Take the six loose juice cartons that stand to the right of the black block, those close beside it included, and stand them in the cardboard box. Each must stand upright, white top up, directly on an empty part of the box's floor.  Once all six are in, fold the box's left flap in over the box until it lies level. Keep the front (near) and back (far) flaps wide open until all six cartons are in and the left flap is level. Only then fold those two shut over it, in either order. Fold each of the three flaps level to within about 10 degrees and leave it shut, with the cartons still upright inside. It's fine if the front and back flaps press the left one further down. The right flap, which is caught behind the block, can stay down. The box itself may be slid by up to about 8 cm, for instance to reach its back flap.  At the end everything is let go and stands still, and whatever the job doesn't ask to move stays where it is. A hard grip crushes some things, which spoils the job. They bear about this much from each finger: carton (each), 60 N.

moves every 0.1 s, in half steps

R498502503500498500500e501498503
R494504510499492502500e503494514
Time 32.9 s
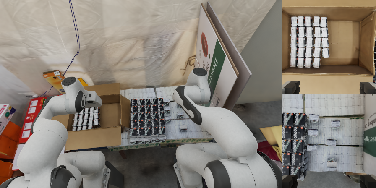C557 R565721376500600500600500506079e569636261 L405721367501600499600499508079e414637251

R487510522500480504500e508488530
R477520538500468507500e512480554
R470532554499456509500e516472582
R462544568497446512500e516464610
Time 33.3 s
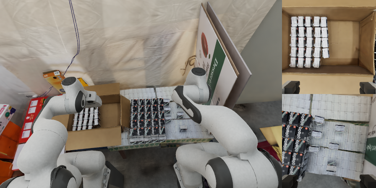C557 R562722380498600502598501521079e570635265 L405721367501600499600499508079e414637251

R456556581495438513500e513462634
R451568590495432513500e505464652
R450580596496428511500e497470666
R449590598497426510500e485480673
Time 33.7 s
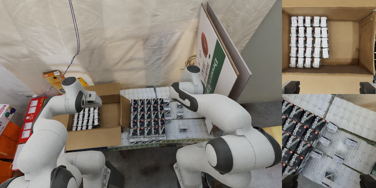C557 R556730391493600501585505552079e571631281 L405721367501600499600499508079e414637251

R452598597499424506500e476490674
R454604593498424503500e465500672
R456610590500424500500e455512666
R459612585501426498500e446522657
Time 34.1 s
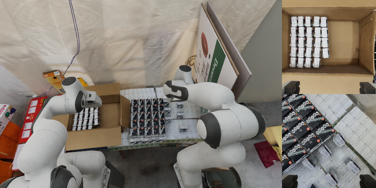C557 R549743403492600499559505581079e568630302 L405721367501600499600499508079e414637251

R465612579502430497500e441530646
R470608570503434495500e437536633
R472602563501438494500e438540616
R477592554502444492500e439540599
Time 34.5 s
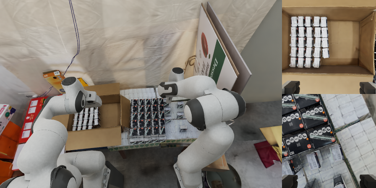C557 R544758411496600499529502596079e560634319 L405721367501600499600499508079e414637251

R481578547502452492500e445538581
R489562538501462494500e453534563
R495544527502474497500e467526543
R498526520501484498500e479516527
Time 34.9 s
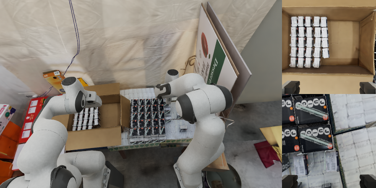C557 R542766416500600500512500599079e554638327 L405721367501600499600499508079e414637251

R499514513500492500500
R499508509
R500508507
R501508505
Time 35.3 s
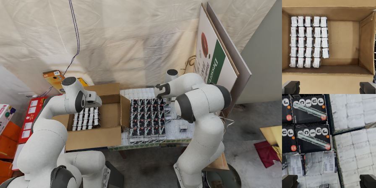C557 R542766417500600500510500599079e554639328 L405721367501600499600499508079e414637251

R501510503
R501510503
R501508503
R498506503
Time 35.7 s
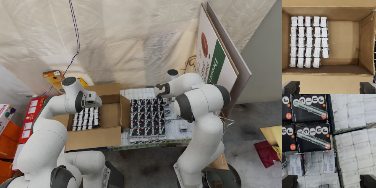C557 R542767417500600500509500600079e553639329 L405721367501600499600499508079e414637251

R498504503
hold
hold
hold
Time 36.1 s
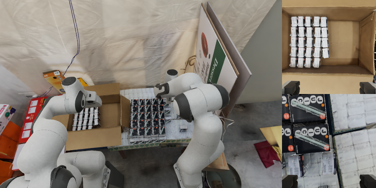C557 R542768417500600500509500600079e553640330 L405721367501600499600499508079e414637251

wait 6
R500524500502500501495 L500500500501504503500
R498552503502502501495 L500500500501506503500
R498578503500502500494 L500500500501506503500
R497600501498502499494 L500500500501506503500
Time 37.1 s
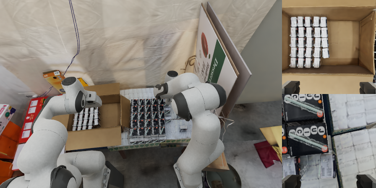C557 R542773418499600501510500599067e551642333 L405721367501600499600499507079e414637251

R498598499499500497494 L500500500501504503500
R499586502498500499496
R500562504
R500542504
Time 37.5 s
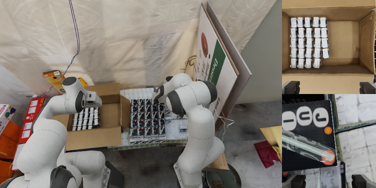C557 R542785416500600500510500599058e547647340 L405721367500600499600500506079e414637251

R499524506
R499514506
R497506505501500503495
R497504505502500501495
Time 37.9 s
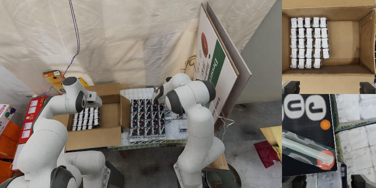C557 R542787417500600500510500599051e547649342 L405721367500600499600500505079e414637251

R497504505502500501494
R496504502501500503494
R496506502499500502494
R499504502500500500494
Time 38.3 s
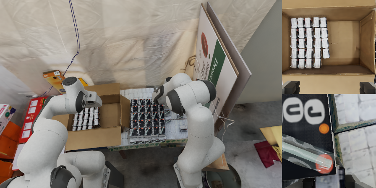C557 R542787417499600500510500599038e547649342 L405721367500600499600500505079e414637251

R501504503500500500494
R502502501500500500494
R500502500500500500496
hold
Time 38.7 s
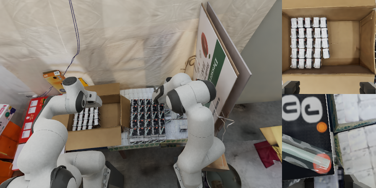C557 R542787417499600500510500599032e547649342 L405721367500600499600500505079e414637251

hold
R500486500500500500507 L471508501495492501495
R500472500 L443516506488482500495
R502442501 L416524508480472498494
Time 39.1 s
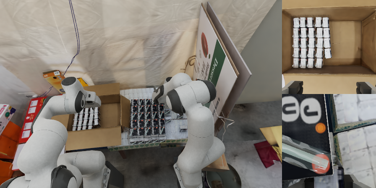C557 R542787417499600500510500599032e548648342 L402721367499600499600501508071e415636252

R503414499 L401530511473462495494
R506390494 L396534517467456492495
R504374489 L397536525464454490494
R503368483 L398536530461452488494
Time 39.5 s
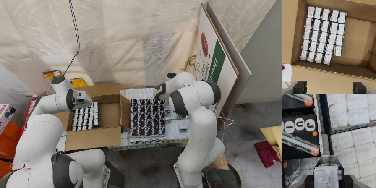C557 R542776420498600501509499600032e550644337 L388724366503599490597499526054e415633261

R500370477 L397536532459450487494
R488378470498508496500 L400536531460448485494
R476388467498512496500 L402536532461448484494
R454406463498518496500 L407534531463448480494
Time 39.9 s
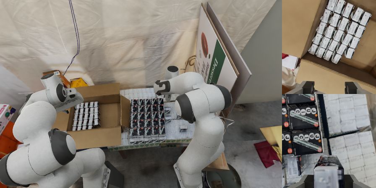C557 R540760421498600502511499599032e554638327 L374728367512596476588501547043e411630277

R438422463498522496500 L412534531465446477494
R425440465496524495500 L416532531467446473494
R419454468496526495500 L416532531468446472494
R414464472496528495500 L415534533469446470494
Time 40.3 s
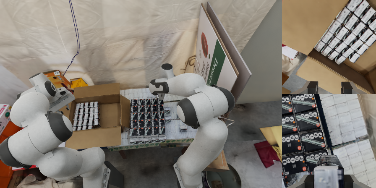C557 R528753418497600501522500598032e554636322 L362731368528591469574500567023e404630292

R414470477497530493500 L415534533471446471494
R416472478497532493500 L414534535472446469494
R416476480497534493500 L414536535475446469494
R417478483498534492500 L411536536477448465495
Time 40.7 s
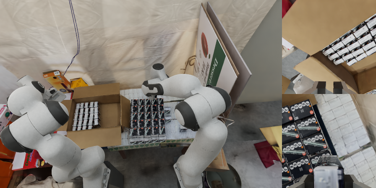C557 R513750416496600501535501594032e551636321 L351734369547583469556499583013e396634306

R417482488498536492500 L410536535478448466495
R416484489498536492500 L407538535479448464494
R415486491498536492500 L404542536482448464500
R415486491498538492500 L403546538485450463496
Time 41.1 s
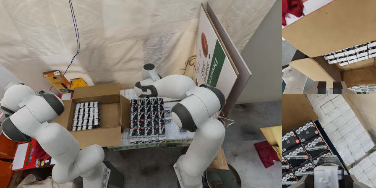C557 R499749414496600501550501586032e547637322 L339738371566572478534498594005e385641317

R415484491498538492500 L401552537487452464495
R415484491498540492500 L402558535488454465500
R414482493498540492500 L405564534490456466500
R412482492498540492500 L412574534492458467500
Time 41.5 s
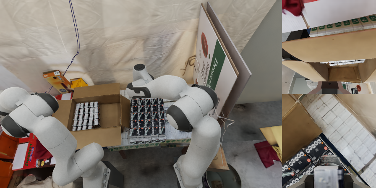C557 R486747413497600501565501576032e542639323 L326744373579561492511498599000e373652325

R411482493498540492500 L418582533493462468500
R411484493497540493500 L436594529495472474500
R411484493497542493500 L450602526496480479500
R411486493499542495500 L469608525498488485500
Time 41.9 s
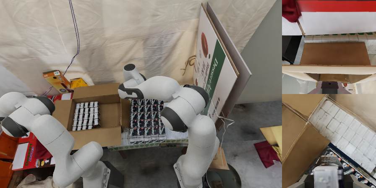C557 R472746412498600501577501564032e536642324 L318756374585553502498499600000e363663329

R409486492499542495500 L483608525497492489500
R407488491499540495500 L490580524498496492500
R407488491498540496500 L491554523501496494500
R405488492498540496500 L488528521503496495500
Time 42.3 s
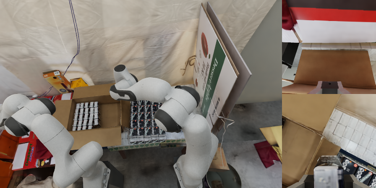C557 R458746410498600501587501550032e529646326 L318766375586551502497501600000e359670331

R406488493498540496500 L487516518502496497500
R405488495498540496500 L486512515502496497500
R404486494498538496500 L489514514503496495500
R404486494498538496500 L493516512503496495500
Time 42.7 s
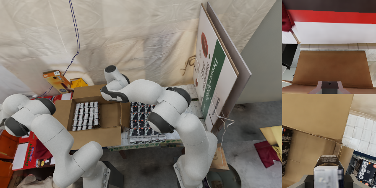C557 R444746409498600501594502535032e522652327 L316766376586551503496500600000e358671332

R404486494499536495500 L495516509500496496500
R403490496499536495500 L500510504
R403494496500534496500
R404504497500532496500 L502496501
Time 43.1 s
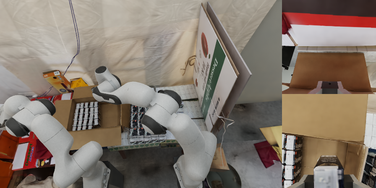C557 R430747408498600500598502521032e514660329 L316769377587549504495500600000e357674332

R406512498500530496500 L502492501
R415528498500526496500 L500492500
R422540498500524496500 L501494498
R440550499500518496500 L501496498
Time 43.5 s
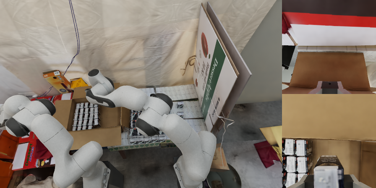C557 R418754407498600500599502511032e507671331 L316768377587549504495500600000e357674332

R456550499500514496500 L502496497
R470540499502510497500 L502496497
R481516500502508497500 L502496497
R487504499504508498500 L502496497
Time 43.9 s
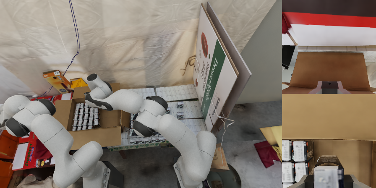C557 R414764407500600499599500510032e503679333 L316768377587549504495500600000e357674332

R491498499504508498500 L504496498
R491498499503508499500 L504496498
R494500499503508499500 L504496498
R493500500503508499500 L504496498
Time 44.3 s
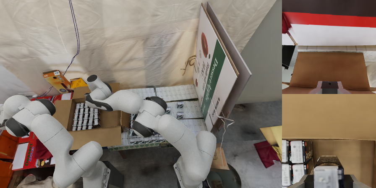C557 R414767407500600499600500510032e502681334 L316768377587550504495500600000e357674332

R493500500504508500500 L504498498
R491500499504508500500 L504500498
R491498499504508500500 L505500496
R492492498503508499500 L504502498
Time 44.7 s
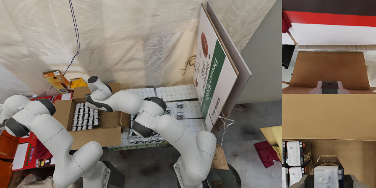C557 R414770407500600499600500510032e502682334 L316768377587549505495500600000e357674332

R492486498503508499500
R491482499503508499500
R491478499504508500500
R491478499503508499500
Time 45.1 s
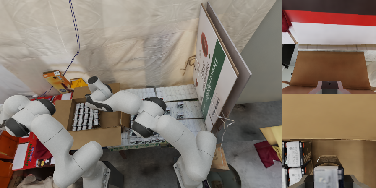C557 R414770407500600499600500509032e502683334 L316768377587549505494500600000e357673332

R494482499503506499500
R499486497
R504492498
R507496497
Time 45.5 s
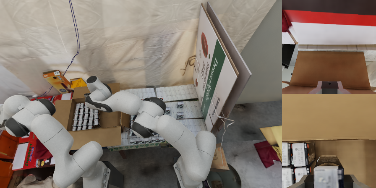C557 R412768407499600500600501506032e502683333 L316768377587549505494500600000e357673332

R508496498
R508496498
R505496499
R505496499
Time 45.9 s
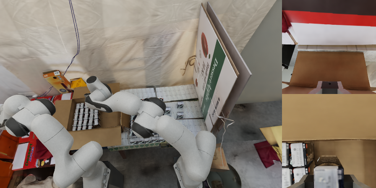C557 R413768407500600500600500506032e501683333 L316768377587550505495500600000e357673332

R504498498
hold
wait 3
R496522507
R490544517
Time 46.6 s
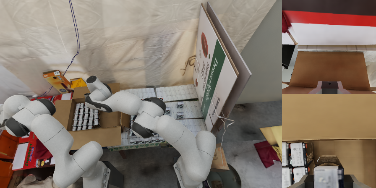C557 R413768407500600500600500506032e501683333 L316768377587550505495500600000e357673332

R489566519
R488586521
R486590520
R483586520
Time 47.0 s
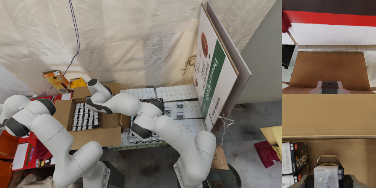C557 R414777407503600499600497506032e500688334 L316768377587550505495500600000e357673332

R479568520503500507500
R479550520502500508500
R478532517502500508500
R480522518502500508500
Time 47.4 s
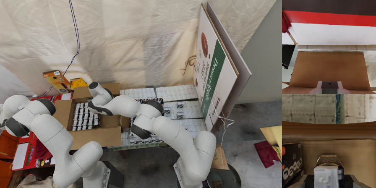C557 R414784407504600500600496507032e499692335 L316768377587550505495500600000e357673332

R481518517502502508500
R481518517500502507500
R481520517500502507500
R482520515500502507500
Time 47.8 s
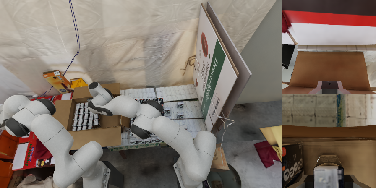C557 R414784407504600500600496507032e499693335 L316768377587550505495500600000e357673332

R482520515500502507517
R483518513500502507517
R483516513500502507513
R485516514500502507500
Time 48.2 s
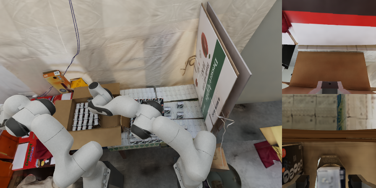C557 R413785408503600500600497507049e499694335 L316768377587550505495500600000e357673332

R483516513500502507500
R485512510500500507500
R495490501
R505466491
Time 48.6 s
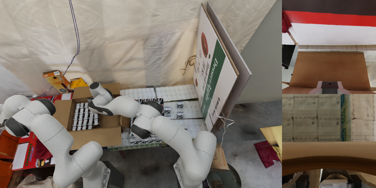C557 R412787409500600501600500506049e499696337 L316768377587550504495500600000e357673332

R510434487
R513408487
R515390483
R521382480
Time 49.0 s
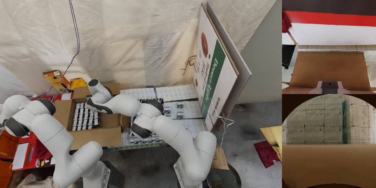C557 R410777411497600502600503506049e500692336 L316768377587550504495500600000e357673332

R530384476495498492510
R538388476496498491510
R555400477496494491508
R573410476498490492500
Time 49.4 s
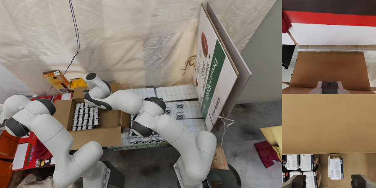C557 R410762411496600501600504505057e502683335 L316768377587550504495500600000e357673332

R595430473499482490500
R615446471499476490500
R628466469501470491500
R634482466501468491500
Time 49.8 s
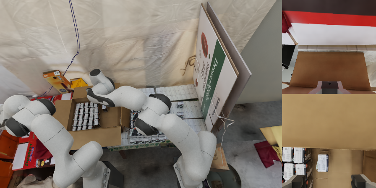C557 R420756411497600500599503513057e507672333 L316768377587550504495500600000e357673332

R638492464501464491500
R639496462502462492500
R638496464502460492500
R639494462501460494500
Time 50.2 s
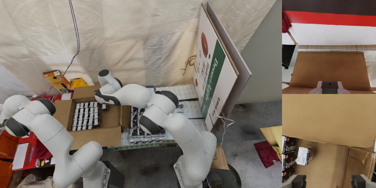C557 R434757410498600500596502528057e513662330 L316768377587550504495500600000e357673332

R639492462501458494500
R637492461501456494500
R636492460501454494500
R634494459500454496500
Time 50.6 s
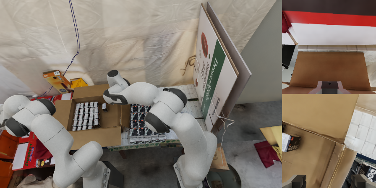C557 R449758409498600500590502544057e520654328 L316768377587550504495500600000e357673332

R632494458502454497500
R631496457502452497500
R630496454500452496500
R628496453500452496500
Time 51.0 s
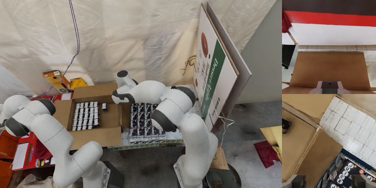C557 R464759409498600500580501560057e527648327 L316768377587550504495500600000e357673332

R628494453500452496500
R626494452502450497500
R626496452501450498500
R626496449499450497500
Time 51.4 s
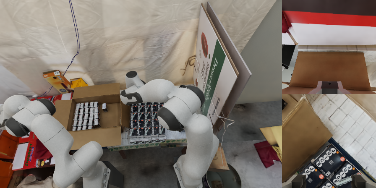C557 R478759408498600500566501575057e534644326 L316768377587550504495500600000e357673332

R626496449499452497500
R624496448500452496500
R621496449502452497500
R621498449501452498500
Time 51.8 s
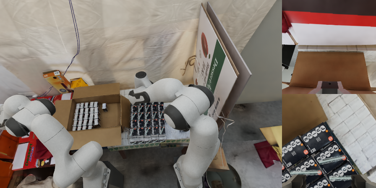C557 R492760407498600500551500586057e541640324 L316768377587550504495500600000e357673332

R621498449499452497500
R622498447499454497500
R621498449499456497500
R620500448501456498500
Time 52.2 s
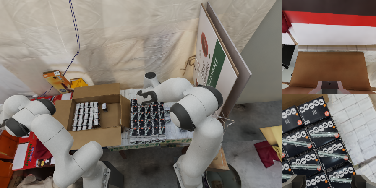C557 R507761407498600500534501594057e547637322 L316768377587550504495500600000e357673332

R618500447501456498500
R616500446499458497500
R615502443499460497500
R613502444499462497500
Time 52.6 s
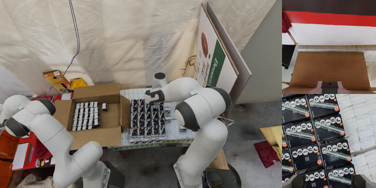C557 R522762406499600500519500598057e552636321 L316768377587550504495500600000e357673332

R584500445501470498500
R574502446500472500500
R565504446498474499500
R562506446498474499500
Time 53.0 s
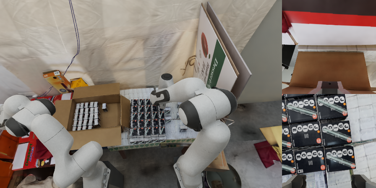C557 R532763405499600501511500599057e555635320 L316768377587550504495500600000e357673332

R551506449498478499500
R546508450498480499500
R539510451498484499500
R534512450498486499500
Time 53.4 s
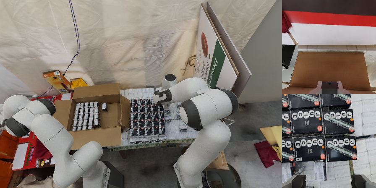C557 R537764404499600500507500600057e557635320 L316768377587550504495500600000e357673332

R531514451498486499500
R530514453498486499500
R529516455498486499500
R529516455498488499500
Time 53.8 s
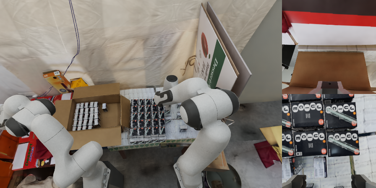C557 R539765404499600501505499600057e557635320 L316768377587550504495500600000e357673332

R527518455498488499500
R521516457498488499500
R517512459497488501500
R515512460497490501500
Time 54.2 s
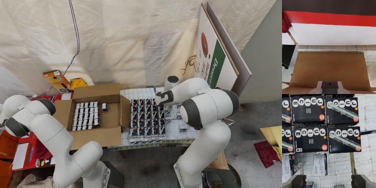C557 R541766403499600501505499600057e557635320 L316768377587550504495500600000e357673332

R512510461497490501500
R512510461497490501500
R510510459496490500500
R509508461497492501500
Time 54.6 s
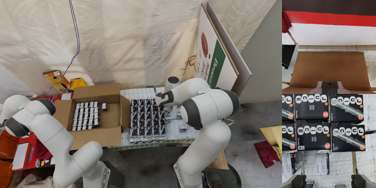C557 R542767401500600501502499600057e558635320 L316768377587550504495500600000e357673332

R507502469
R502496480
R500490488
R498490496
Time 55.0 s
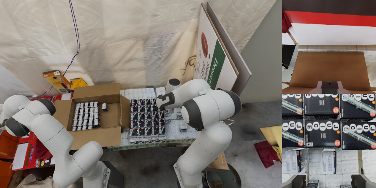C557 R543768398499600500500500600057e558634319 L316768377587550504495500600000e357673332

R496492500
hold
hold
R500504500
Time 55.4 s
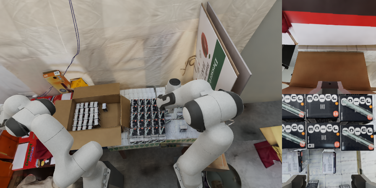C557 R542767398498600501500499600057e559634317 L316768377587550504495500600000e357673332

R502504501
R502504501
R502504501
R502504501
R501504503
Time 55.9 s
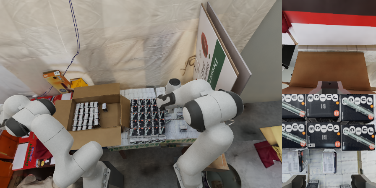C557 R542767398498600501500499600057e559634318 L316768377587550504495500600000e357673332

R501504503
R501504503
R497528505
R494550506
R493570508
R489582510
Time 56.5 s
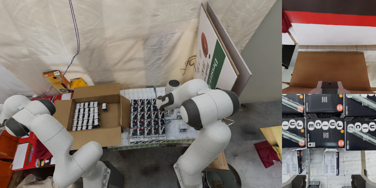C557 R542772397500600499500501600057e557635321 L316768377587550504495500600000e357673332

R491582511
R492578514
R497566517
R500554516
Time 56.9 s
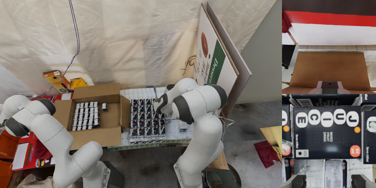C557 R541782396501600499500501600057e551639329 L316768377587550504495500600000e357673332

R500540516
R499530513
R499520513
R497514512
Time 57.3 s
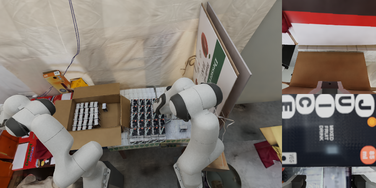C557 R542786396501600498500502600057e549642333 L316768377587550504495500600000e357673332

R497510512504502505495
R499508513504502505495
R498506515502502504494
R499506513502500504494
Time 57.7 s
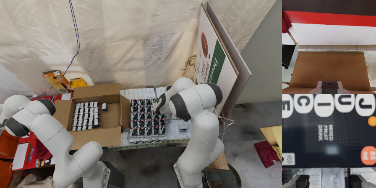C557 R542786396501600499500501600047e549642333 L316768377587550504495500600000e357673332

R497506512502500504494
R498508511503502502494
R500508507502502501494
R500506504502502501494
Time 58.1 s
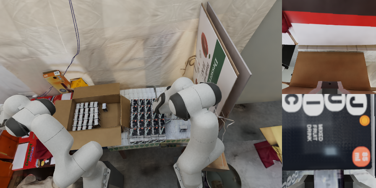C557 R542787398500600500500500600032e549643334 L316768377587550504495500600000e357673332

R499502502500500500496
hold
hold
R500486500500500500507
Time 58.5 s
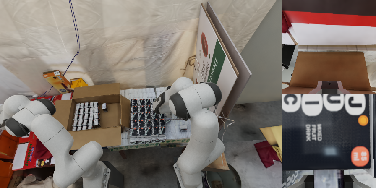C557 R542787398499600500500500600032e549643334 L316768377587550504495500600000e357673332

R500472500
R502444501
R503416499
R501390494
R499372486
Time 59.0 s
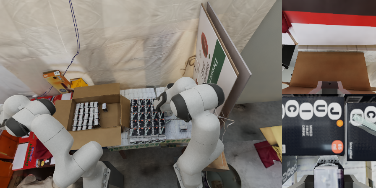C557 R542781401500600501499499600032e551640330 L316768377587550504495500600000e357673332

R498366480
R499366474
R489376468499508502500
R478384463497512501500
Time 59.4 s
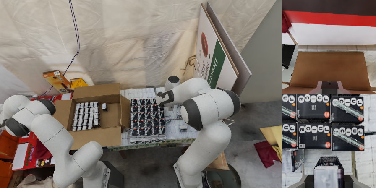C557 R541764402499600501500499600032e558634318 L316768377587550504495500600000e357673332

R455402462498518499500
R438418463498522499500
R423436468499526497500
R417450471498528496500
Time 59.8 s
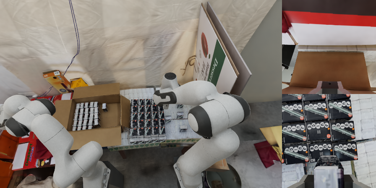C557 R531754400497600501510500600032e562632311 L316768377587550504495500600000e357673332

R416462478499530495500
R416468480499530495500
R417472483499532495500
R418478486497534493500
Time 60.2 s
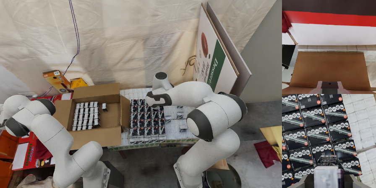C557 R517751398497600501523499597032e560632310 L316768377587550504495500600000e357673332

R418482489497538493500
R416484492496538495500
R414484493496540495500
R414484493496542495500
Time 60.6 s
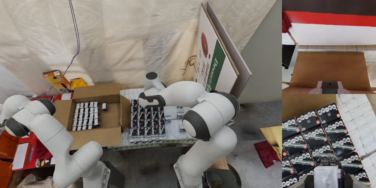C557 R504749397498600502539499592032e555633312 L316768377587550504495500600000e357673332

R412482492498542496500
R412482492497544498500
R412480492497544498500
R412480492495544497500
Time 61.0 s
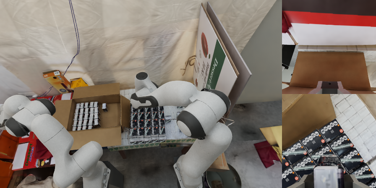C557 R490748397498600502556500583032e550634314 L316768377587550504495500600000e357673332

R411480493496544495500
R411478493496546495500
R410480495498546496500
R411480496498546496500
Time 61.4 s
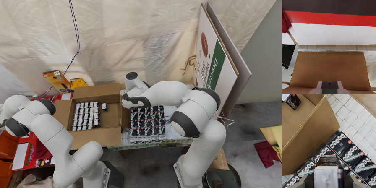C557 R476747396498600501571500571032e544637317 L316768377587550504495500600000e357673332

R411482496498544496500
R414482495498544496500
R413482497498544496500
R411482496498544496500
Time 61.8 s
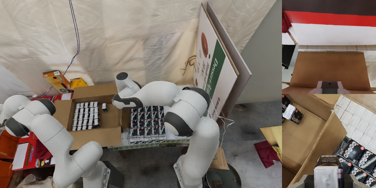C557 R462747395498600501583501556032e537640320 L316768377587550504495500600000e357673332

R410482498498544496500
R410482498498542496500
R410482498499542495500
R412480499499540495500
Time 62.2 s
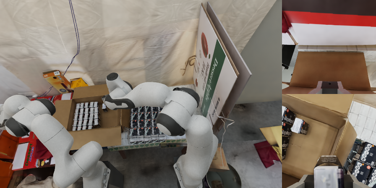C557 R448747394498600501592502540032e529645322 L316768377587550504495500600000e357673332

R411480501500540496500
R410480502500538496500
R410484502500536496500
R410486502500536496500
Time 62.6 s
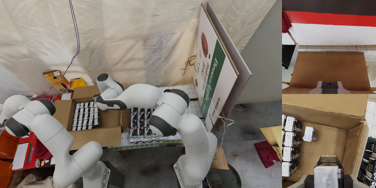C557 R434748394498600500597502525032e521651324 L316768377587550504495500600000e357673332

R412496503500534496500
R414504504500534496500
R422520505501528494500
R429532506501524494500
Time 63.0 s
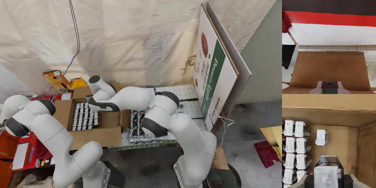C557 R421752393498600499599502513032e513660326 L316768377587550504495500600000e357673332

R449542507501518494500
R465540507503514495500
R479532508503510495500
R488508509505510496500
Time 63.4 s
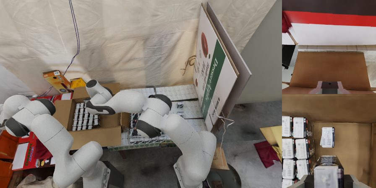C557 R416763393500600498599501510032e507668329 L316768377587550504495500600000e357673332

R492496509505510499500
R496490507505510499500
R499490506505508499500
R499490506505508499500
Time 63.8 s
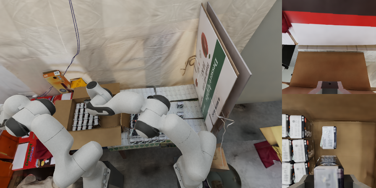C557 R415767393500600498600500510032e506671329 L316768377587550504495500600000e357673332

R499490506505508499500
R499492506505508499500
R499490506505508499500
R499490506505508499500
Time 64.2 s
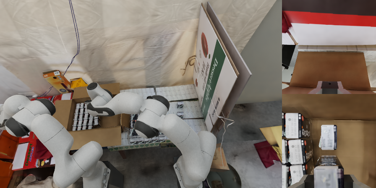C557 R415770393500600498600500510032e505672330 L316768377587550504495500600000e357673332

R499484506505508499500
R497478505507508500500
R496472507507508500500
R497468505505508499500
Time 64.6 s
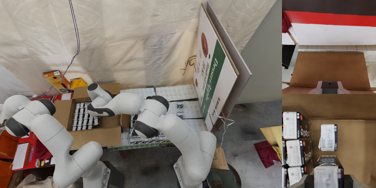C557 R415772393500600498600501510032e505673330 L316768377587550504495500600000e357673332

R499468506505508499500
R500468504505508499500
R501472503505506499500
R504476500
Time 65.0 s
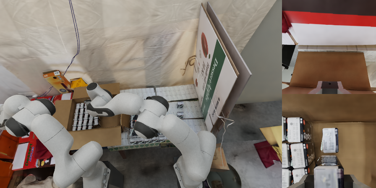C557 R414769394499600500600501507032e504673329 L316768377587550504495500600000e357673332

R507484497
R509490496
R511496497
R511500497
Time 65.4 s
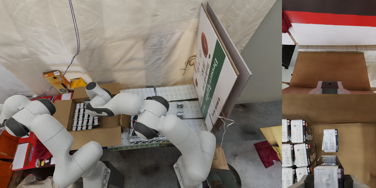C557 R414767394499600501600501506032e504672329 L316768377587550504495500600000e357673332

R511504497
R508504498
R505502499
hold
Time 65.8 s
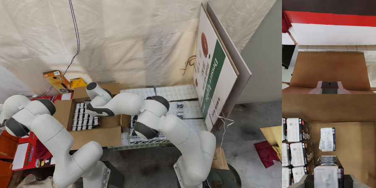C557 R415768394500600500600500506032e505671329 L316768377587550504495500600000e357673332

hold
hold
hold
hold
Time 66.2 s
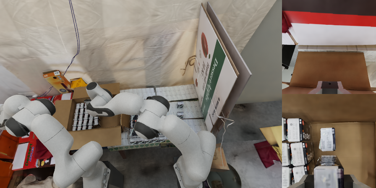C557 R415767394500600500600500506032e505671328 L316768377587550504495500600000e357673332

hold
hold
R496524495
R493546491
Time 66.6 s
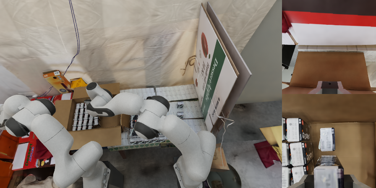C557 R415768393500600500600499506032e505672328 L316768377587550504495500600000e357673332

R492568493
R490584497
R489588503
R488584504
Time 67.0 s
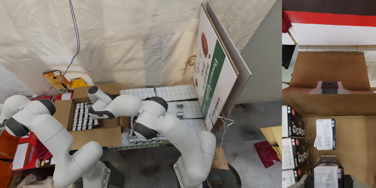C557 R416778392501600500600499507032e503674329 L316768377587550504495500600000e357673332

R487566506
R484548507
R483530509
R480520509
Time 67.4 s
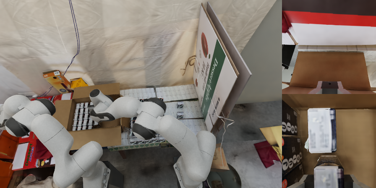C557 R417784391502600501600498507032e502678330 L316768377587550504495500600000e357673332

R480516509
R480518509
R480518509
R480518509
R480518509501500503517
R480516509501500503517
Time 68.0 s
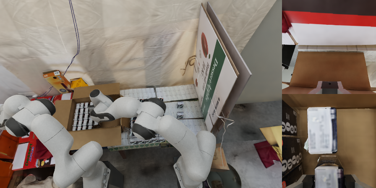C557 R417785392501600501600499507042e501679330 L316768377587550504495500600000e357673332

R482514508501500503513
R484512507
R491508504
R496502502
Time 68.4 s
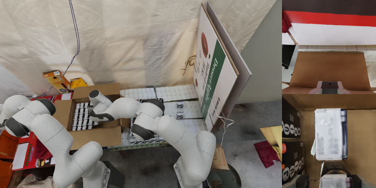C557 R414787393501600502600499507049e500681330 L316768377587550504495500600000e357673332

R508484495
R516468489
R516438489
R516410489
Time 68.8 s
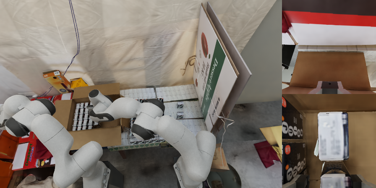C557 R413785393500600502600500507049e501680330 L316768377587550504495500600000e357673332

R519388488
R525378485
R535378481496502495510
R541386478496502495510
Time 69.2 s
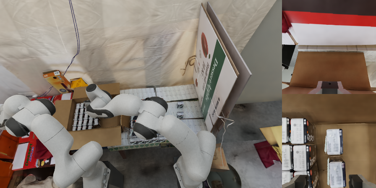C557 R412769394498600502600502507054e504673329 L316768377587550504495500600000e357673332

R559398475496496495508
R577410472496490495500
R602432470497482493500
R619450468497476493500
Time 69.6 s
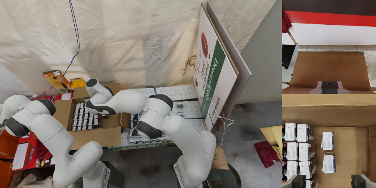C557 R418757394498600502599502510057e509664326 L316768377587550504495500600000e357673332

R632470467497470493500
R636484467498468496500
R638494468499464497500
R638496468499462497500
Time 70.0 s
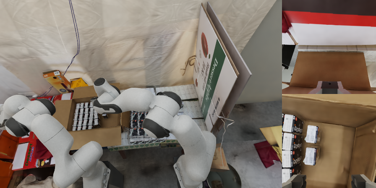C557 R432756392499600500597501524057e516655324 L316768377587550504495500600000e357673332

R639496466499460497500
R637494465502458497500
R635492464502456497500
R634492463501454498500
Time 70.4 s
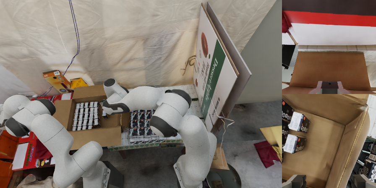C557 R446757392499600500591501542057e524648322 L316768377587550504495500600000e357673332

R632492462501454498500
R632494462501454498500
R630494461501452498500
R630494458501452498500
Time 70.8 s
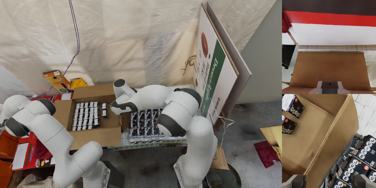C557 R461758390499600500580501559057e532643320 L316768377587550504495500600000e357673332

R630494458503450499500
R628494457503450499500
R628494457503450499500
R628496457501450498500
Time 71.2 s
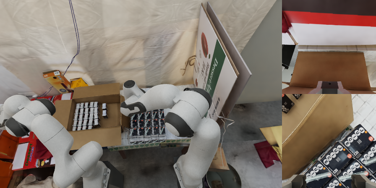C557 R476759389499600500565501576057e539638318 L316768377587550504495500600000e357673332

R628496457501450498500
R627496459501450498500
R627496459503452499500
R627496459503452499500
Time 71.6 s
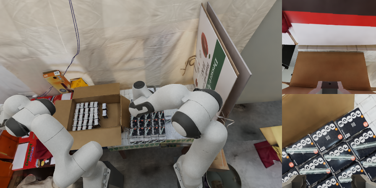C557 R490760388499600499547501588057e546635315 L316768377587550504495500600000e357673332

R626496456503452499500
R624496455501454498500
R624498455501454498500
R622498456502456501500
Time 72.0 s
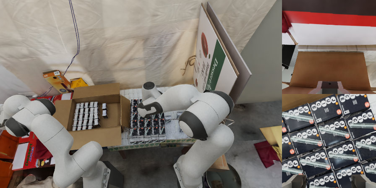C557 R505761386500600500528501596057e553633312 L316768377587550504495500600000e357673332

R620498455502458501500
R619500452502458501500
R617500451502460501500
R615502452502462501500
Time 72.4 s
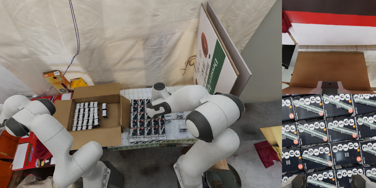C557 R520762385500600500511500599057e559632309 L316768377587550504495500600000e357673332

R584500452500472500500
R574502453500474500500
R566504456501476503500
R563506456501476503500
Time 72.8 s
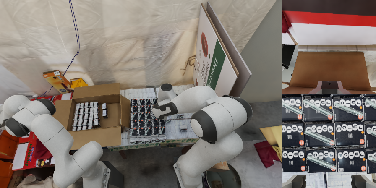C557 R530763384500600500501500600057e564631307 L316768377587550504495500600000e357673332

R555506458501480503500
R546508458500484500500
R537510457500488500500
R532512458499490502500
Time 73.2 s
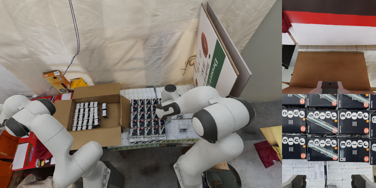C557 R535764383500600500497500600057e565631307 L316768377587550504495500600000e357673332

R531514460501490503500
R530514462501490503500
R530516462499490502500
R529516464499490502500
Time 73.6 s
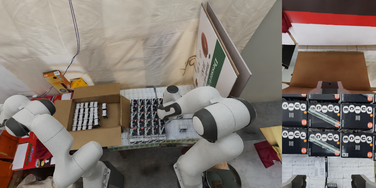C557 R538765383500600500495500600057e566631307 L316768377587550504495500600000e357673332

R526516464499492502500
R520514466500492500500
R518512466498492499500
R513512466498492499500
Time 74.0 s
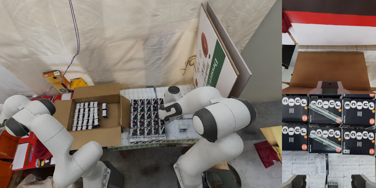C557 R539766382499600501495499600057e566631307 L316768377587550504495500600000e357673332

R512510468498492499500
R512510468498492499500
R512510468498492499500
R510508471499494502500
R508502479
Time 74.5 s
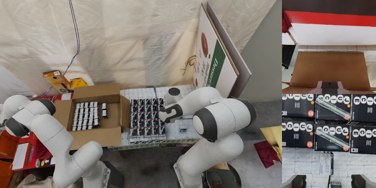C557 R541768379500600500493500600057e566631307 L316768377587550504495500600000e357673332

R504496489
R500492496
R497490501
R497490501
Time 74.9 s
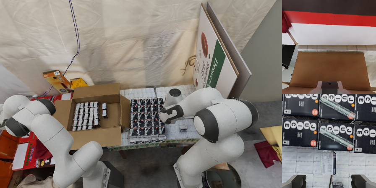C557 R541768378499600500492500600057e567631306 L316768377587550504495500600000e357673332

R500494500
hold
hold
hold
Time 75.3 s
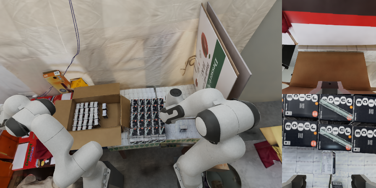C557 R541767378498600501492499600057e568630305 L316768377587550504495500600000e357673332

hold
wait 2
R499526502
R498550503499502497500
R498562503
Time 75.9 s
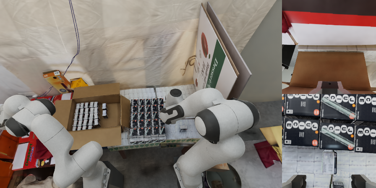C557 R542768378499600500492500600057e567631307 L316768377587550504495500600000e357673332

R497572505
R496570507
R494566510
R491560511
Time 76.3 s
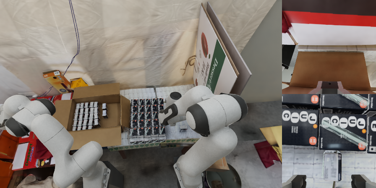C557 R542776377499600499492501600057e560632314 L316768377587550504495500600000e357673332

R490556513
R489554514
R494554515
R498552515
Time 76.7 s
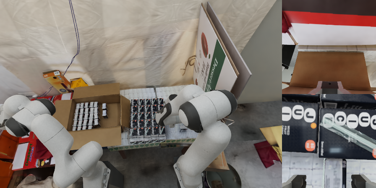C557 R541781376499600499492500600057e555635319 L316768377587550504495500600000e357673332

R500548516
R500540516
R498534515
R496526514501504498495
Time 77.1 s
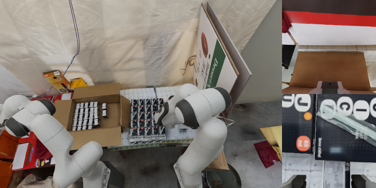C557 R542785376499600499492501600057e552637323 L316768377587550504495500600000e357673332

R495522513503504499495
R494518515503504499494
R495518513503504499494
R495518513503504499494
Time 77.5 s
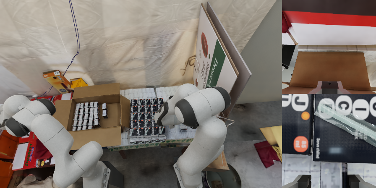C557 R542785376499600499492500600040e552637324 L316768377587550504495500600000e357673332

R495518513501504498494
R496518511501502498494
R498516508501502498494
R500510504500500500496
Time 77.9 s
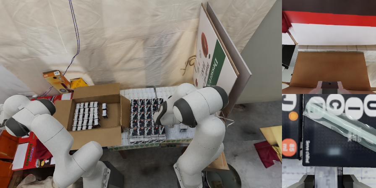C557 R541786378499600500493500600032e551638325 L316768377587550504495500600000e357673332

R499508502
R500506500
R499490497498500499507
R501476498
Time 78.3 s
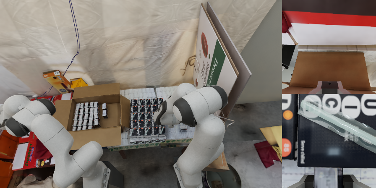C557 R541786378499600501493499600032e551638325 L316768377587550504495500600000e357673332

R502446497
R500418496
R496390491
R490372485499504506500
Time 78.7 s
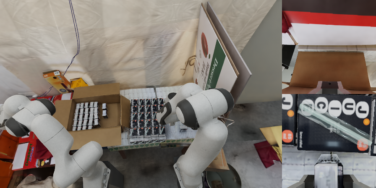C557 R543780381502600500492500600032e555635320 L316768377587550504495500600000e357673332

R490366478500504507500
R493366473500504507500
R483376469501510505500
R476386470501514503500
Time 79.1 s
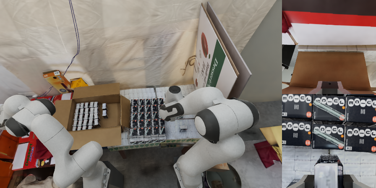C557 R541763381500600499494501600032e568630305 L316768377587550504495500600000e357673332

R453404470502520501500
R437420472501524498500e554500432
R424440478501528498500e531500460
R418454481499530497500
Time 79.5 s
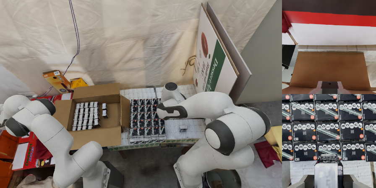C557 R531753380498600500504500600032e573630296 L316768377587550504495500600000e357673332

R411466485500532496500
R409474485499536497500
R408480487497540498500
R407486489497540498500
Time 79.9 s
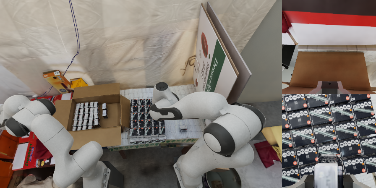C557 R517750378498600502520499598032e570630297 L316768377587550504495500600000e357673332

R406488493495542497500
R405488495496542495500
R407486496496544495500
R407484496496546495500
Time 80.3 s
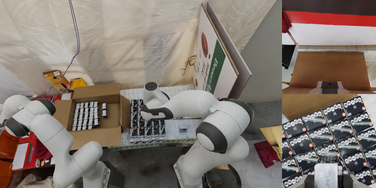C557 R502749378498600502538499593032e564630301 L316768377587550504495500600000e357673332

R407484496497546498500
R407482496497548498500
R409482497497548498500
R409480497498548496500
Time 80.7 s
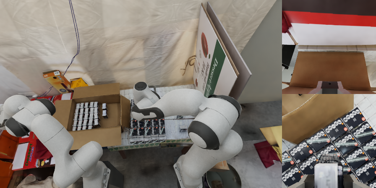C557 R488748378498600502557500582032e556631305 L316768377587550504495500600000e357673332

R408480499498548496500
R408480499498548496500
R408482499498548496500
R408482499498548496500
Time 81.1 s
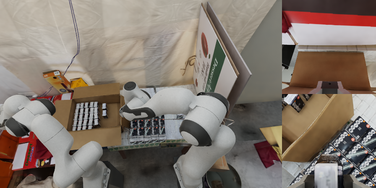C557 R474747378498600501573500569032e549633309 L316768377587550504495500600000e357673332

R407482500498548496500
R407482500498548496500
R408482501498546496500
R407484503498546496500
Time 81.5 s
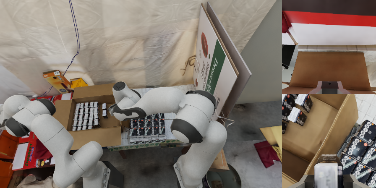C557 R459746377498600501585501552032e541636313 L316768377587550504495500600000e357673332

R407482503498544496500
R407482503500544496500
R407482503500542496500
R407480503500542496500
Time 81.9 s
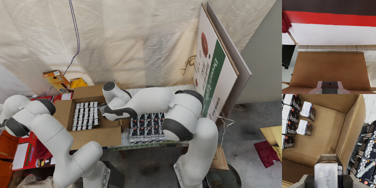C557 R445747377498600500594502535032e532641316 L316768377587550504495500600000e357673332

R406484505500540496500
R406486505500540496500
R408496506500538496500
R410504507500536496500
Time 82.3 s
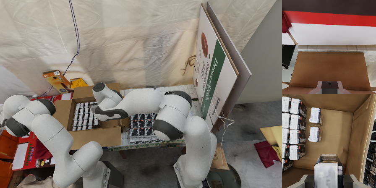C557 R431749376498600499598502519032e523647319 L316768377587550504495500600000e357673332

R418518509503530495500
R425532509503526495500
R445540509503520495500
R463542511503514495500
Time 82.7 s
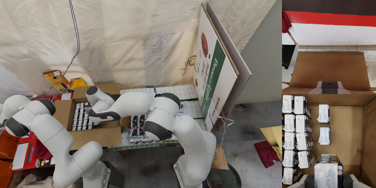C557 R420757376499600499599501511032e515655322 L316768377587550504495500600000e357673332

R477532512505510496500
R487508513505508499500
R491498511505508499500
R495492509505508499500
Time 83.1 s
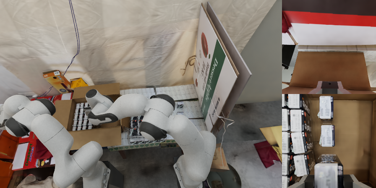C557 R418765376500600498599500510032e510661324 L316768377587550504495500600000e357673332

R498490508507508500500
R498490508507508500500
R498490508507508500500
R498490508507508500500
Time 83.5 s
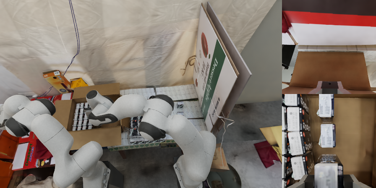C557 R418768376500600498600500510032e509662324 L316768377587550504495500600000e357673332

R498490508507508500500
R498490508507508500500
R499484506507508500500
R498478508507508500500
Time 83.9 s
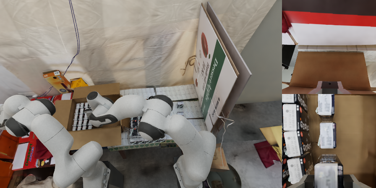C557 R418771376500600498600500510032e509663325 L316768377587550504495500600000e357673332

R498472508505508499500
R498468508505508499500
R498468508507508500500
R500468507505508499500
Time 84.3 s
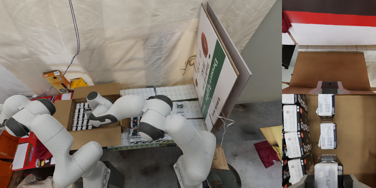C557 R418771377500600499600500509032e508663325 L316768377587550504495500600000e357673332

R501472505505506499500
R504476500
R508482498
R511488497
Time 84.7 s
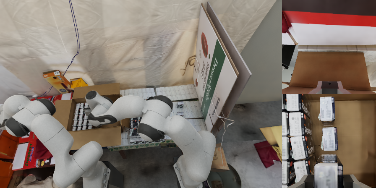C557 R417768377499600501600501506032e508663323 L316768377587550504495500600000e357673332

R511494497
R510500499
R510504499
R508504498
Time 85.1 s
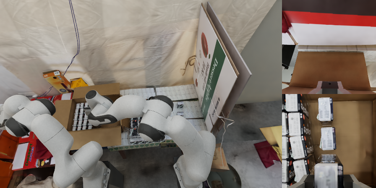C557 R417767377500600500600500506032e509662323 L316768377587550504495500600000e357673332

R505502499
hold
hold
hold
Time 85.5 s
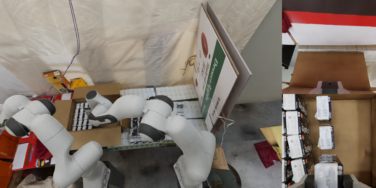C557 R418767377501600500600499506032e509662323 L316768377587550504495500600000e357673332

hold
hold
hold
hold
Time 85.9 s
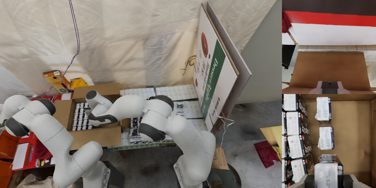C557 R418767377501600501600499506032e509662323 L316768377587550504495500600000e357673332

R492526498
R487548495
R487570495
R486588496
R486590501
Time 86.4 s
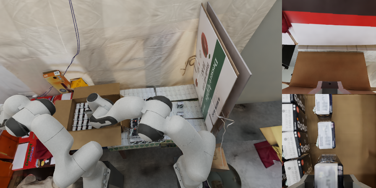C557 R418774376501600500600499507032e507664324 L316768377587550504495500600000e357673332

R486584503
R486566503
R484548504
R481532505
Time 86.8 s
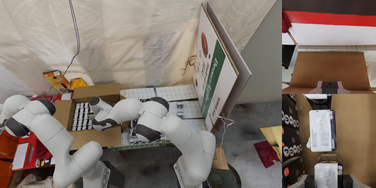C557 R419783375501600501600499507032e505668325 L316768377587550504495500600000e357673332

R480522507
R478518506
R478518506
R478518506
R480520507
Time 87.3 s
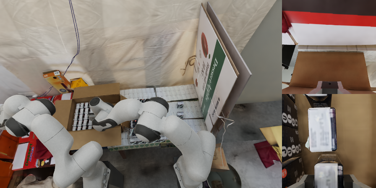C557 R419784375501600501600499507032e505669325 L316768377587550504495500600000e357673332

R480520507499502502517
R480518507499502502517
R479516508499502502513
R480516507
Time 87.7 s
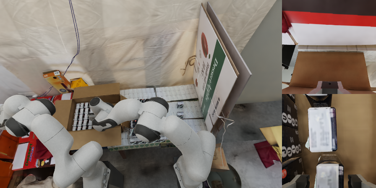C557 R419784375501600501600499507049e504669325 L316768377587550504495500600000e357673332

R480518507
R483518506
R493498500
R504476493
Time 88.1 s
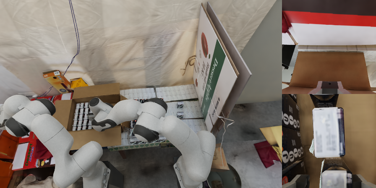C557 R417786376501600501600499507049e503671326 L316768377587550504495500600000e357673332

R510440492
R511412490
R513388489
R517374487
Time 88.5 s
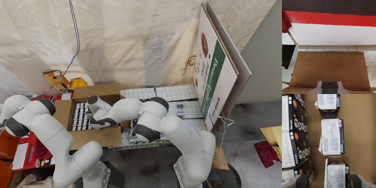C557 R416778377499600501600500507049e505668325 L316768377587550504495500600000e357673332

R526374488498500499530
R533380487498500499530
R556394492498500496519
R576406494
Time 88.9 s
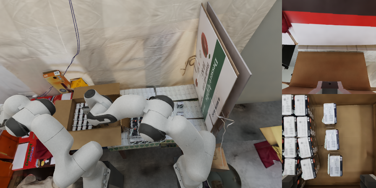C557 R416762378498600502600502506079e510660323 L316768377587550504495500600000e357673332

R599430498496500495500
R616448501495498497500
R629468502493496496500
R633482503492496498500
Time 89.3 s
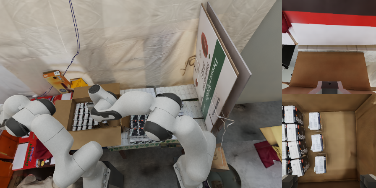C557 R427756380501600501600499504079e517653321 L316768377587550504495500600000e357673332

R632490504493496500500
R629492502492494502500
R627492501492494502500
R625492498491494504500
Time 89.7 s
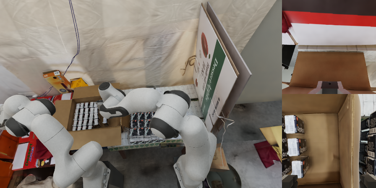C557 R442756384503600499600497505079e523648321 L316768377587550504495500600000e357673332

R622490498492496505500
R622490498491496507500
R621490495491496507500
R621492495491496507500
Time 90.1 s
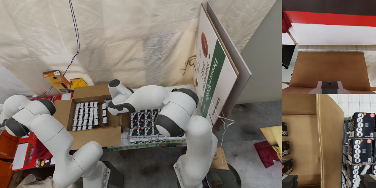C557 R457757388503600497600497505079e530644321 L316768377587550504495500600000e357673332

R621492495492496505500
R620492494492496505500
R618492493491496507500
R618492493491496507500
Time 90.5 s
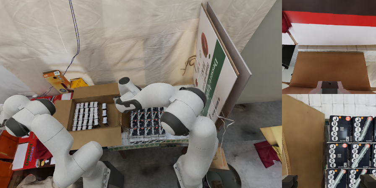C557 R471758391504600495600496505079e535641321 L316768377587550504495500600000e357673332

R618492493491496507500
R615494494493496508500
R614494493493496508500
R613494490492496509500
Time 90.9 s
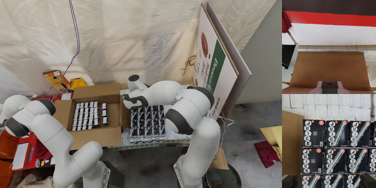C557 R486759395504600492600496505079e541639321 L316768377587550504495500600000e357673332

R613494490492496509500
R611494489492496509500
R610494491493496508500
R608494490493496508500
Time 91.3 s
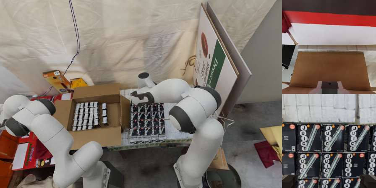C557 R501759398504599490600496505079e545637321 L316768377587550504495500600000e357673332

R607496489493496508500
R608496487493496508500
R608496487493496508500
R606496486493496508500
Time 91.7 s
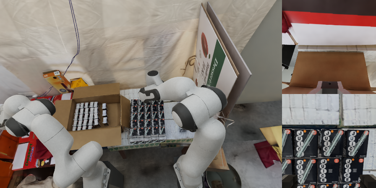C557 R515760402504599488600496505079e549637321 L316768377587550504495500600000e357673332

R606494486493496508500
R603494487491494507500
R604494485491494507500
R603494484491494507500
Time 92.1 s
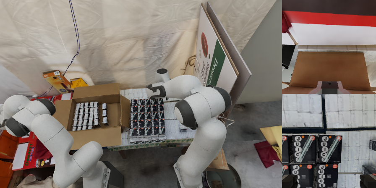C557 R530761405504599486600497504079e552636322 L316768377587550504495500600000e357673332

R603496484491494507500
R601496483491494507500
R600498485491494507500
R600500485492494505500
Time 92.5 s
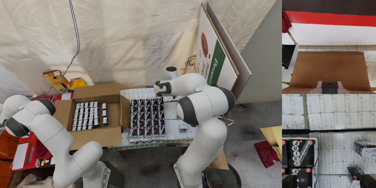C557 R545761408503599484600498504079e555636324 L316768377587550504495500600000e357673332

R599502487492494505500
R598506488491494504500
R569506485491494504500
R564510487492494502500
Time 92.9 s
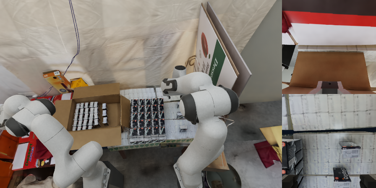C557 R558761409502599483600499504079e558636325 L316768377587550504495500600000e357673332

R555512491492494502500
R553514492492492502500
R545512492493492503500
R540516491493494503500
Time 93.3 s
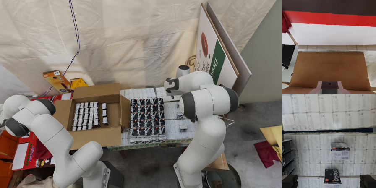C557 R564763410503598482600498505079e559637327 L316768377587550504495500600000e357673332

R531518491493494503500
R527518490495494504500
R522518490495494504500
R522518490495496504500
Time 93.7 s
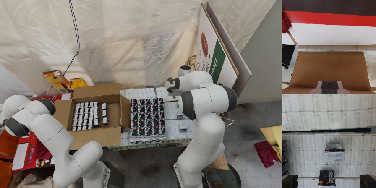C557 R568765411504598481600497505079e558638329 L316768377587550504495500600000e357673332

R520518491497496505500
R520518491497496505500
R520516491499496506500
R515512490498496508500
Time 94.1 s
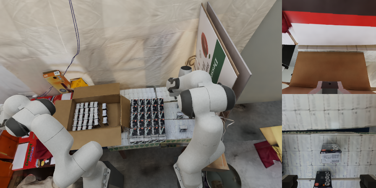C557 R570766411505598480600497506079e558639331 L316768377587550504495500600000e357673332

R509508489498496508500
R504506489499498509500
R502506489499498509500
R503504488499498509500
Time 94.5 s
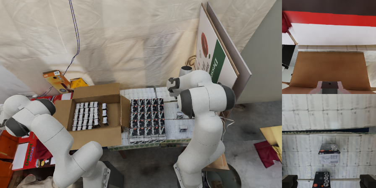C557 R571767411504598480600497506079e558639331 L316768377587550504495500600000e357673332

R503504488499496506500
R503504488499496506500
R503504488
R500504488
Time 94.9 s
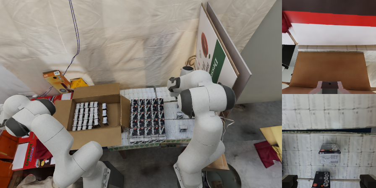C557 R571767411502598480600500507079e558639331 L316768377587550504495500600000e357673332

R499502490
R497500493
R498498496
R498496499
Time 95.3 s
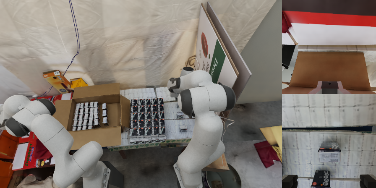C557 R571768410501598479600500507079e558639331 L316768377587550504495500600000e357673332

R498496499
R497496501
R497496501
R497496501
R497496501
R498496499
R498496499
R498496499
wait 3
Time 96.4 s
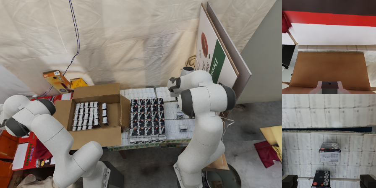C557 R571767410501598480600500507079e558639331 L316768377587550504495500600000e357673332

hold
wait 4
R502528504
R505554508501498498500
R506582510
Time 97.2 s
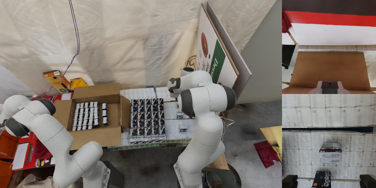C557 R571769410500598481600501508079e558640332 L316768377587550505495500600000e357673332

R507604511499496497500
R508604510
R509598508
R511576509
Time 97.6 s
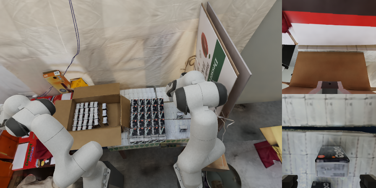C557 R571781409502598481600500509079e555644339 L316768377587550505495500600000e357673332

R509556512
R507538516
R506526517
R505520519497500501495
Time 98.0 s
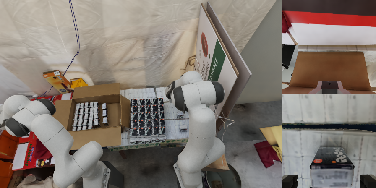C557 R571785408502598481600500509076e554647341 L316768377587550505495500600000e357673332

R505518519497500501495
R505518519497500501494
R504520516497500501494
R504520516497500501495
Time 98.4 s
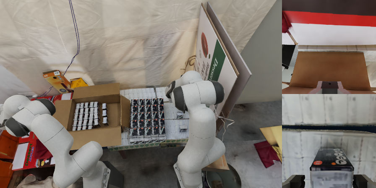C557 R571785409502598481600500509061e554647342 L316768377587550505495500600000e357673332

R505518515497500501494
R506514510497500501495
R501508505498500499495
R491490499498500499494
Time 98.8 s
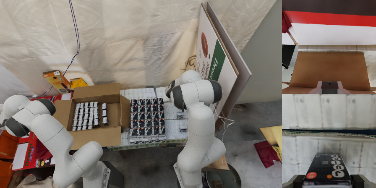C557 R572788411502598480600500509051e553649345 L316768377587550505495500600000e357673332

R481472493500500500494
R464446486500502500494
R450424479500502500495
R439402473500502500495
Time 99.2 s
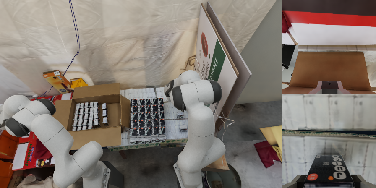C557 R568785411501598479599501510047e553648343 L316768377587550505495500600000e357673332

R437388469501502498507
R441384462
R446388454
R447396448503504495500
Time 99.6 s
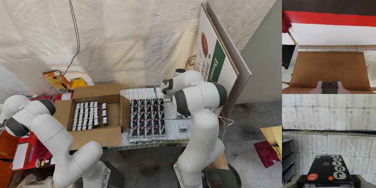C557 R558772410500598479599502510047e554641334 L316768377587550505495500600000e357673332

R446402447503504495500
R438414444503504495500
R432424443
R425436442
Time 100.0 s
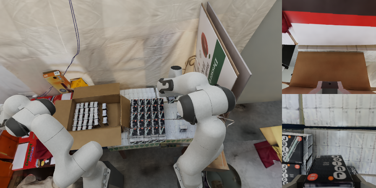C557 R547761407500598479600502509047e556637325 L316768377587550505495500600000e357673332

R422446440
R419456440
R419462440503502495500
R421468441503502495500
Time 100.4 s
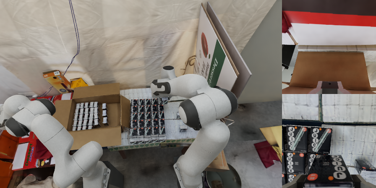C557 R533756402500598479600502510047e556635320 L316768377587550505495500600000e357673332

R420470443503502495500
R422470444503504495500
R420470443503504495500
R419468445502504497500
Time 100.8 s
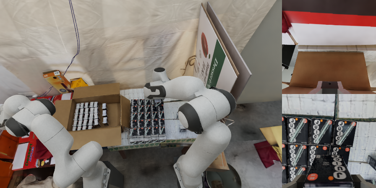C557 R520755397501598479599501510047e554634317 L316768377587550505495500600000e357673332

R420466447
R418466451502506497500
R415466454501506498500
R413466455501508498500
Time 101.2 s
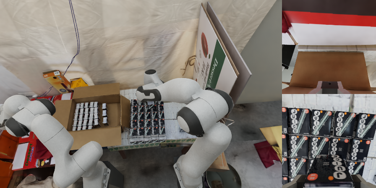C557 R506752392502598479599500511047e552634316 L316768377587550505495500600000e357673332

R412466457503508499500
R413468458501508498500
R412472459501506498500
R414474460501506498500
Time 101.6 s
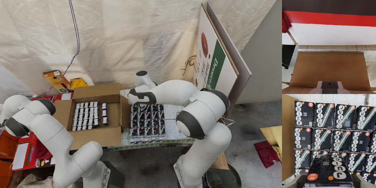C557 R493749386501598479599501511047e549634314 L316768377587550505495500600000e357673332

R412478464501506498500
R411480466502508497500
R410482467500508496500
R410484467500508496500
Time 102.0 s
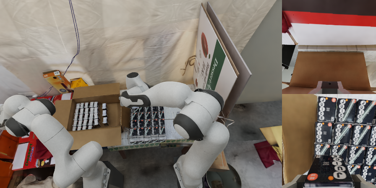C557 R479746381501598480599502510047e546635314 L316768377587550505495500600000e357673332

R409486469500508496500
R411488470500508496500
R411490470502508497500
R409490469502506497500
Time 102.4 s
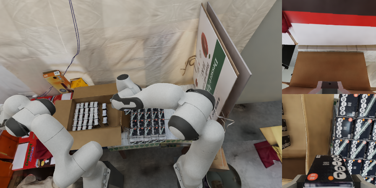C557 R465745377501598479600502510047e540637315 L316768377587550505495500600000e357673332

R409492469502506497500
R409490469500508496500
R408490471500508496500
R408490471502508497500
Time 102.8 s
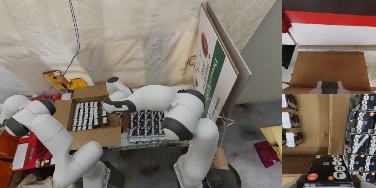C557 R451745372501598479600501510047e534640316 L316768377587550505495500600000e357673332

R407490473502508497500
R408494471502508497500
R408496471502508497500
R409506474502508497500
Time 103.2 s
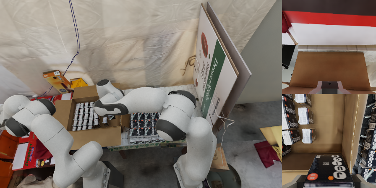C557 R437746368500598479600502509047e527645318 L316768377587550505495500600000e357673332

R409514474502506497500
R418532477502506497500
R424546478503508495500
R444558485503508495500
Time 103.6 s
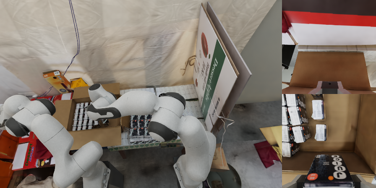C557 R426752364501597478600501510047e519651319 L316768377587550505495500600000e357673332

R458560492504508498500
R472552497505508499500
R481528500507508500500
R487516502507508500500
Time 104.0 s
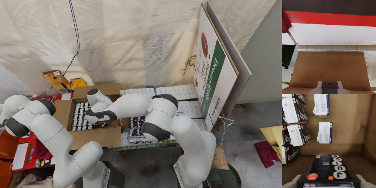C557 R422762363503597477600499509047e513657321 L316768377587550505495500600000e357673332

R490508501506508501500
R491506499506506501500
R494508499506506501500
R494508499506506501500
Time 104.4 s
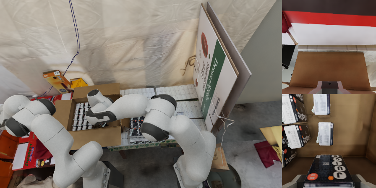C557 R422765363503597477600499509047e512658322 L316768377587550505495500600000e357673332

R494508499506506501500
R494508499506506501500
R494506499506506501500
R494500499506504501500
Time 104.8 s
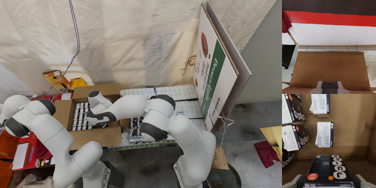C557 R422768363503597477600499508047e511660323 L316768377587550505495500600000e357673332

R494494499508504502500
R494488499508504502500
R494486499508504502500
R494486499506504501500
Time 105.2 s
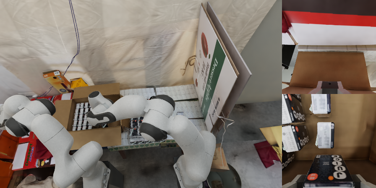C557 R422769363502597477600500508047e510660323 L316768377587550505495500600000e357673332

R495486497506504501500
R497486498506504501500
R501488498504504500500
R504488500
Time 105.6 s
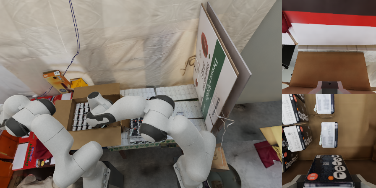C557 R420768363501598479600501507047e510660322 L316768377587550505495500600000e357673332

R509490501
R511494502
R512498500
R511500497
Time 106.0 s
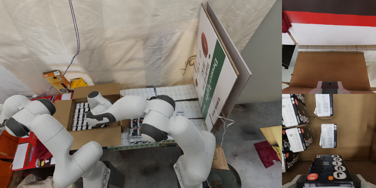C557 R420767363500598479600501506047e511659321 L316768377587550505495500600000e357673332

R508502498
R504502498
hold
hold
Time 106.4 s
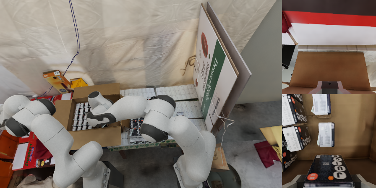C557 R421767363501598479600500506047e511659321 L316768377587550505495500600000e357673332

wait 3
R497522505
R496546507
R496568507
R493586508
R491592507
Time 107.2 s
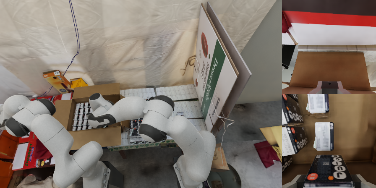C557 R422774363502598480600500505047e509661322 L316768377587550505495500600000e357673332

R490588506
R488570504
R485552505
R483534506
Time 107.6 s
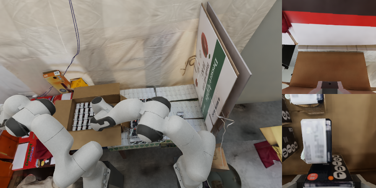C557 R423783363503598481600498505047e506665323 L316768377587550505495500600000e357673332

R480524507
R480520507
R478520506
R480520507
R481522505
R480522507498496503517
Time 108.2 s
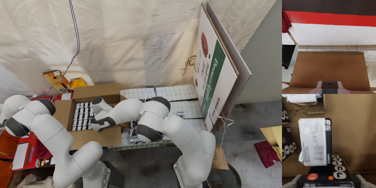C557 R423784363503598481600498505049e506666323 L316768377587550505495500600000e357673332

R480520507498496503517
R480520507498496503513
R481520505
R484520504
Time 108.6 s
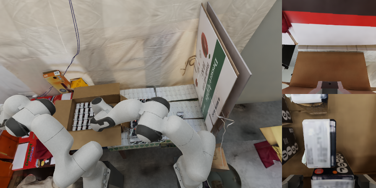C557 R422785363502598481600499506065e505667324 L316768377587550505495500600000e357673332

R488516504
R500494500
R510470494
R514436492
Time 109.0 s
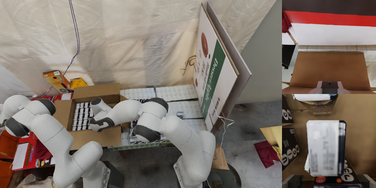C557 R421786364502598481600499507065e505668324 L316768377587550505495500600000e357673332

R514408492
R517384491
R523374488
R532374489497502498514
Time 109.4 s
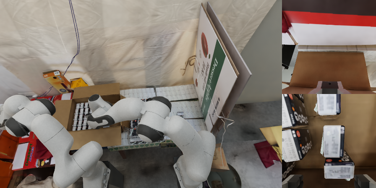C557 R418774364500598481600502508066e508663323 L316768377587550505495500600000e357673332

R541380490498504496514
R562392493499504495510
R580404494499504495500
R603426496499504495500
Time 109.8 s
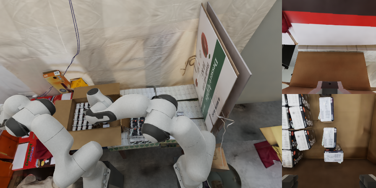C557 R421760365499598481600503507078e514656320 L316768377587550505495500600000e357673332

R619442499499504495500
R631464499497502493500
R638478499499502495500
R638488499
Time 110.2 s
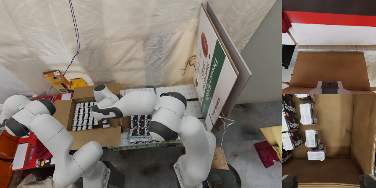C557 R434756368500598480600501506078e521649319 L316768377587550505495500600000e357673332

R635492496
R633492495
R631490494
R630490496501502498500
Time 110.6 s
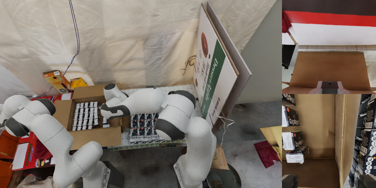C557 R449757370501598479600500506078e528644318 L316768377587550505495500600000e357673332

R630490496
R629490495
R629490495502502501500
R630490493
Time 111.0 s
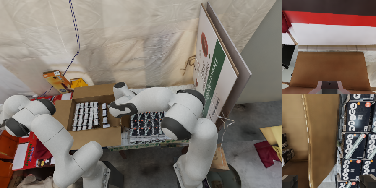C557 R463758372501598479600500505078e535640316 L316768377587550505495500600000e357673332

R630492493
R631492492501502498500
R629492491
R626492491
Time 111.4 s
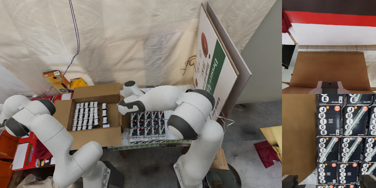C557 R478758375501598479600500504078e541637315 L316768377587550505495500600000e357673332

R624492490
R624494490502502501500
R626494489
R624494488
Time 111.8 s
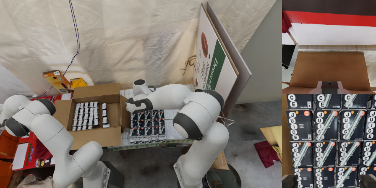C557 R492759378501598479600500503078e547635314 L316768377587550505495500600000e357673332

R622494487
R620494486
R619494485502502501500
R619496485
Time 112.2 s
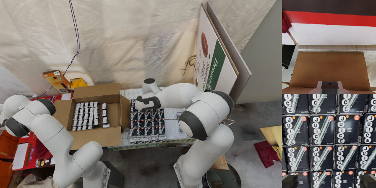C557 R507760380501598479600500502078e553633313 L316768377587550505495500600000e357673332

R617496483
R615498482
R613498481
R612498480
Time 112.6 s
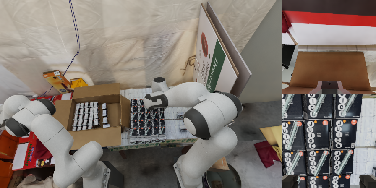C557 R522760383501598479600499501078e558632312 L316768377587550505495500600000e357673332

R610498479501502503500
R608498478
R608498478
R606498479
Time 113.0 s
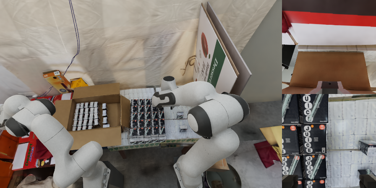C557 R537761385501598480600499500078e562632311 L316768377587550505495500600000e357673332

R604500478
R601502479
R598504477
R567502473
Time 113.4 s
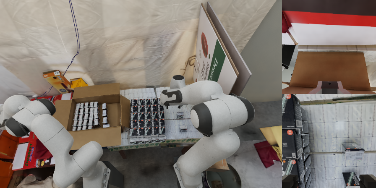C557 R552762388501598480600499500078e565632311 L316768377587550505495500600000e357673332

R560504473501500503500
R551506472
R551508472
R543508470
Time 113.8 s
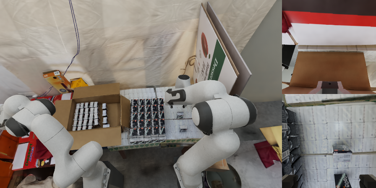C557 R559762389500598480600500500078e567632311 L316768377587550505495500600000e357673332

R536514470
R529518471
R526522471
R524524472
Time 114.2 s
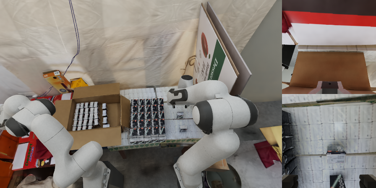C557 R563763389500598481600500500078e567632312 L316768377587550505495500600000e357673332

R524526472
R523526474
R523526474
R518524474
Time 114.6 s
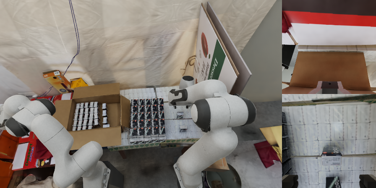C557 R566765389501598481600499501078e567632313 L316768377587550505495500600000e357673332

R514520473
R507514472
R505512473
R502510473
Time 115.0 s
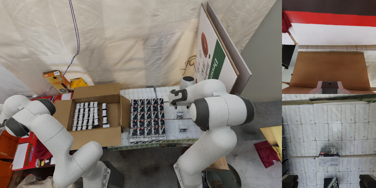C557 R567766389501598481600499501078e566632314 L316768377587550505495500600000e357673332

R502510473
R501508475
R500504481
R497500489
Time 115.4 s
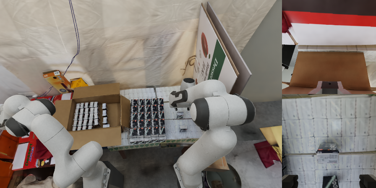C557 R568768386501598480600499501078e566632314 L316768377587550505495500600000e357673332

R496494495
R496492500
R496492500
R496492500
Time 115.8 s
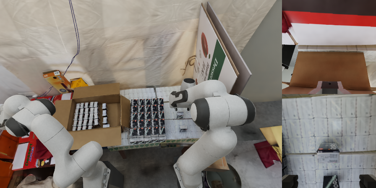C557 R568768386500598480600500500078e567632314 L316768377587550505495500600000e357673332

R497494498
R498496499
hold
hold
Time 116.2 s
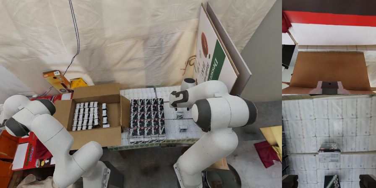C557 R567767386499598481600501500078e567632313 L316768377587550505495500600000e357673332

hold
hold
R502524501
R501548505498498499500
R503566507
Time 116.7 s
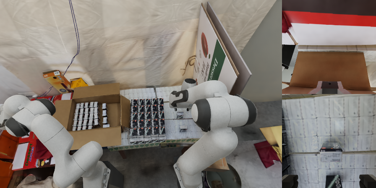C557 R567768385497598481600503500078e566632314 L316768377587550505495500600000e357673332

R506582510499496495500
R506588510498494492500
R504588512497494489500
R504580512497496489500
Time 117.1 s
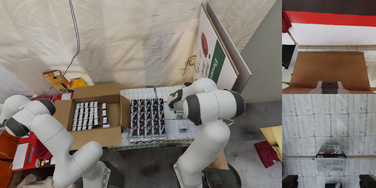C557 R567778384497598480600503501078e561635322 L316768377587550505495500600000e357673332

R505570515498496492500
R504556516500496493500
R504546516499498495500
R504536516
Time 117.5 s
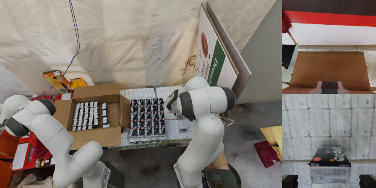C557 R567784383498598479600502501078e557638328 L316768377587550505495500600000e357673332

R501528517
R500522519500498496495
R500520519500496496495
R500520519500496496494
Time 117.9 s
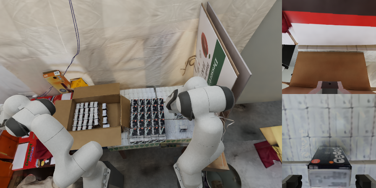C557 R567785384498598479600502501069e556639330 L316768377587550505495500600000e357673332

R501520517500498496494
R501518514500498496494
R501516510500498496494
R501510505499498497494
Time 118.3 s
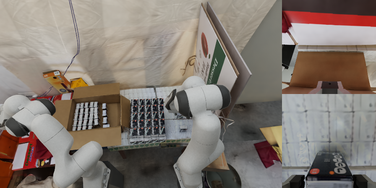C557 R567787386500598480600500502054e554641332 L316768377587550505495500600000e357673332

R501502503500500500494
R500496500500500500496
R499496497500500500494
R499494497500500500495
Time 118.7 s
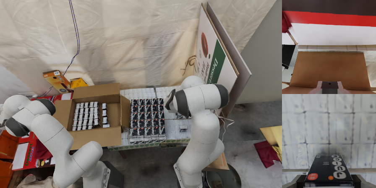C557 R567788386501598479600500502047e554641333 L316768377587550505495500600000e357673332

R499494497
R499494497
R499494497
R490482497500500500495
R483470497500500500507
R467444497
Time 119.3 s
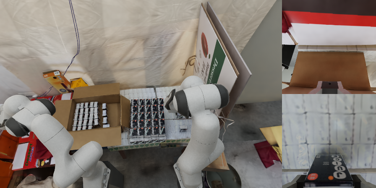C557 R567787386501598480600500503047e554641332 L316768377587550505495500600000e357673332

R454422496
R441406493
R436398490
R438396486
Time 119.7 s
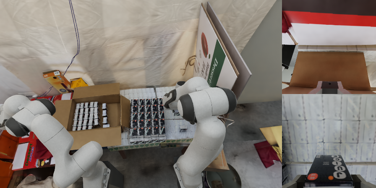C557 R559777388501598480600499504047e557636324 L316768377587550504495500600000e357673332

R442398484
R443406482500498500500
R440412483500494500500
R430424484500486500500
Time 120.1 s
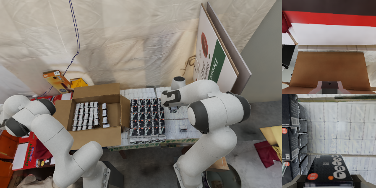C557 R550764387500598480600501506047e564632313 L316768377587550504495500600000e357673332

R422432486501480498500
R415444491500476496500
R411452493501474494500
R411462496500472493500
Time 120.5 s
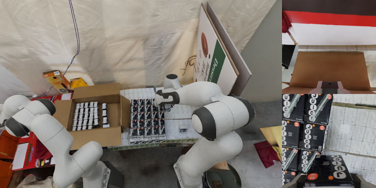C557 R537757386501598480598503519047e565631309 L316768377587550504495500600000e357673332

R410468498500470493500
R412472499500468493500
R413476502500464493500
R412482503500460493500
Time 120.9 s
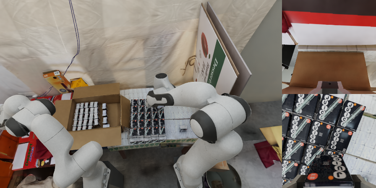C557 R523752385503598481594503534047e562631308 L316768377587550504495500600000e357673332

R412486508500458493500
R411490510501458491500
R409492511501456491500
R409492511498456492500
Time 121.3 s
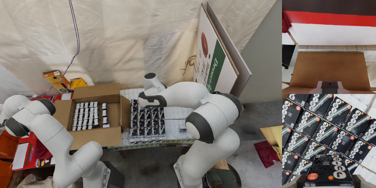C557 R508750385507598484585503553047e557632310 L316768377587550504495500600000e357673332

R409490511498456492500
R409490511500456493500
R408488513500454493500
R407488512500454493500
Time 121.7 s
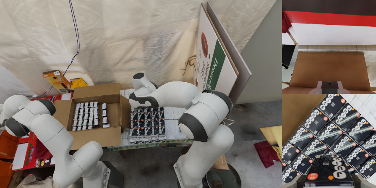C557 R494748385510598486571503570047e551633312 L316768377587550504495500600000e357673332

R407488512501454491500
R407488512501454491500
R407490512502454492500
R406492514502456492500
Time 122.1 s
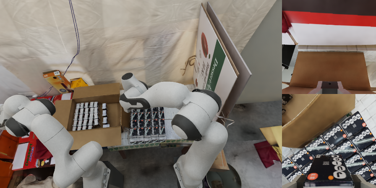C557 R480746385513598488554503584047e544636314 L316768377587550504495500600000e357673332

R406492514503456490500
R406494514503456490500
R405496515503458490500
R405498515503458490500
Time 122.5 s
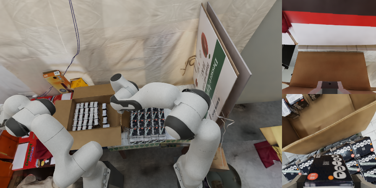C557 R465744385515599492535502593047e536639316 L316768377587550504495500600000e357673332

R404500517503460490500
R402500516502460492500
R402500516502462492500
R400500515504464493500
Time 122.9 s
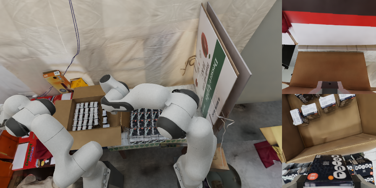C557 R451744386516599495517503599047e528644319 L316768377587550504495500600000e357673332

R400500515505466491500
R402510516505468491500
R405520515505468491500
R416544515505474491500
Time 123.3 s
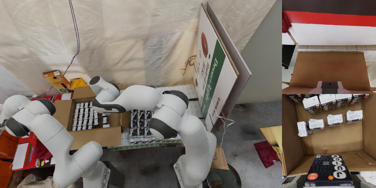C557 R437745386517599498502502600047e520650322 L316768377587550504495500600000e357673332

R428564515505478491500
R451576515505486491500
R467576516504490493500
R477566514506494494500
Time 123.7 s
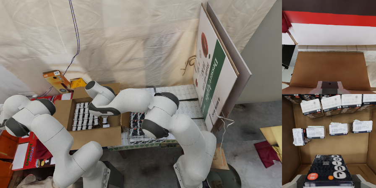C557 R430756386519598498495503600047e513658325 L316768377587550504495500600000e357673332

R485540514507496497500
R487528513507496497500
R488520512507496500500
R489520510507496500500
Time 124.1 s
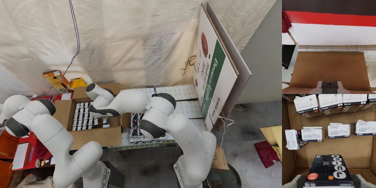C557 R430762386520598498495503600047e511662326 L316768377587550504495500600000e357673332

R492520509507496500500
R493522508507498497500
R495522509507498497500
R495522509507498497500
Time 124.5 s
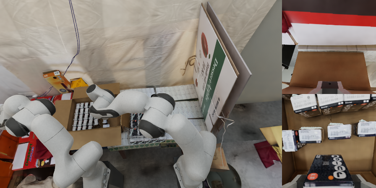C557 R430765386520598498495503600047e510663327 L316768377587550504495500600000e357673332

R493522508505498499500
R492516509507498500500
R492510509507498500500
R493504508505498499500
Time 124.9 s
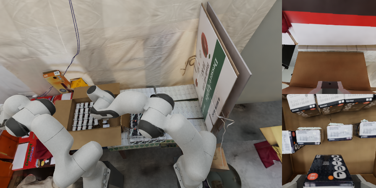C557 R429767387519598498495503600047e509664327 L316768377587550504495500600000e357673332

R495500509505498499500
R495498509505498499500
R494500506505498499500
R495500504
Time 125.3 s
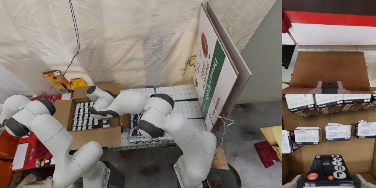C557 R429767387520598500493501600047e509664327 L316768377587550504495500600000e357673332

R496502502
hold
hold
hold
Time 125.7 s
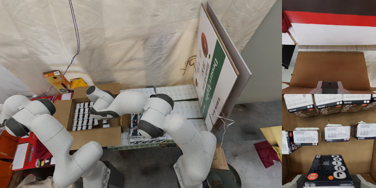C557 R429767388520598501493500600047e509664327 L316768377587550504495500600000e357673332

hold
hold
hold
R493522500
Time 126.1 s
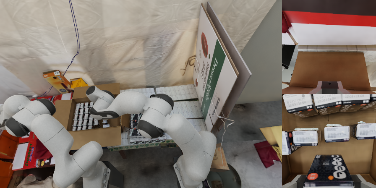C557 R428767388520598501494500600047e509665327 L316768377587550504495500600000e357673332

R484544504
R485566505
R488582504
R492580505
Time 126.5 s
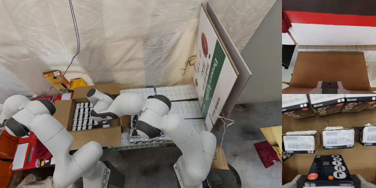C557 R427776388520598501494500600047e506669328 L316768377587550504495500600000e357673332

R495572504
R496550502
R496532502
R496516502
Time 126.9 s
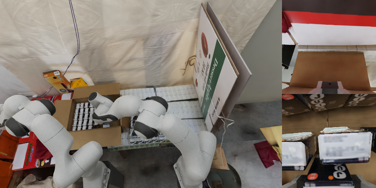C557 R427785388520598501494500600047e504674330 L316768377587550504495500600000e357673332

R498508503
R498504503
R499504502
R499504502
R499506502
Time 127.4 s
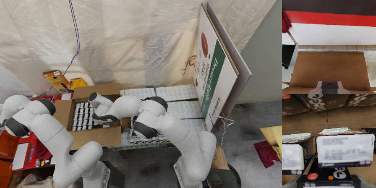C557 R427786388520598501494500600047e503675330 L316768377587550504495500600000e357673332

R499504502500500500527
R499504502500500500527
R499502502500500500518
hold
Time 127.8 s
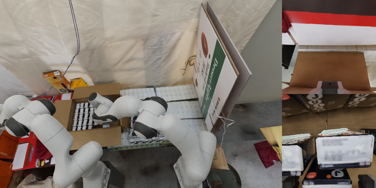C557 R426786388520598501494500600074e503675330 L316768377587550504495500600000e357673332

hold
hold
R509486496
R515470490
R515440490
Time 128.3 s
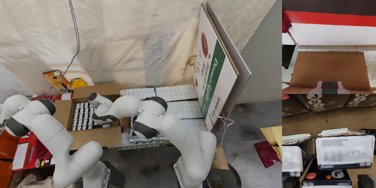C557 R426786388520598502493500600073e503675330 L316768377587550504495500600000e357673332

R517412491
R518390490
R524378487
R531378483498500496505
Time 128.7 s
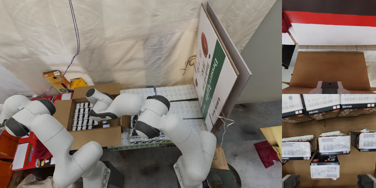C557 R425773389519598502494499600073e506669328 L316768377587550504495500600000e357673332

R539384481498500496505
R558398476498504496505
R574410474496508495500
R597434469496514495500
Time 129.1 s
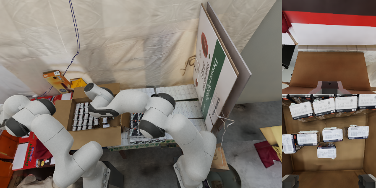C557 R428759389519598502497499600075e511661326 L316768377587550504495500600000e357673332

R614452465496518495500
R626472461496524495500
R628484457498526496500
R626492456498528499500
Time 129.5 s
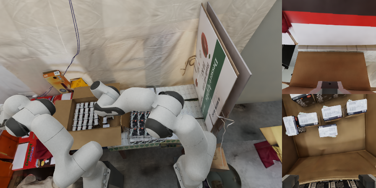C557 R442755387522598500508499600075e519652323 L316768377587550504495500600000e357673332

R624496455497530501500
R624496455496532502500
R624496455496532502500
R623496454496534502500
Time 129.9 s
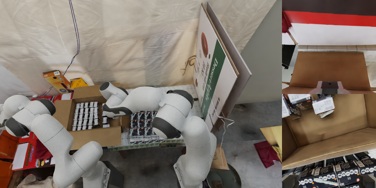C557 R457756384524597497522497597075e526646320 L316768377587550504495500600000e357673332

R621496453495536504500
R619496452495538504500
R617496451494538506500
R617496451494540506500
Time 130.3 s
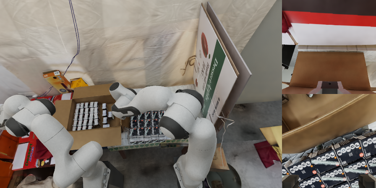C557 R472757381525597494539496592075e533641317 L316768377587550504495500600000e357673332

R616496450493542508500
R614496449493542508500
R612496448493542508500
R611496447493544508500
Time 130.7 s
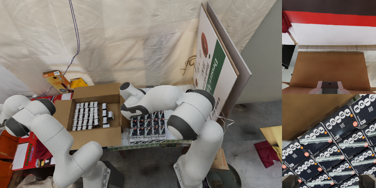C557 R487758379524596489555496583075e541637315 L316768377587550504495500600000e357673332

R611496447493544508500
R609498446495544509500
R609498446495544509500
R607498445494544510500
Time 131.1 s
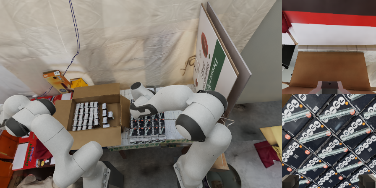C557 R502759376522596484571495570075e550634312 L316768377587550504495500600000e357673332

R607498445494542510500
R604498446494542510500
R603500445495542509500
R601500444497542510500
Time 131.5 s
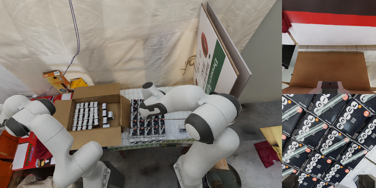C557 R517759373518596479583496555075e558632309 L316768377587550504495500600000e357673332

R600500445497540510500
R602500447498538508500
R602500447498538508500
R602500447499536506500
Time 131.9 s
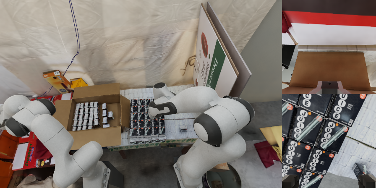C557 R531760370513596475593497538075e566630305 L316768377587550504495500600000e357673332

R601502448499534506500
R599502447500532507500
R597504446500532507500
R594504447500530507500
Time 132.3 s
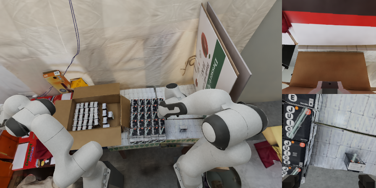C557 R547761367510596472597496522075e573630300 L316768377587550504495500600000e357673332

R591506445499528509500
R559504451499520509500
R551506454500516507500
R543508456500514507500
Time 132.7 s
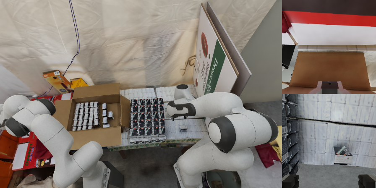C557 R559761364506595471599497511075e577630295 L316768377587550504495500600000e357673332

R542512457500512507500
R531510460502510508500
R524514463502506508500
R517516464502504508500
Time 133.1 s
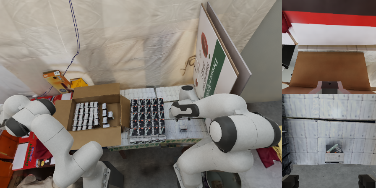C557 R565763363505595471600497506075e579630294 L316768377587550504495500600000e357673332

R512518465502502508500
R510518464500500507500
R509518466500500507500
R510518468500500507500
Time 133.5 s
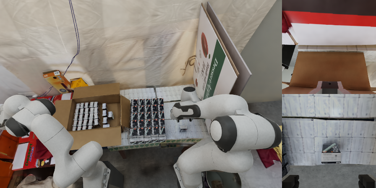C557 R567764362504596471600497504075e579630294 L316768377587550504495500600000e357673332

R511520469499500509500
R511520469499498509500
R507518472498496508500
R503516472499496506500
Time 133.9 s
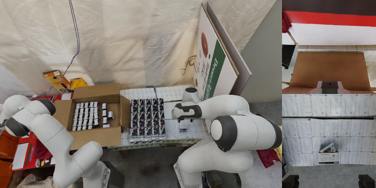C557 R569765361503596472600497502075e579631293 L316768377587550504495500600000e357673332

R499516474499494506500
R499516474499494506500
R499514474499496506500
R499514474499496506500
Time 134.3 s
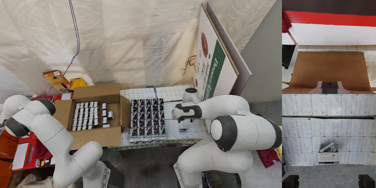C557 R569766360503596472600498503075e579631293 L316768377587550504495500600000e357673332

R500512477499496506500
R499508483
R498502492
hold
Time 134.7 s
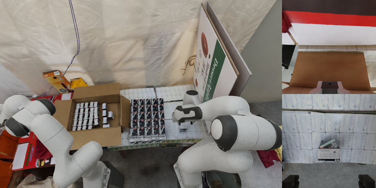C557 R569768357502596471600500505075e580631293 L316768377587550504495500600000e357673332

R498494503
R498494503
R498494503
R498494503
R498494503
R498494503
R499496502
hold
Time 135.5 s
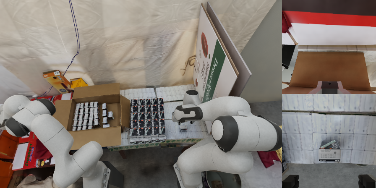C557 R569767358501596472600500505075e580631293 L316768377587550504495500600000e357673332

hold
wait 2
R500520500
R502540501
R501556503498502499500
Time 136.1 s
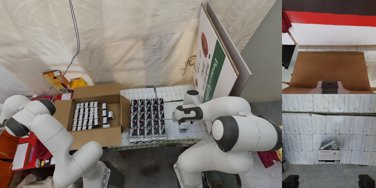C557 R569768358500596473600501504075e580631294 L316768377587550504495500600000e357673332

R501570503
R499574502495502497500
R500576500494500494500
R502572501494500494500
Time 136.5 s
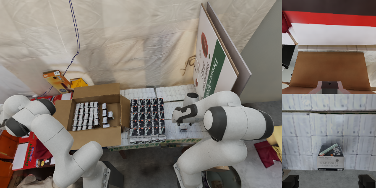C557 R569775358498596472600503503075e575631303 L316768377587550504495500600000e357673332

R503566502497500493500
R504560505497498493500
R506554506498498492500
R503548507498498492500
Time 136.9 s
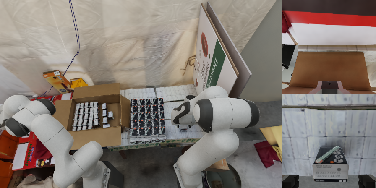C557 R569782357498596472600503502075e568632313 L316768377587550504495500600000e357673332

R503544507498498492500
R501538505499498495500
R501532505499498495500
R501526505499498495495
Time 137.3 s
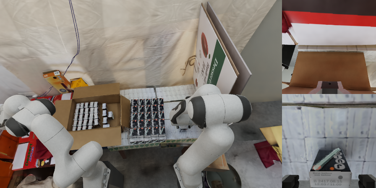C557 R569785357498596471600503503075e565633317 L316768377587550504495500600000e357673332

R500520507500498493495
R500518507499498495495
R500516507499500495494
R500516507499500495494
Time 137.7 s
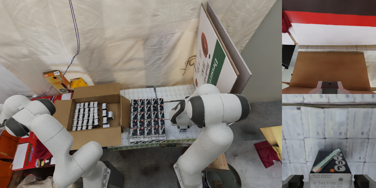C557 R569785357498596471600502502058e564634318 L316768377587550504495500600000e357673332

R501516505499498495494
R503514502499498495494
R503512499499498497494
R503506499499500497495
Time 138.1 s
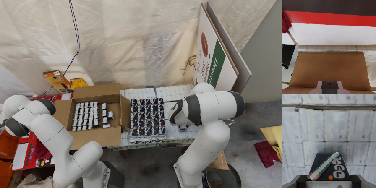C557 R569787358501596471600500503048e561635321 L316768377587550504495500600000e357673332

R502504497500500500495
R501500498500500500495
R500500500500500500507
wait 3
R492488502
R482476503
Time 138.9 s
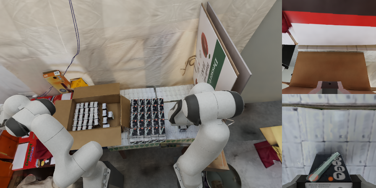C557 R569787358501596471600500504048e561635321 L316768377587550504495500600000e357673332

R465452507
R449430511
R437408512
R434394509501504505500
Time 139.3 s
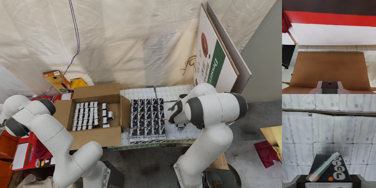C557 R563782361504595470600497506048e563633316 L316768377587550504495500600000e357673332

R436388506503506507500
R439388505504506505500
R440392504505500503500
R440398504503492502500
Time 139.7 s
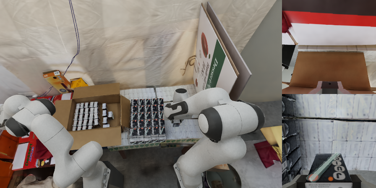C557 R553769363501595470600501506048e571630304 L316768377587550504495500600000e357673332

R436410506503484499500
R432418508504480498500
R428430511505476496500
R427440513503474495500
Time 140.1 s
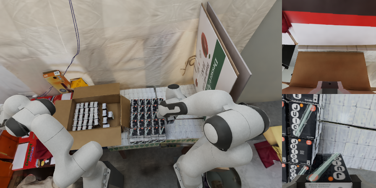C557 R541760365504596471598502519048e573630299 L316768377587550504495500600000e357673332

R425448513502472497500
R424454515500470496500
R422462518499468497500
R421470523499466497500
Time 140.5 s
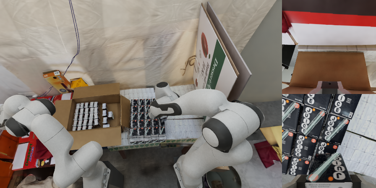C557 R527755367509596474593501536048e570630301 L316768377587550504495500600000e357673332

R422474526498464496500
R423476528498462496500
R423476528498460496500
R422474530497460498500
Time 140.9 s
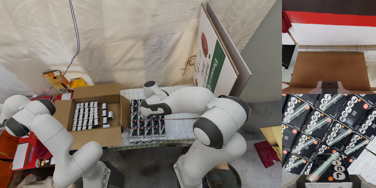C557 R513753370515596477584500555048e562631305 L316768377587550504495500600000e357673332

R423472531497460498500
R422470533498460496500
R424468534498458496500
R424468534498458496500
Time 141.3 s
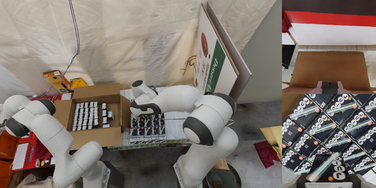C557 R499752372519596480569501572048e553632309 L316768377587550504495500600000e357673332

R423468536499458497500
R425466537499460497500
R425464539500460496500
R429462541500460496500
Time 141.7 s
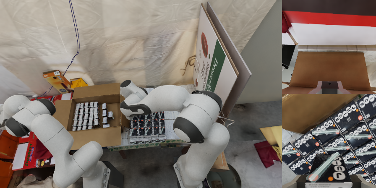C557 R484751375523596484551502586048e544635312 L316768377587550504495500600000e357673332

R428462543503460495500
R428460546503460495500
R429462549504460493500
R430462551507460492500
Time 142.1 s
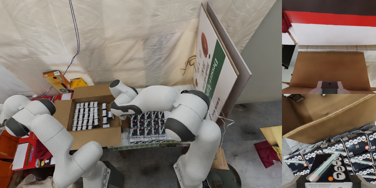C557 R469749377524596488531504595048e536639315 L316768377587550504495500600000e357673332

R431462554507462492500
R432464555508464491500
R431464557508466491500
R430462559510468492500
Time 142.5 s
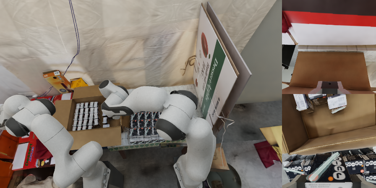C557 R455749379526596492512505599048e527644318 L316768377587550504495500600000e357673332

R432472560510470492500
R434482561510472492500
R446504559510476492500
R457522556511482493500
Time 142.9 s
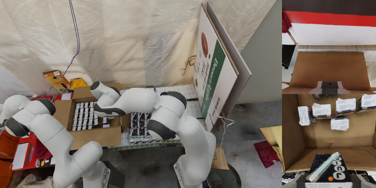C557 R443753382526596496497505600048e519651321 L316768377587550504495500600000e357673332

R478534552511490493500
R494532550510494494500
R502522548512498496500
R509496547511500497500
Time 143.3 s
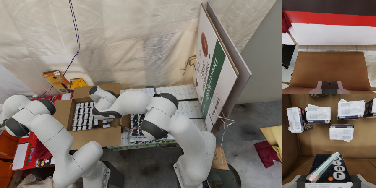C557 R439765383528596496494506600048e512658324 L316768377587550504495500600000e357673332

R511484544513500498500
R514476543513500498500
R515474541513500498500
R515476541513500498500
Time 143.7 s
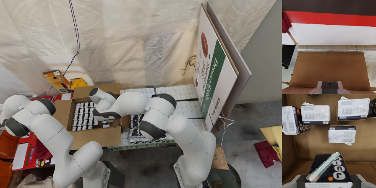C557 R438769383528596497493505600048e511661325 L316768377587550504495500600000e357673332

R515478541513500498500
R515478541513502498500
R515478541513502498500
R515476541513502498500
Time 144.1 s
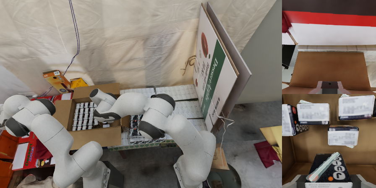C557 R438772383528596497493505600048e510662325 L316768377587550504495500600000e357673332

R515470541513502498500
R515464541513502498500
R515458541513502498500
R515456541513502498500
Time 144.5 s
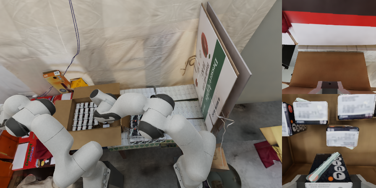C557 R438773384529596498492504600048e510663326 L316768377587550504495500600000e357673332

R515458537510502499500
R516464524507504500500
R514474508
R511486497
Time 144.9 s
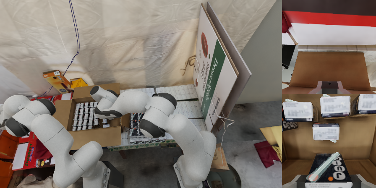C557 R439767390528596502493500600048e511661326 L316768377587550504495500600000e357673332

R509498489
R508506486
R505508487
R501506491
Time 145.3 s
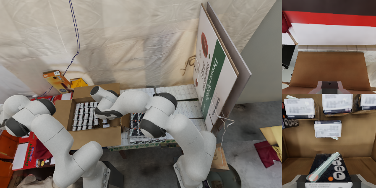C557 R441768388529596501494500600048e512660326 L316768377587550504495500600000e357673332

R499500495
R497498501
R499496502
R498498503
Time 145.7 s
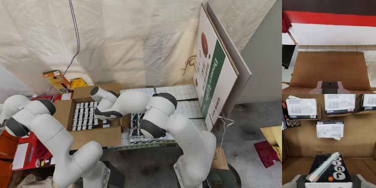C557 R440768388529596502494500600048e512660326 L316768377587550504495500600000e357673332

hold
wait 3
R488524504
R476544509
R476570509
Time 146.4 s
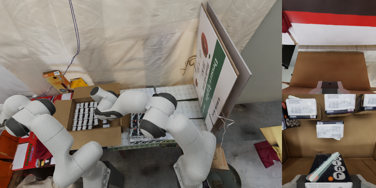C557 R440769388529596502494500600048e511661326 L316768377587550504495500600000e357673332

R475590511
R475594511
R476588509
R476568509
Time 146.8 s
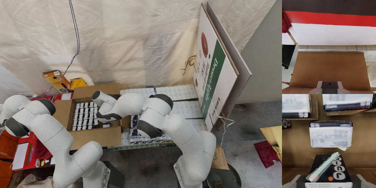C557 R440780388530595502493500600048e508666328 L316768377587550504495500600000e357673332

R476550509
R478534510
R478524510
R478520510
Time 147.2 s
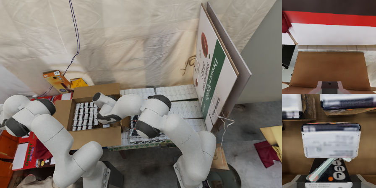C557 R440784388530595502493500600048e506669329 L316768377587550504495500600000e357673332

R479520508
R480520509
R482520508
R482520508501502503527
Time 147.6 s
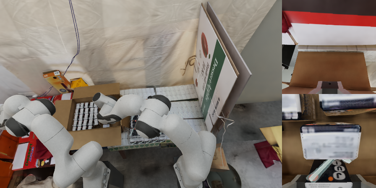C557 R440785388530595502493500600052e506669329 L316768377587550504495500600000e357673332

R482518508501502503527
R482518508501502503518
R482518508
R484518507
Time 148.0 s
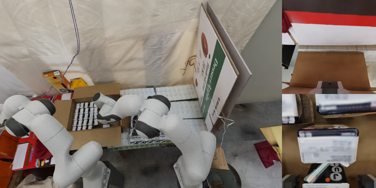C557 R439785389529596502494500600073e506670329 L316768377587550504495500600000e357673332

R488514504
R492510502
R496502500
R506482494
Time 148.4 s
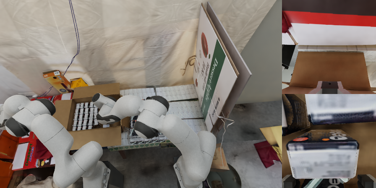C557 R437788389529596503494499600073e505672329 L316768377587550504495500600000e357673332

R514462488
R516434489
R517408487
R521388484 L506512501
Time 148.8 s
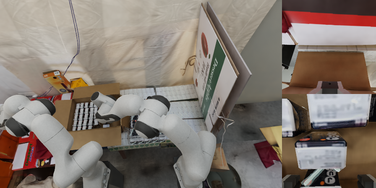C557 R436782390528596503494498600073e506670329 L316768377587550504495500600000e357673332

R525378482 L511526504
R529378482495500497495 L540532507
R532384482495498497495 L567536509
R533392492494498510494 L578512509
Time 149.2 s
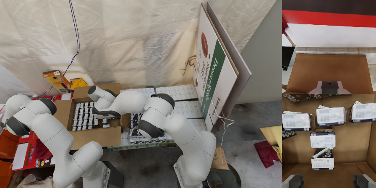C557 R435765391527596504496498600063e510663327 L320772378587550503496501600000e359673333

R535400500494496522494 L581482509
R544414517494502534494 L560436505
R547428530493508540494 L538404502504496500500
R552448538493518543494 L529388499504494500500
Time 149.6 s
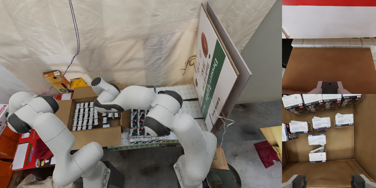C557 R436753396512599503500497600049e517655326 L328768380587550502498501600000e363667333

R552466538493524543494 L532384493503494499500
R548480533493528543494 L547390491
R541488529493530540494 L559398491
R538490525491532539495 L575412491
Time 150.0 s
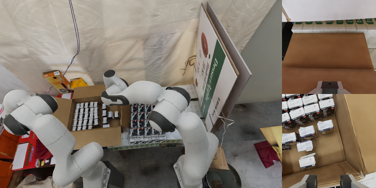C557 R440751406491600502518500598033e524652329 L332753380587550505496498600000e369658328

R537488524491532539494 L587422491
R535486523491532539494 L596434492
R537484524489532538494 L601444490
R537484524489532538494 L605462492
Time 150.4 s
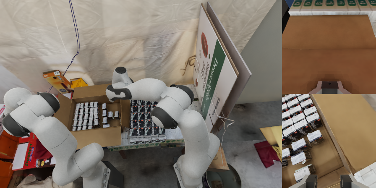C557 R443750413472596501537510593021e527651332 L343745381587549503497499600000e376649324

R535484523487532537494 L609474493
R535484523487532537495 L611488494
R533486522487532537495 L611498497499494502500
R532488524486532538495 L608514499500492504500
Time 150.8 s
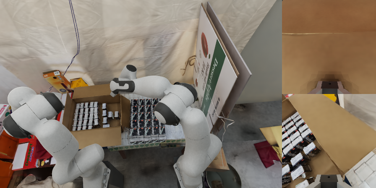C557 R445749420454589502551525582002e531651335 L357744381586550501499500600000e384644320

R531490526485530537500 L604524501499492509500
R530496527484530535496 L595538501500492512500
R528500531484530535495 L590546502499492513500
R524508533483530536500 L576556501501490514500
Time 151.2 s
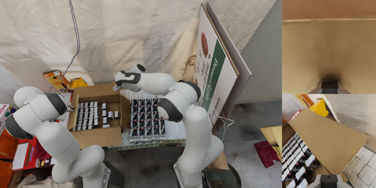C557 R449748426438579503559543569000e535651339 L369752381582557501499500600000e389641319

R521514536483528536500 L567564500500490516500
R516522540482526538500 L551560500500492512500
R513526545482526538500 L539554497501492510500
R508534542481524540500 L525542501501494505500
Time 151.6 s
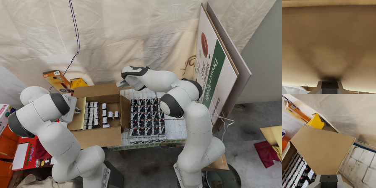C557 R452750432426567507560561553000e538654345 L376761381578563501498502600000e391640320

R504538540478522541500 L515536502502494504500
R501548533479520543500 L510528503503494502500
R499554530478520545500 L509524505503494499500
R497566524482516545500 L506508501
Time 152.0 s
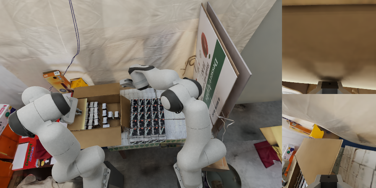C557 R453758438415551510551578536000e541661352 L376764381576565501497502600000e392640320

R495574520485512545500 L503494499
R493582519495506536500 L495470485
R491586518500502528500 L488446470
R490560513504500516500 L476436446503496495500
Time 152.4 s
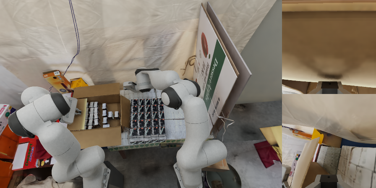C557 R454771440408538510539588528000e543671360 L375762380576565502496501600000e392640318

R488530509506500510500 L469432423502498492500
R488502504508500507500 L466446405503498488500
R489486498509500505500 L465460398503498483500
R493482496509500505500 L469474395503498479500
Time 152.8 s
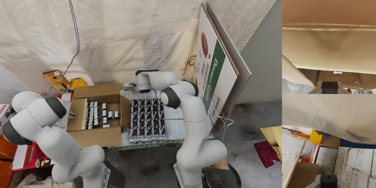C557 R453774442407536511537588528000e543676363 L369756368579561503496501600000e391637312

R497488493507498504500 L470484398504498477500
R501492491 L471488401503500476500
R502494492 L468490404503500476500
R504496493 L466492408502500473500
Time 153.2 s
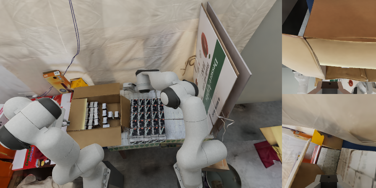C557 R452773442407534511536588531000e543676363 L364754354585552504495500600000e388637309

R505496491 L465496410502500473500
R507498492 L461500409502502473500
R507498492 L457502412501502470500
R506498494 L453504414501502470500
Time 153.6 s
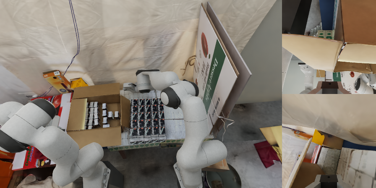C557 R452773441407534511536588531000e543675363 L360752340591542506494499600000e383639308

R503498495 L449506414501502470500
L449526421500502472500
L452542427500502472500
L463566448501504475500
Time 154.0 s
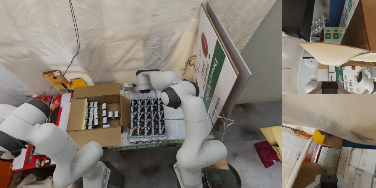C557 R453773441407534511536588531000e543675363 L354755328594532507493499600000e375643311

L472586465501504475500
L482592483500504477500
L487588495501504479500
L490576506501502482500
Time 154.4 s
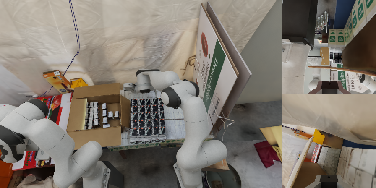C557 R453773441407534511536588531000e543675362 L353767323597525504496501600000e365653318

L489550510503500488500
L487540513503498490500
L487532513504496493500
L487528513505494496500
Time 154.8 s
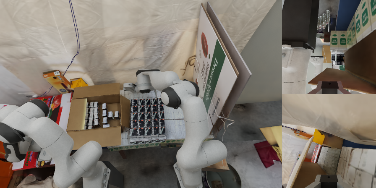C557 R453773441407534511536588531000e543675362 L353773323598522501498501600000e361659321

L488528512505492496500
L490530513505492496500
L490532513504494498500
L490534513504494498500
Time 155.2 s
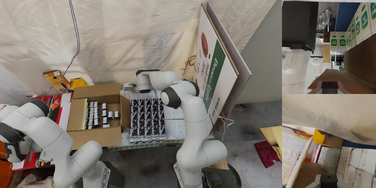C557 R453773441407534511536588531000e543675362 L352775323598521502498501600000e360661322

L490534513504494498500
L491528511504494498500
L491524511504494498500
L491518511504494498500
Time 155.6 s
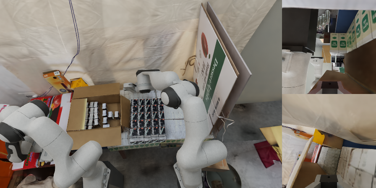C557 R453773441407534511536588531000e543675362 L352778323598521502498502600000e359662323

L490514513504494498500
L490514513504494498500
L492512514504494498500
L494512510504494498500
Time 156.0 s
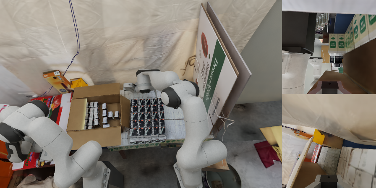C557 R453773441407534511536588531000e543675362 L352779324598521503496500600000e358663323

L497508505
L499504502
hold
L500496500
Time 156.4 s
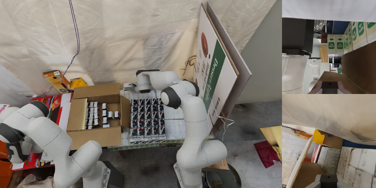C557 R453773441407534511536588531000e543675362 L351780324598521505495500600000e357665323

L501492503
L502492501
L502494501
L500496500
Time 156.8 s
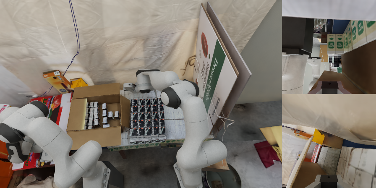C557 R453773441407534511536588531000e543675362 L351780325598520505495499600000e357665323

L500496500
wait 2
R486502501 L513496501
R472502500 L530496501
R454502498 L547496503
R443504498 L563496503
R446498501 L566488502
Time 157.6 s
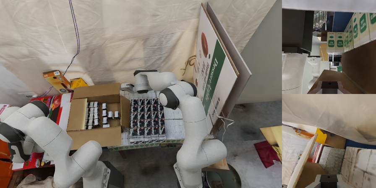C557 R447773440406533510534588532000e541676362 L355780325598518505495500600000e358664324

R454492503 L563482500
R472464509505502496500 L547456495500500507500
R486438515512498496500 L534434490500500507500
R497424512524492495500 L523416488499500509500
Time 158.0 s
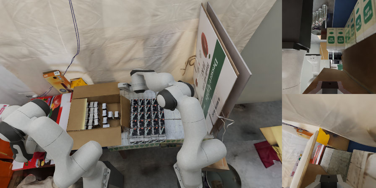C557 R441769441406532511534587535000e538677362 L360776326598517505495499600000e361660323

R502414501535484493500 L516402484498500508500
R505418487543478491500 L516396489496502507500
R508424475547474488500 L517396494496502507500
R509436461549472487500 L518402506495504504500
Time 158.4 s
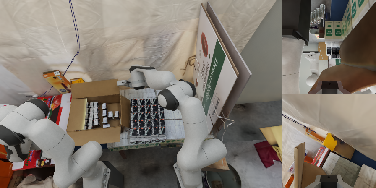C557 R440758443405531511532578554000e539672359 L360763327598518508493498600000e367651317

R513442452549470487500 L520406514495506504500
R514448445548468489500 L518416525495506504500
R515450439548468489500 L518424532493506503500
R517454436548468489500 L517434542493506503500
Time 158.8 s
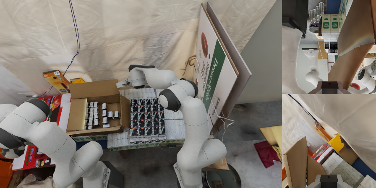C557 R440751440405531508526561575000e540667356 L360752332598519506494498600000e373645313

R518458434548468489500 L514440555493504503500
R520462431547468491500 L510452569
R521466426549468492500 L505460578
R523472423549470492500 L505474582
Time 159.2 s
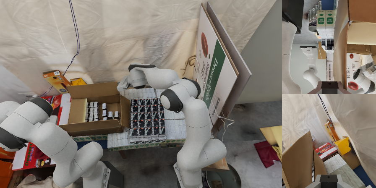C557 R440746434405530503516540590000e541662353 L360745342598520506495498600000e377643312

R523476418549470492500 L502484583
R524482412549470492500 L501498584
R526486409548470494500 L499510583
R526494401545472494500 L496528581495500504500
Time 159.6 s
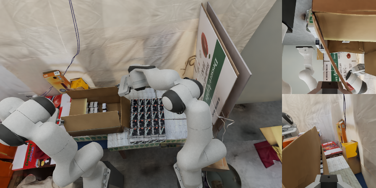C557 R440744425405531499504516599000e542657349 L360742354598521506495497600000e378643315

R527502395544474496500 L494546580494500506500
R528516394530482497500 L494564573492500509500
R528528391518488497500 L496574570493502512500
R525542399508494495500 L498584562492502514500
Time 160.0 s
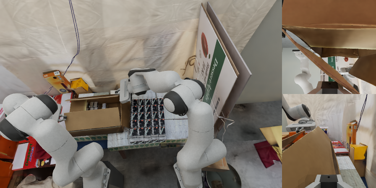C557 R441747413405532496496501600000e542654346 L360749364597525506495497600000e376647320

R521554406505496496500 L501588557492500514500
R518556422 L501586545492500514500
R516554438 L500582535493500512500
R512546456 L500568523494500510500
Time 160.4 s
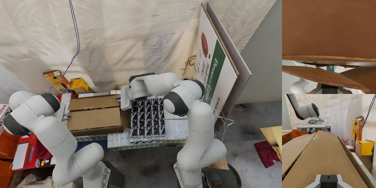C557 R442755404406532495495500600000e542653345 L360759370595530505495498600000e375651326

R508540467 L499556518495500509500
R507532476 L498544511496500507500
R507528481 L498536508497500505500
R507520484 L498530508
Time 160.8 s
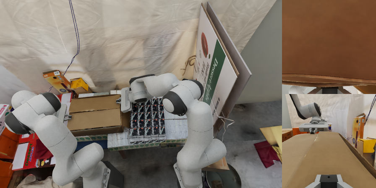C557 R442759402406533495495500600000e541655346 L360763371595532505495500600000e374653328

R506516485 L498526508
R506496485 L499508506
R505478487 L499492506
R510454487501498498540 L494468506500500504540
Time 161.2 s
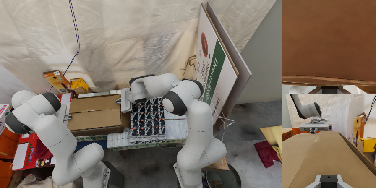C557 R442759402406533495495500600006e541654346 L360763371595532505495499600006e374653328

R513428487501498498540 L492444505498500503540
R527412486499500497540 L483424501498500503540
R541406482498500496540 L473412495497498505540
R560412478497498493533 L459414490495498504532
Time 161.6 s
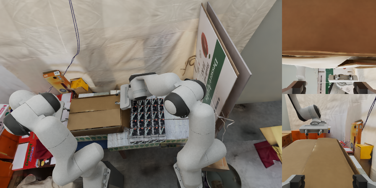C557 R442748404405531497496498600068e543650342 L358754373595532506495497600070e375651326

R575422475497496493518 L451420485495500504516
R585430474497494493500 L444428481493502503500
R591436473495494492500 L442434480492504505500
R573458471495494492500 L459456483492504505500
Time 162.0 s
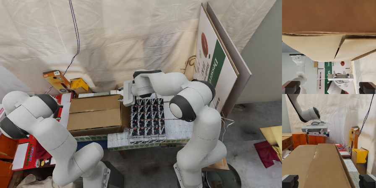C557 R449737405405530498497498600077e547643335 L350743373595532507493496600077e375649322

R553478469496494491500 L476476486492504505500
R536494468496494491500 L494492487491504504500
R526504469496494491500 L501498487491504504500
R524506472495494492500 L504500486491504504500
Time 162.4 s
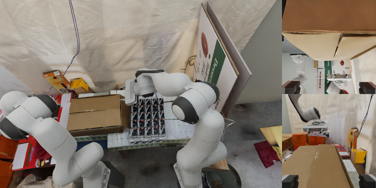C557 R452735404405530498497498600077e549641331 L347741373594532507493497600077e375649321

R523504474495494492500 L504500486491504504500
R521500477497494493500 L502498489493504503500
R516496484499498495500 L503496495
R510494492 L504496498
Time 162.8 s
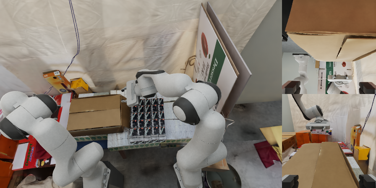C557 R455736401406533495494500600077e550640330 L347741371594533505495500600077e375648321

R503496495 L503496499
hold
R496502502
R497504505
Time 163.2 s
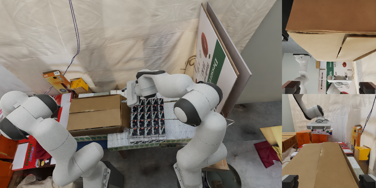C557 R455735400406534495494499600077e550639328 L348741371594534504496500600077e375648321

R497506505
R497506505
R497506505
R497506505
R497504505
R495504504
R495504504
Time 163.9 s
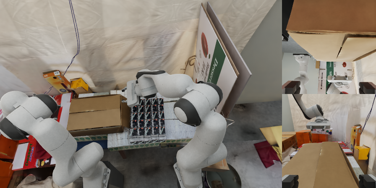C557 R456735401406534495495499600077e550639328 L348741371594534504495500600077e375648321

R495504504
R495502504
R497502505
R497500505
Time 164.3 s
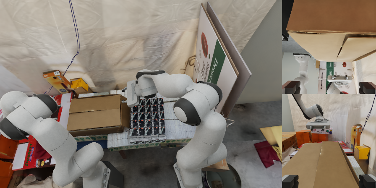C557 R455735401406534495495500600077e550639329 L348741371594534504495500600077e375648321

R497498505
hold
hold
hold
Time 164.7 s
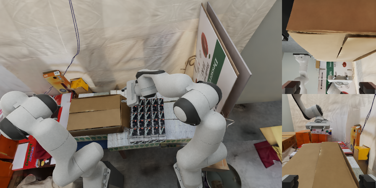C557 R455735401406534495495499600077e550640329 L348741371594534504495500600077e375648321

hold
hold
hold
hold
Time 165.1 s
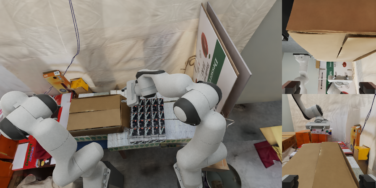C557 R455735401406534495495499600077e550640329 L348741371594534504495500600077e375648321

hold
hold
hold
hold
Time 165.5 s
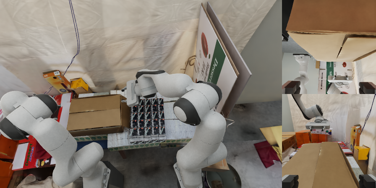C557 R455735401406534495495499600077e550640329 L348741371594534504495500600077e375648321

hold
hold
hold
hold
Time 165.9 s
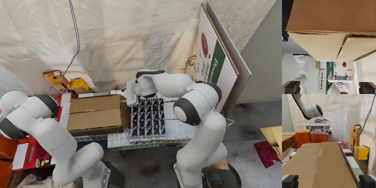C557 R455735401406534495495499600077e550640329 L348741371594534504496500600077e375648321

done
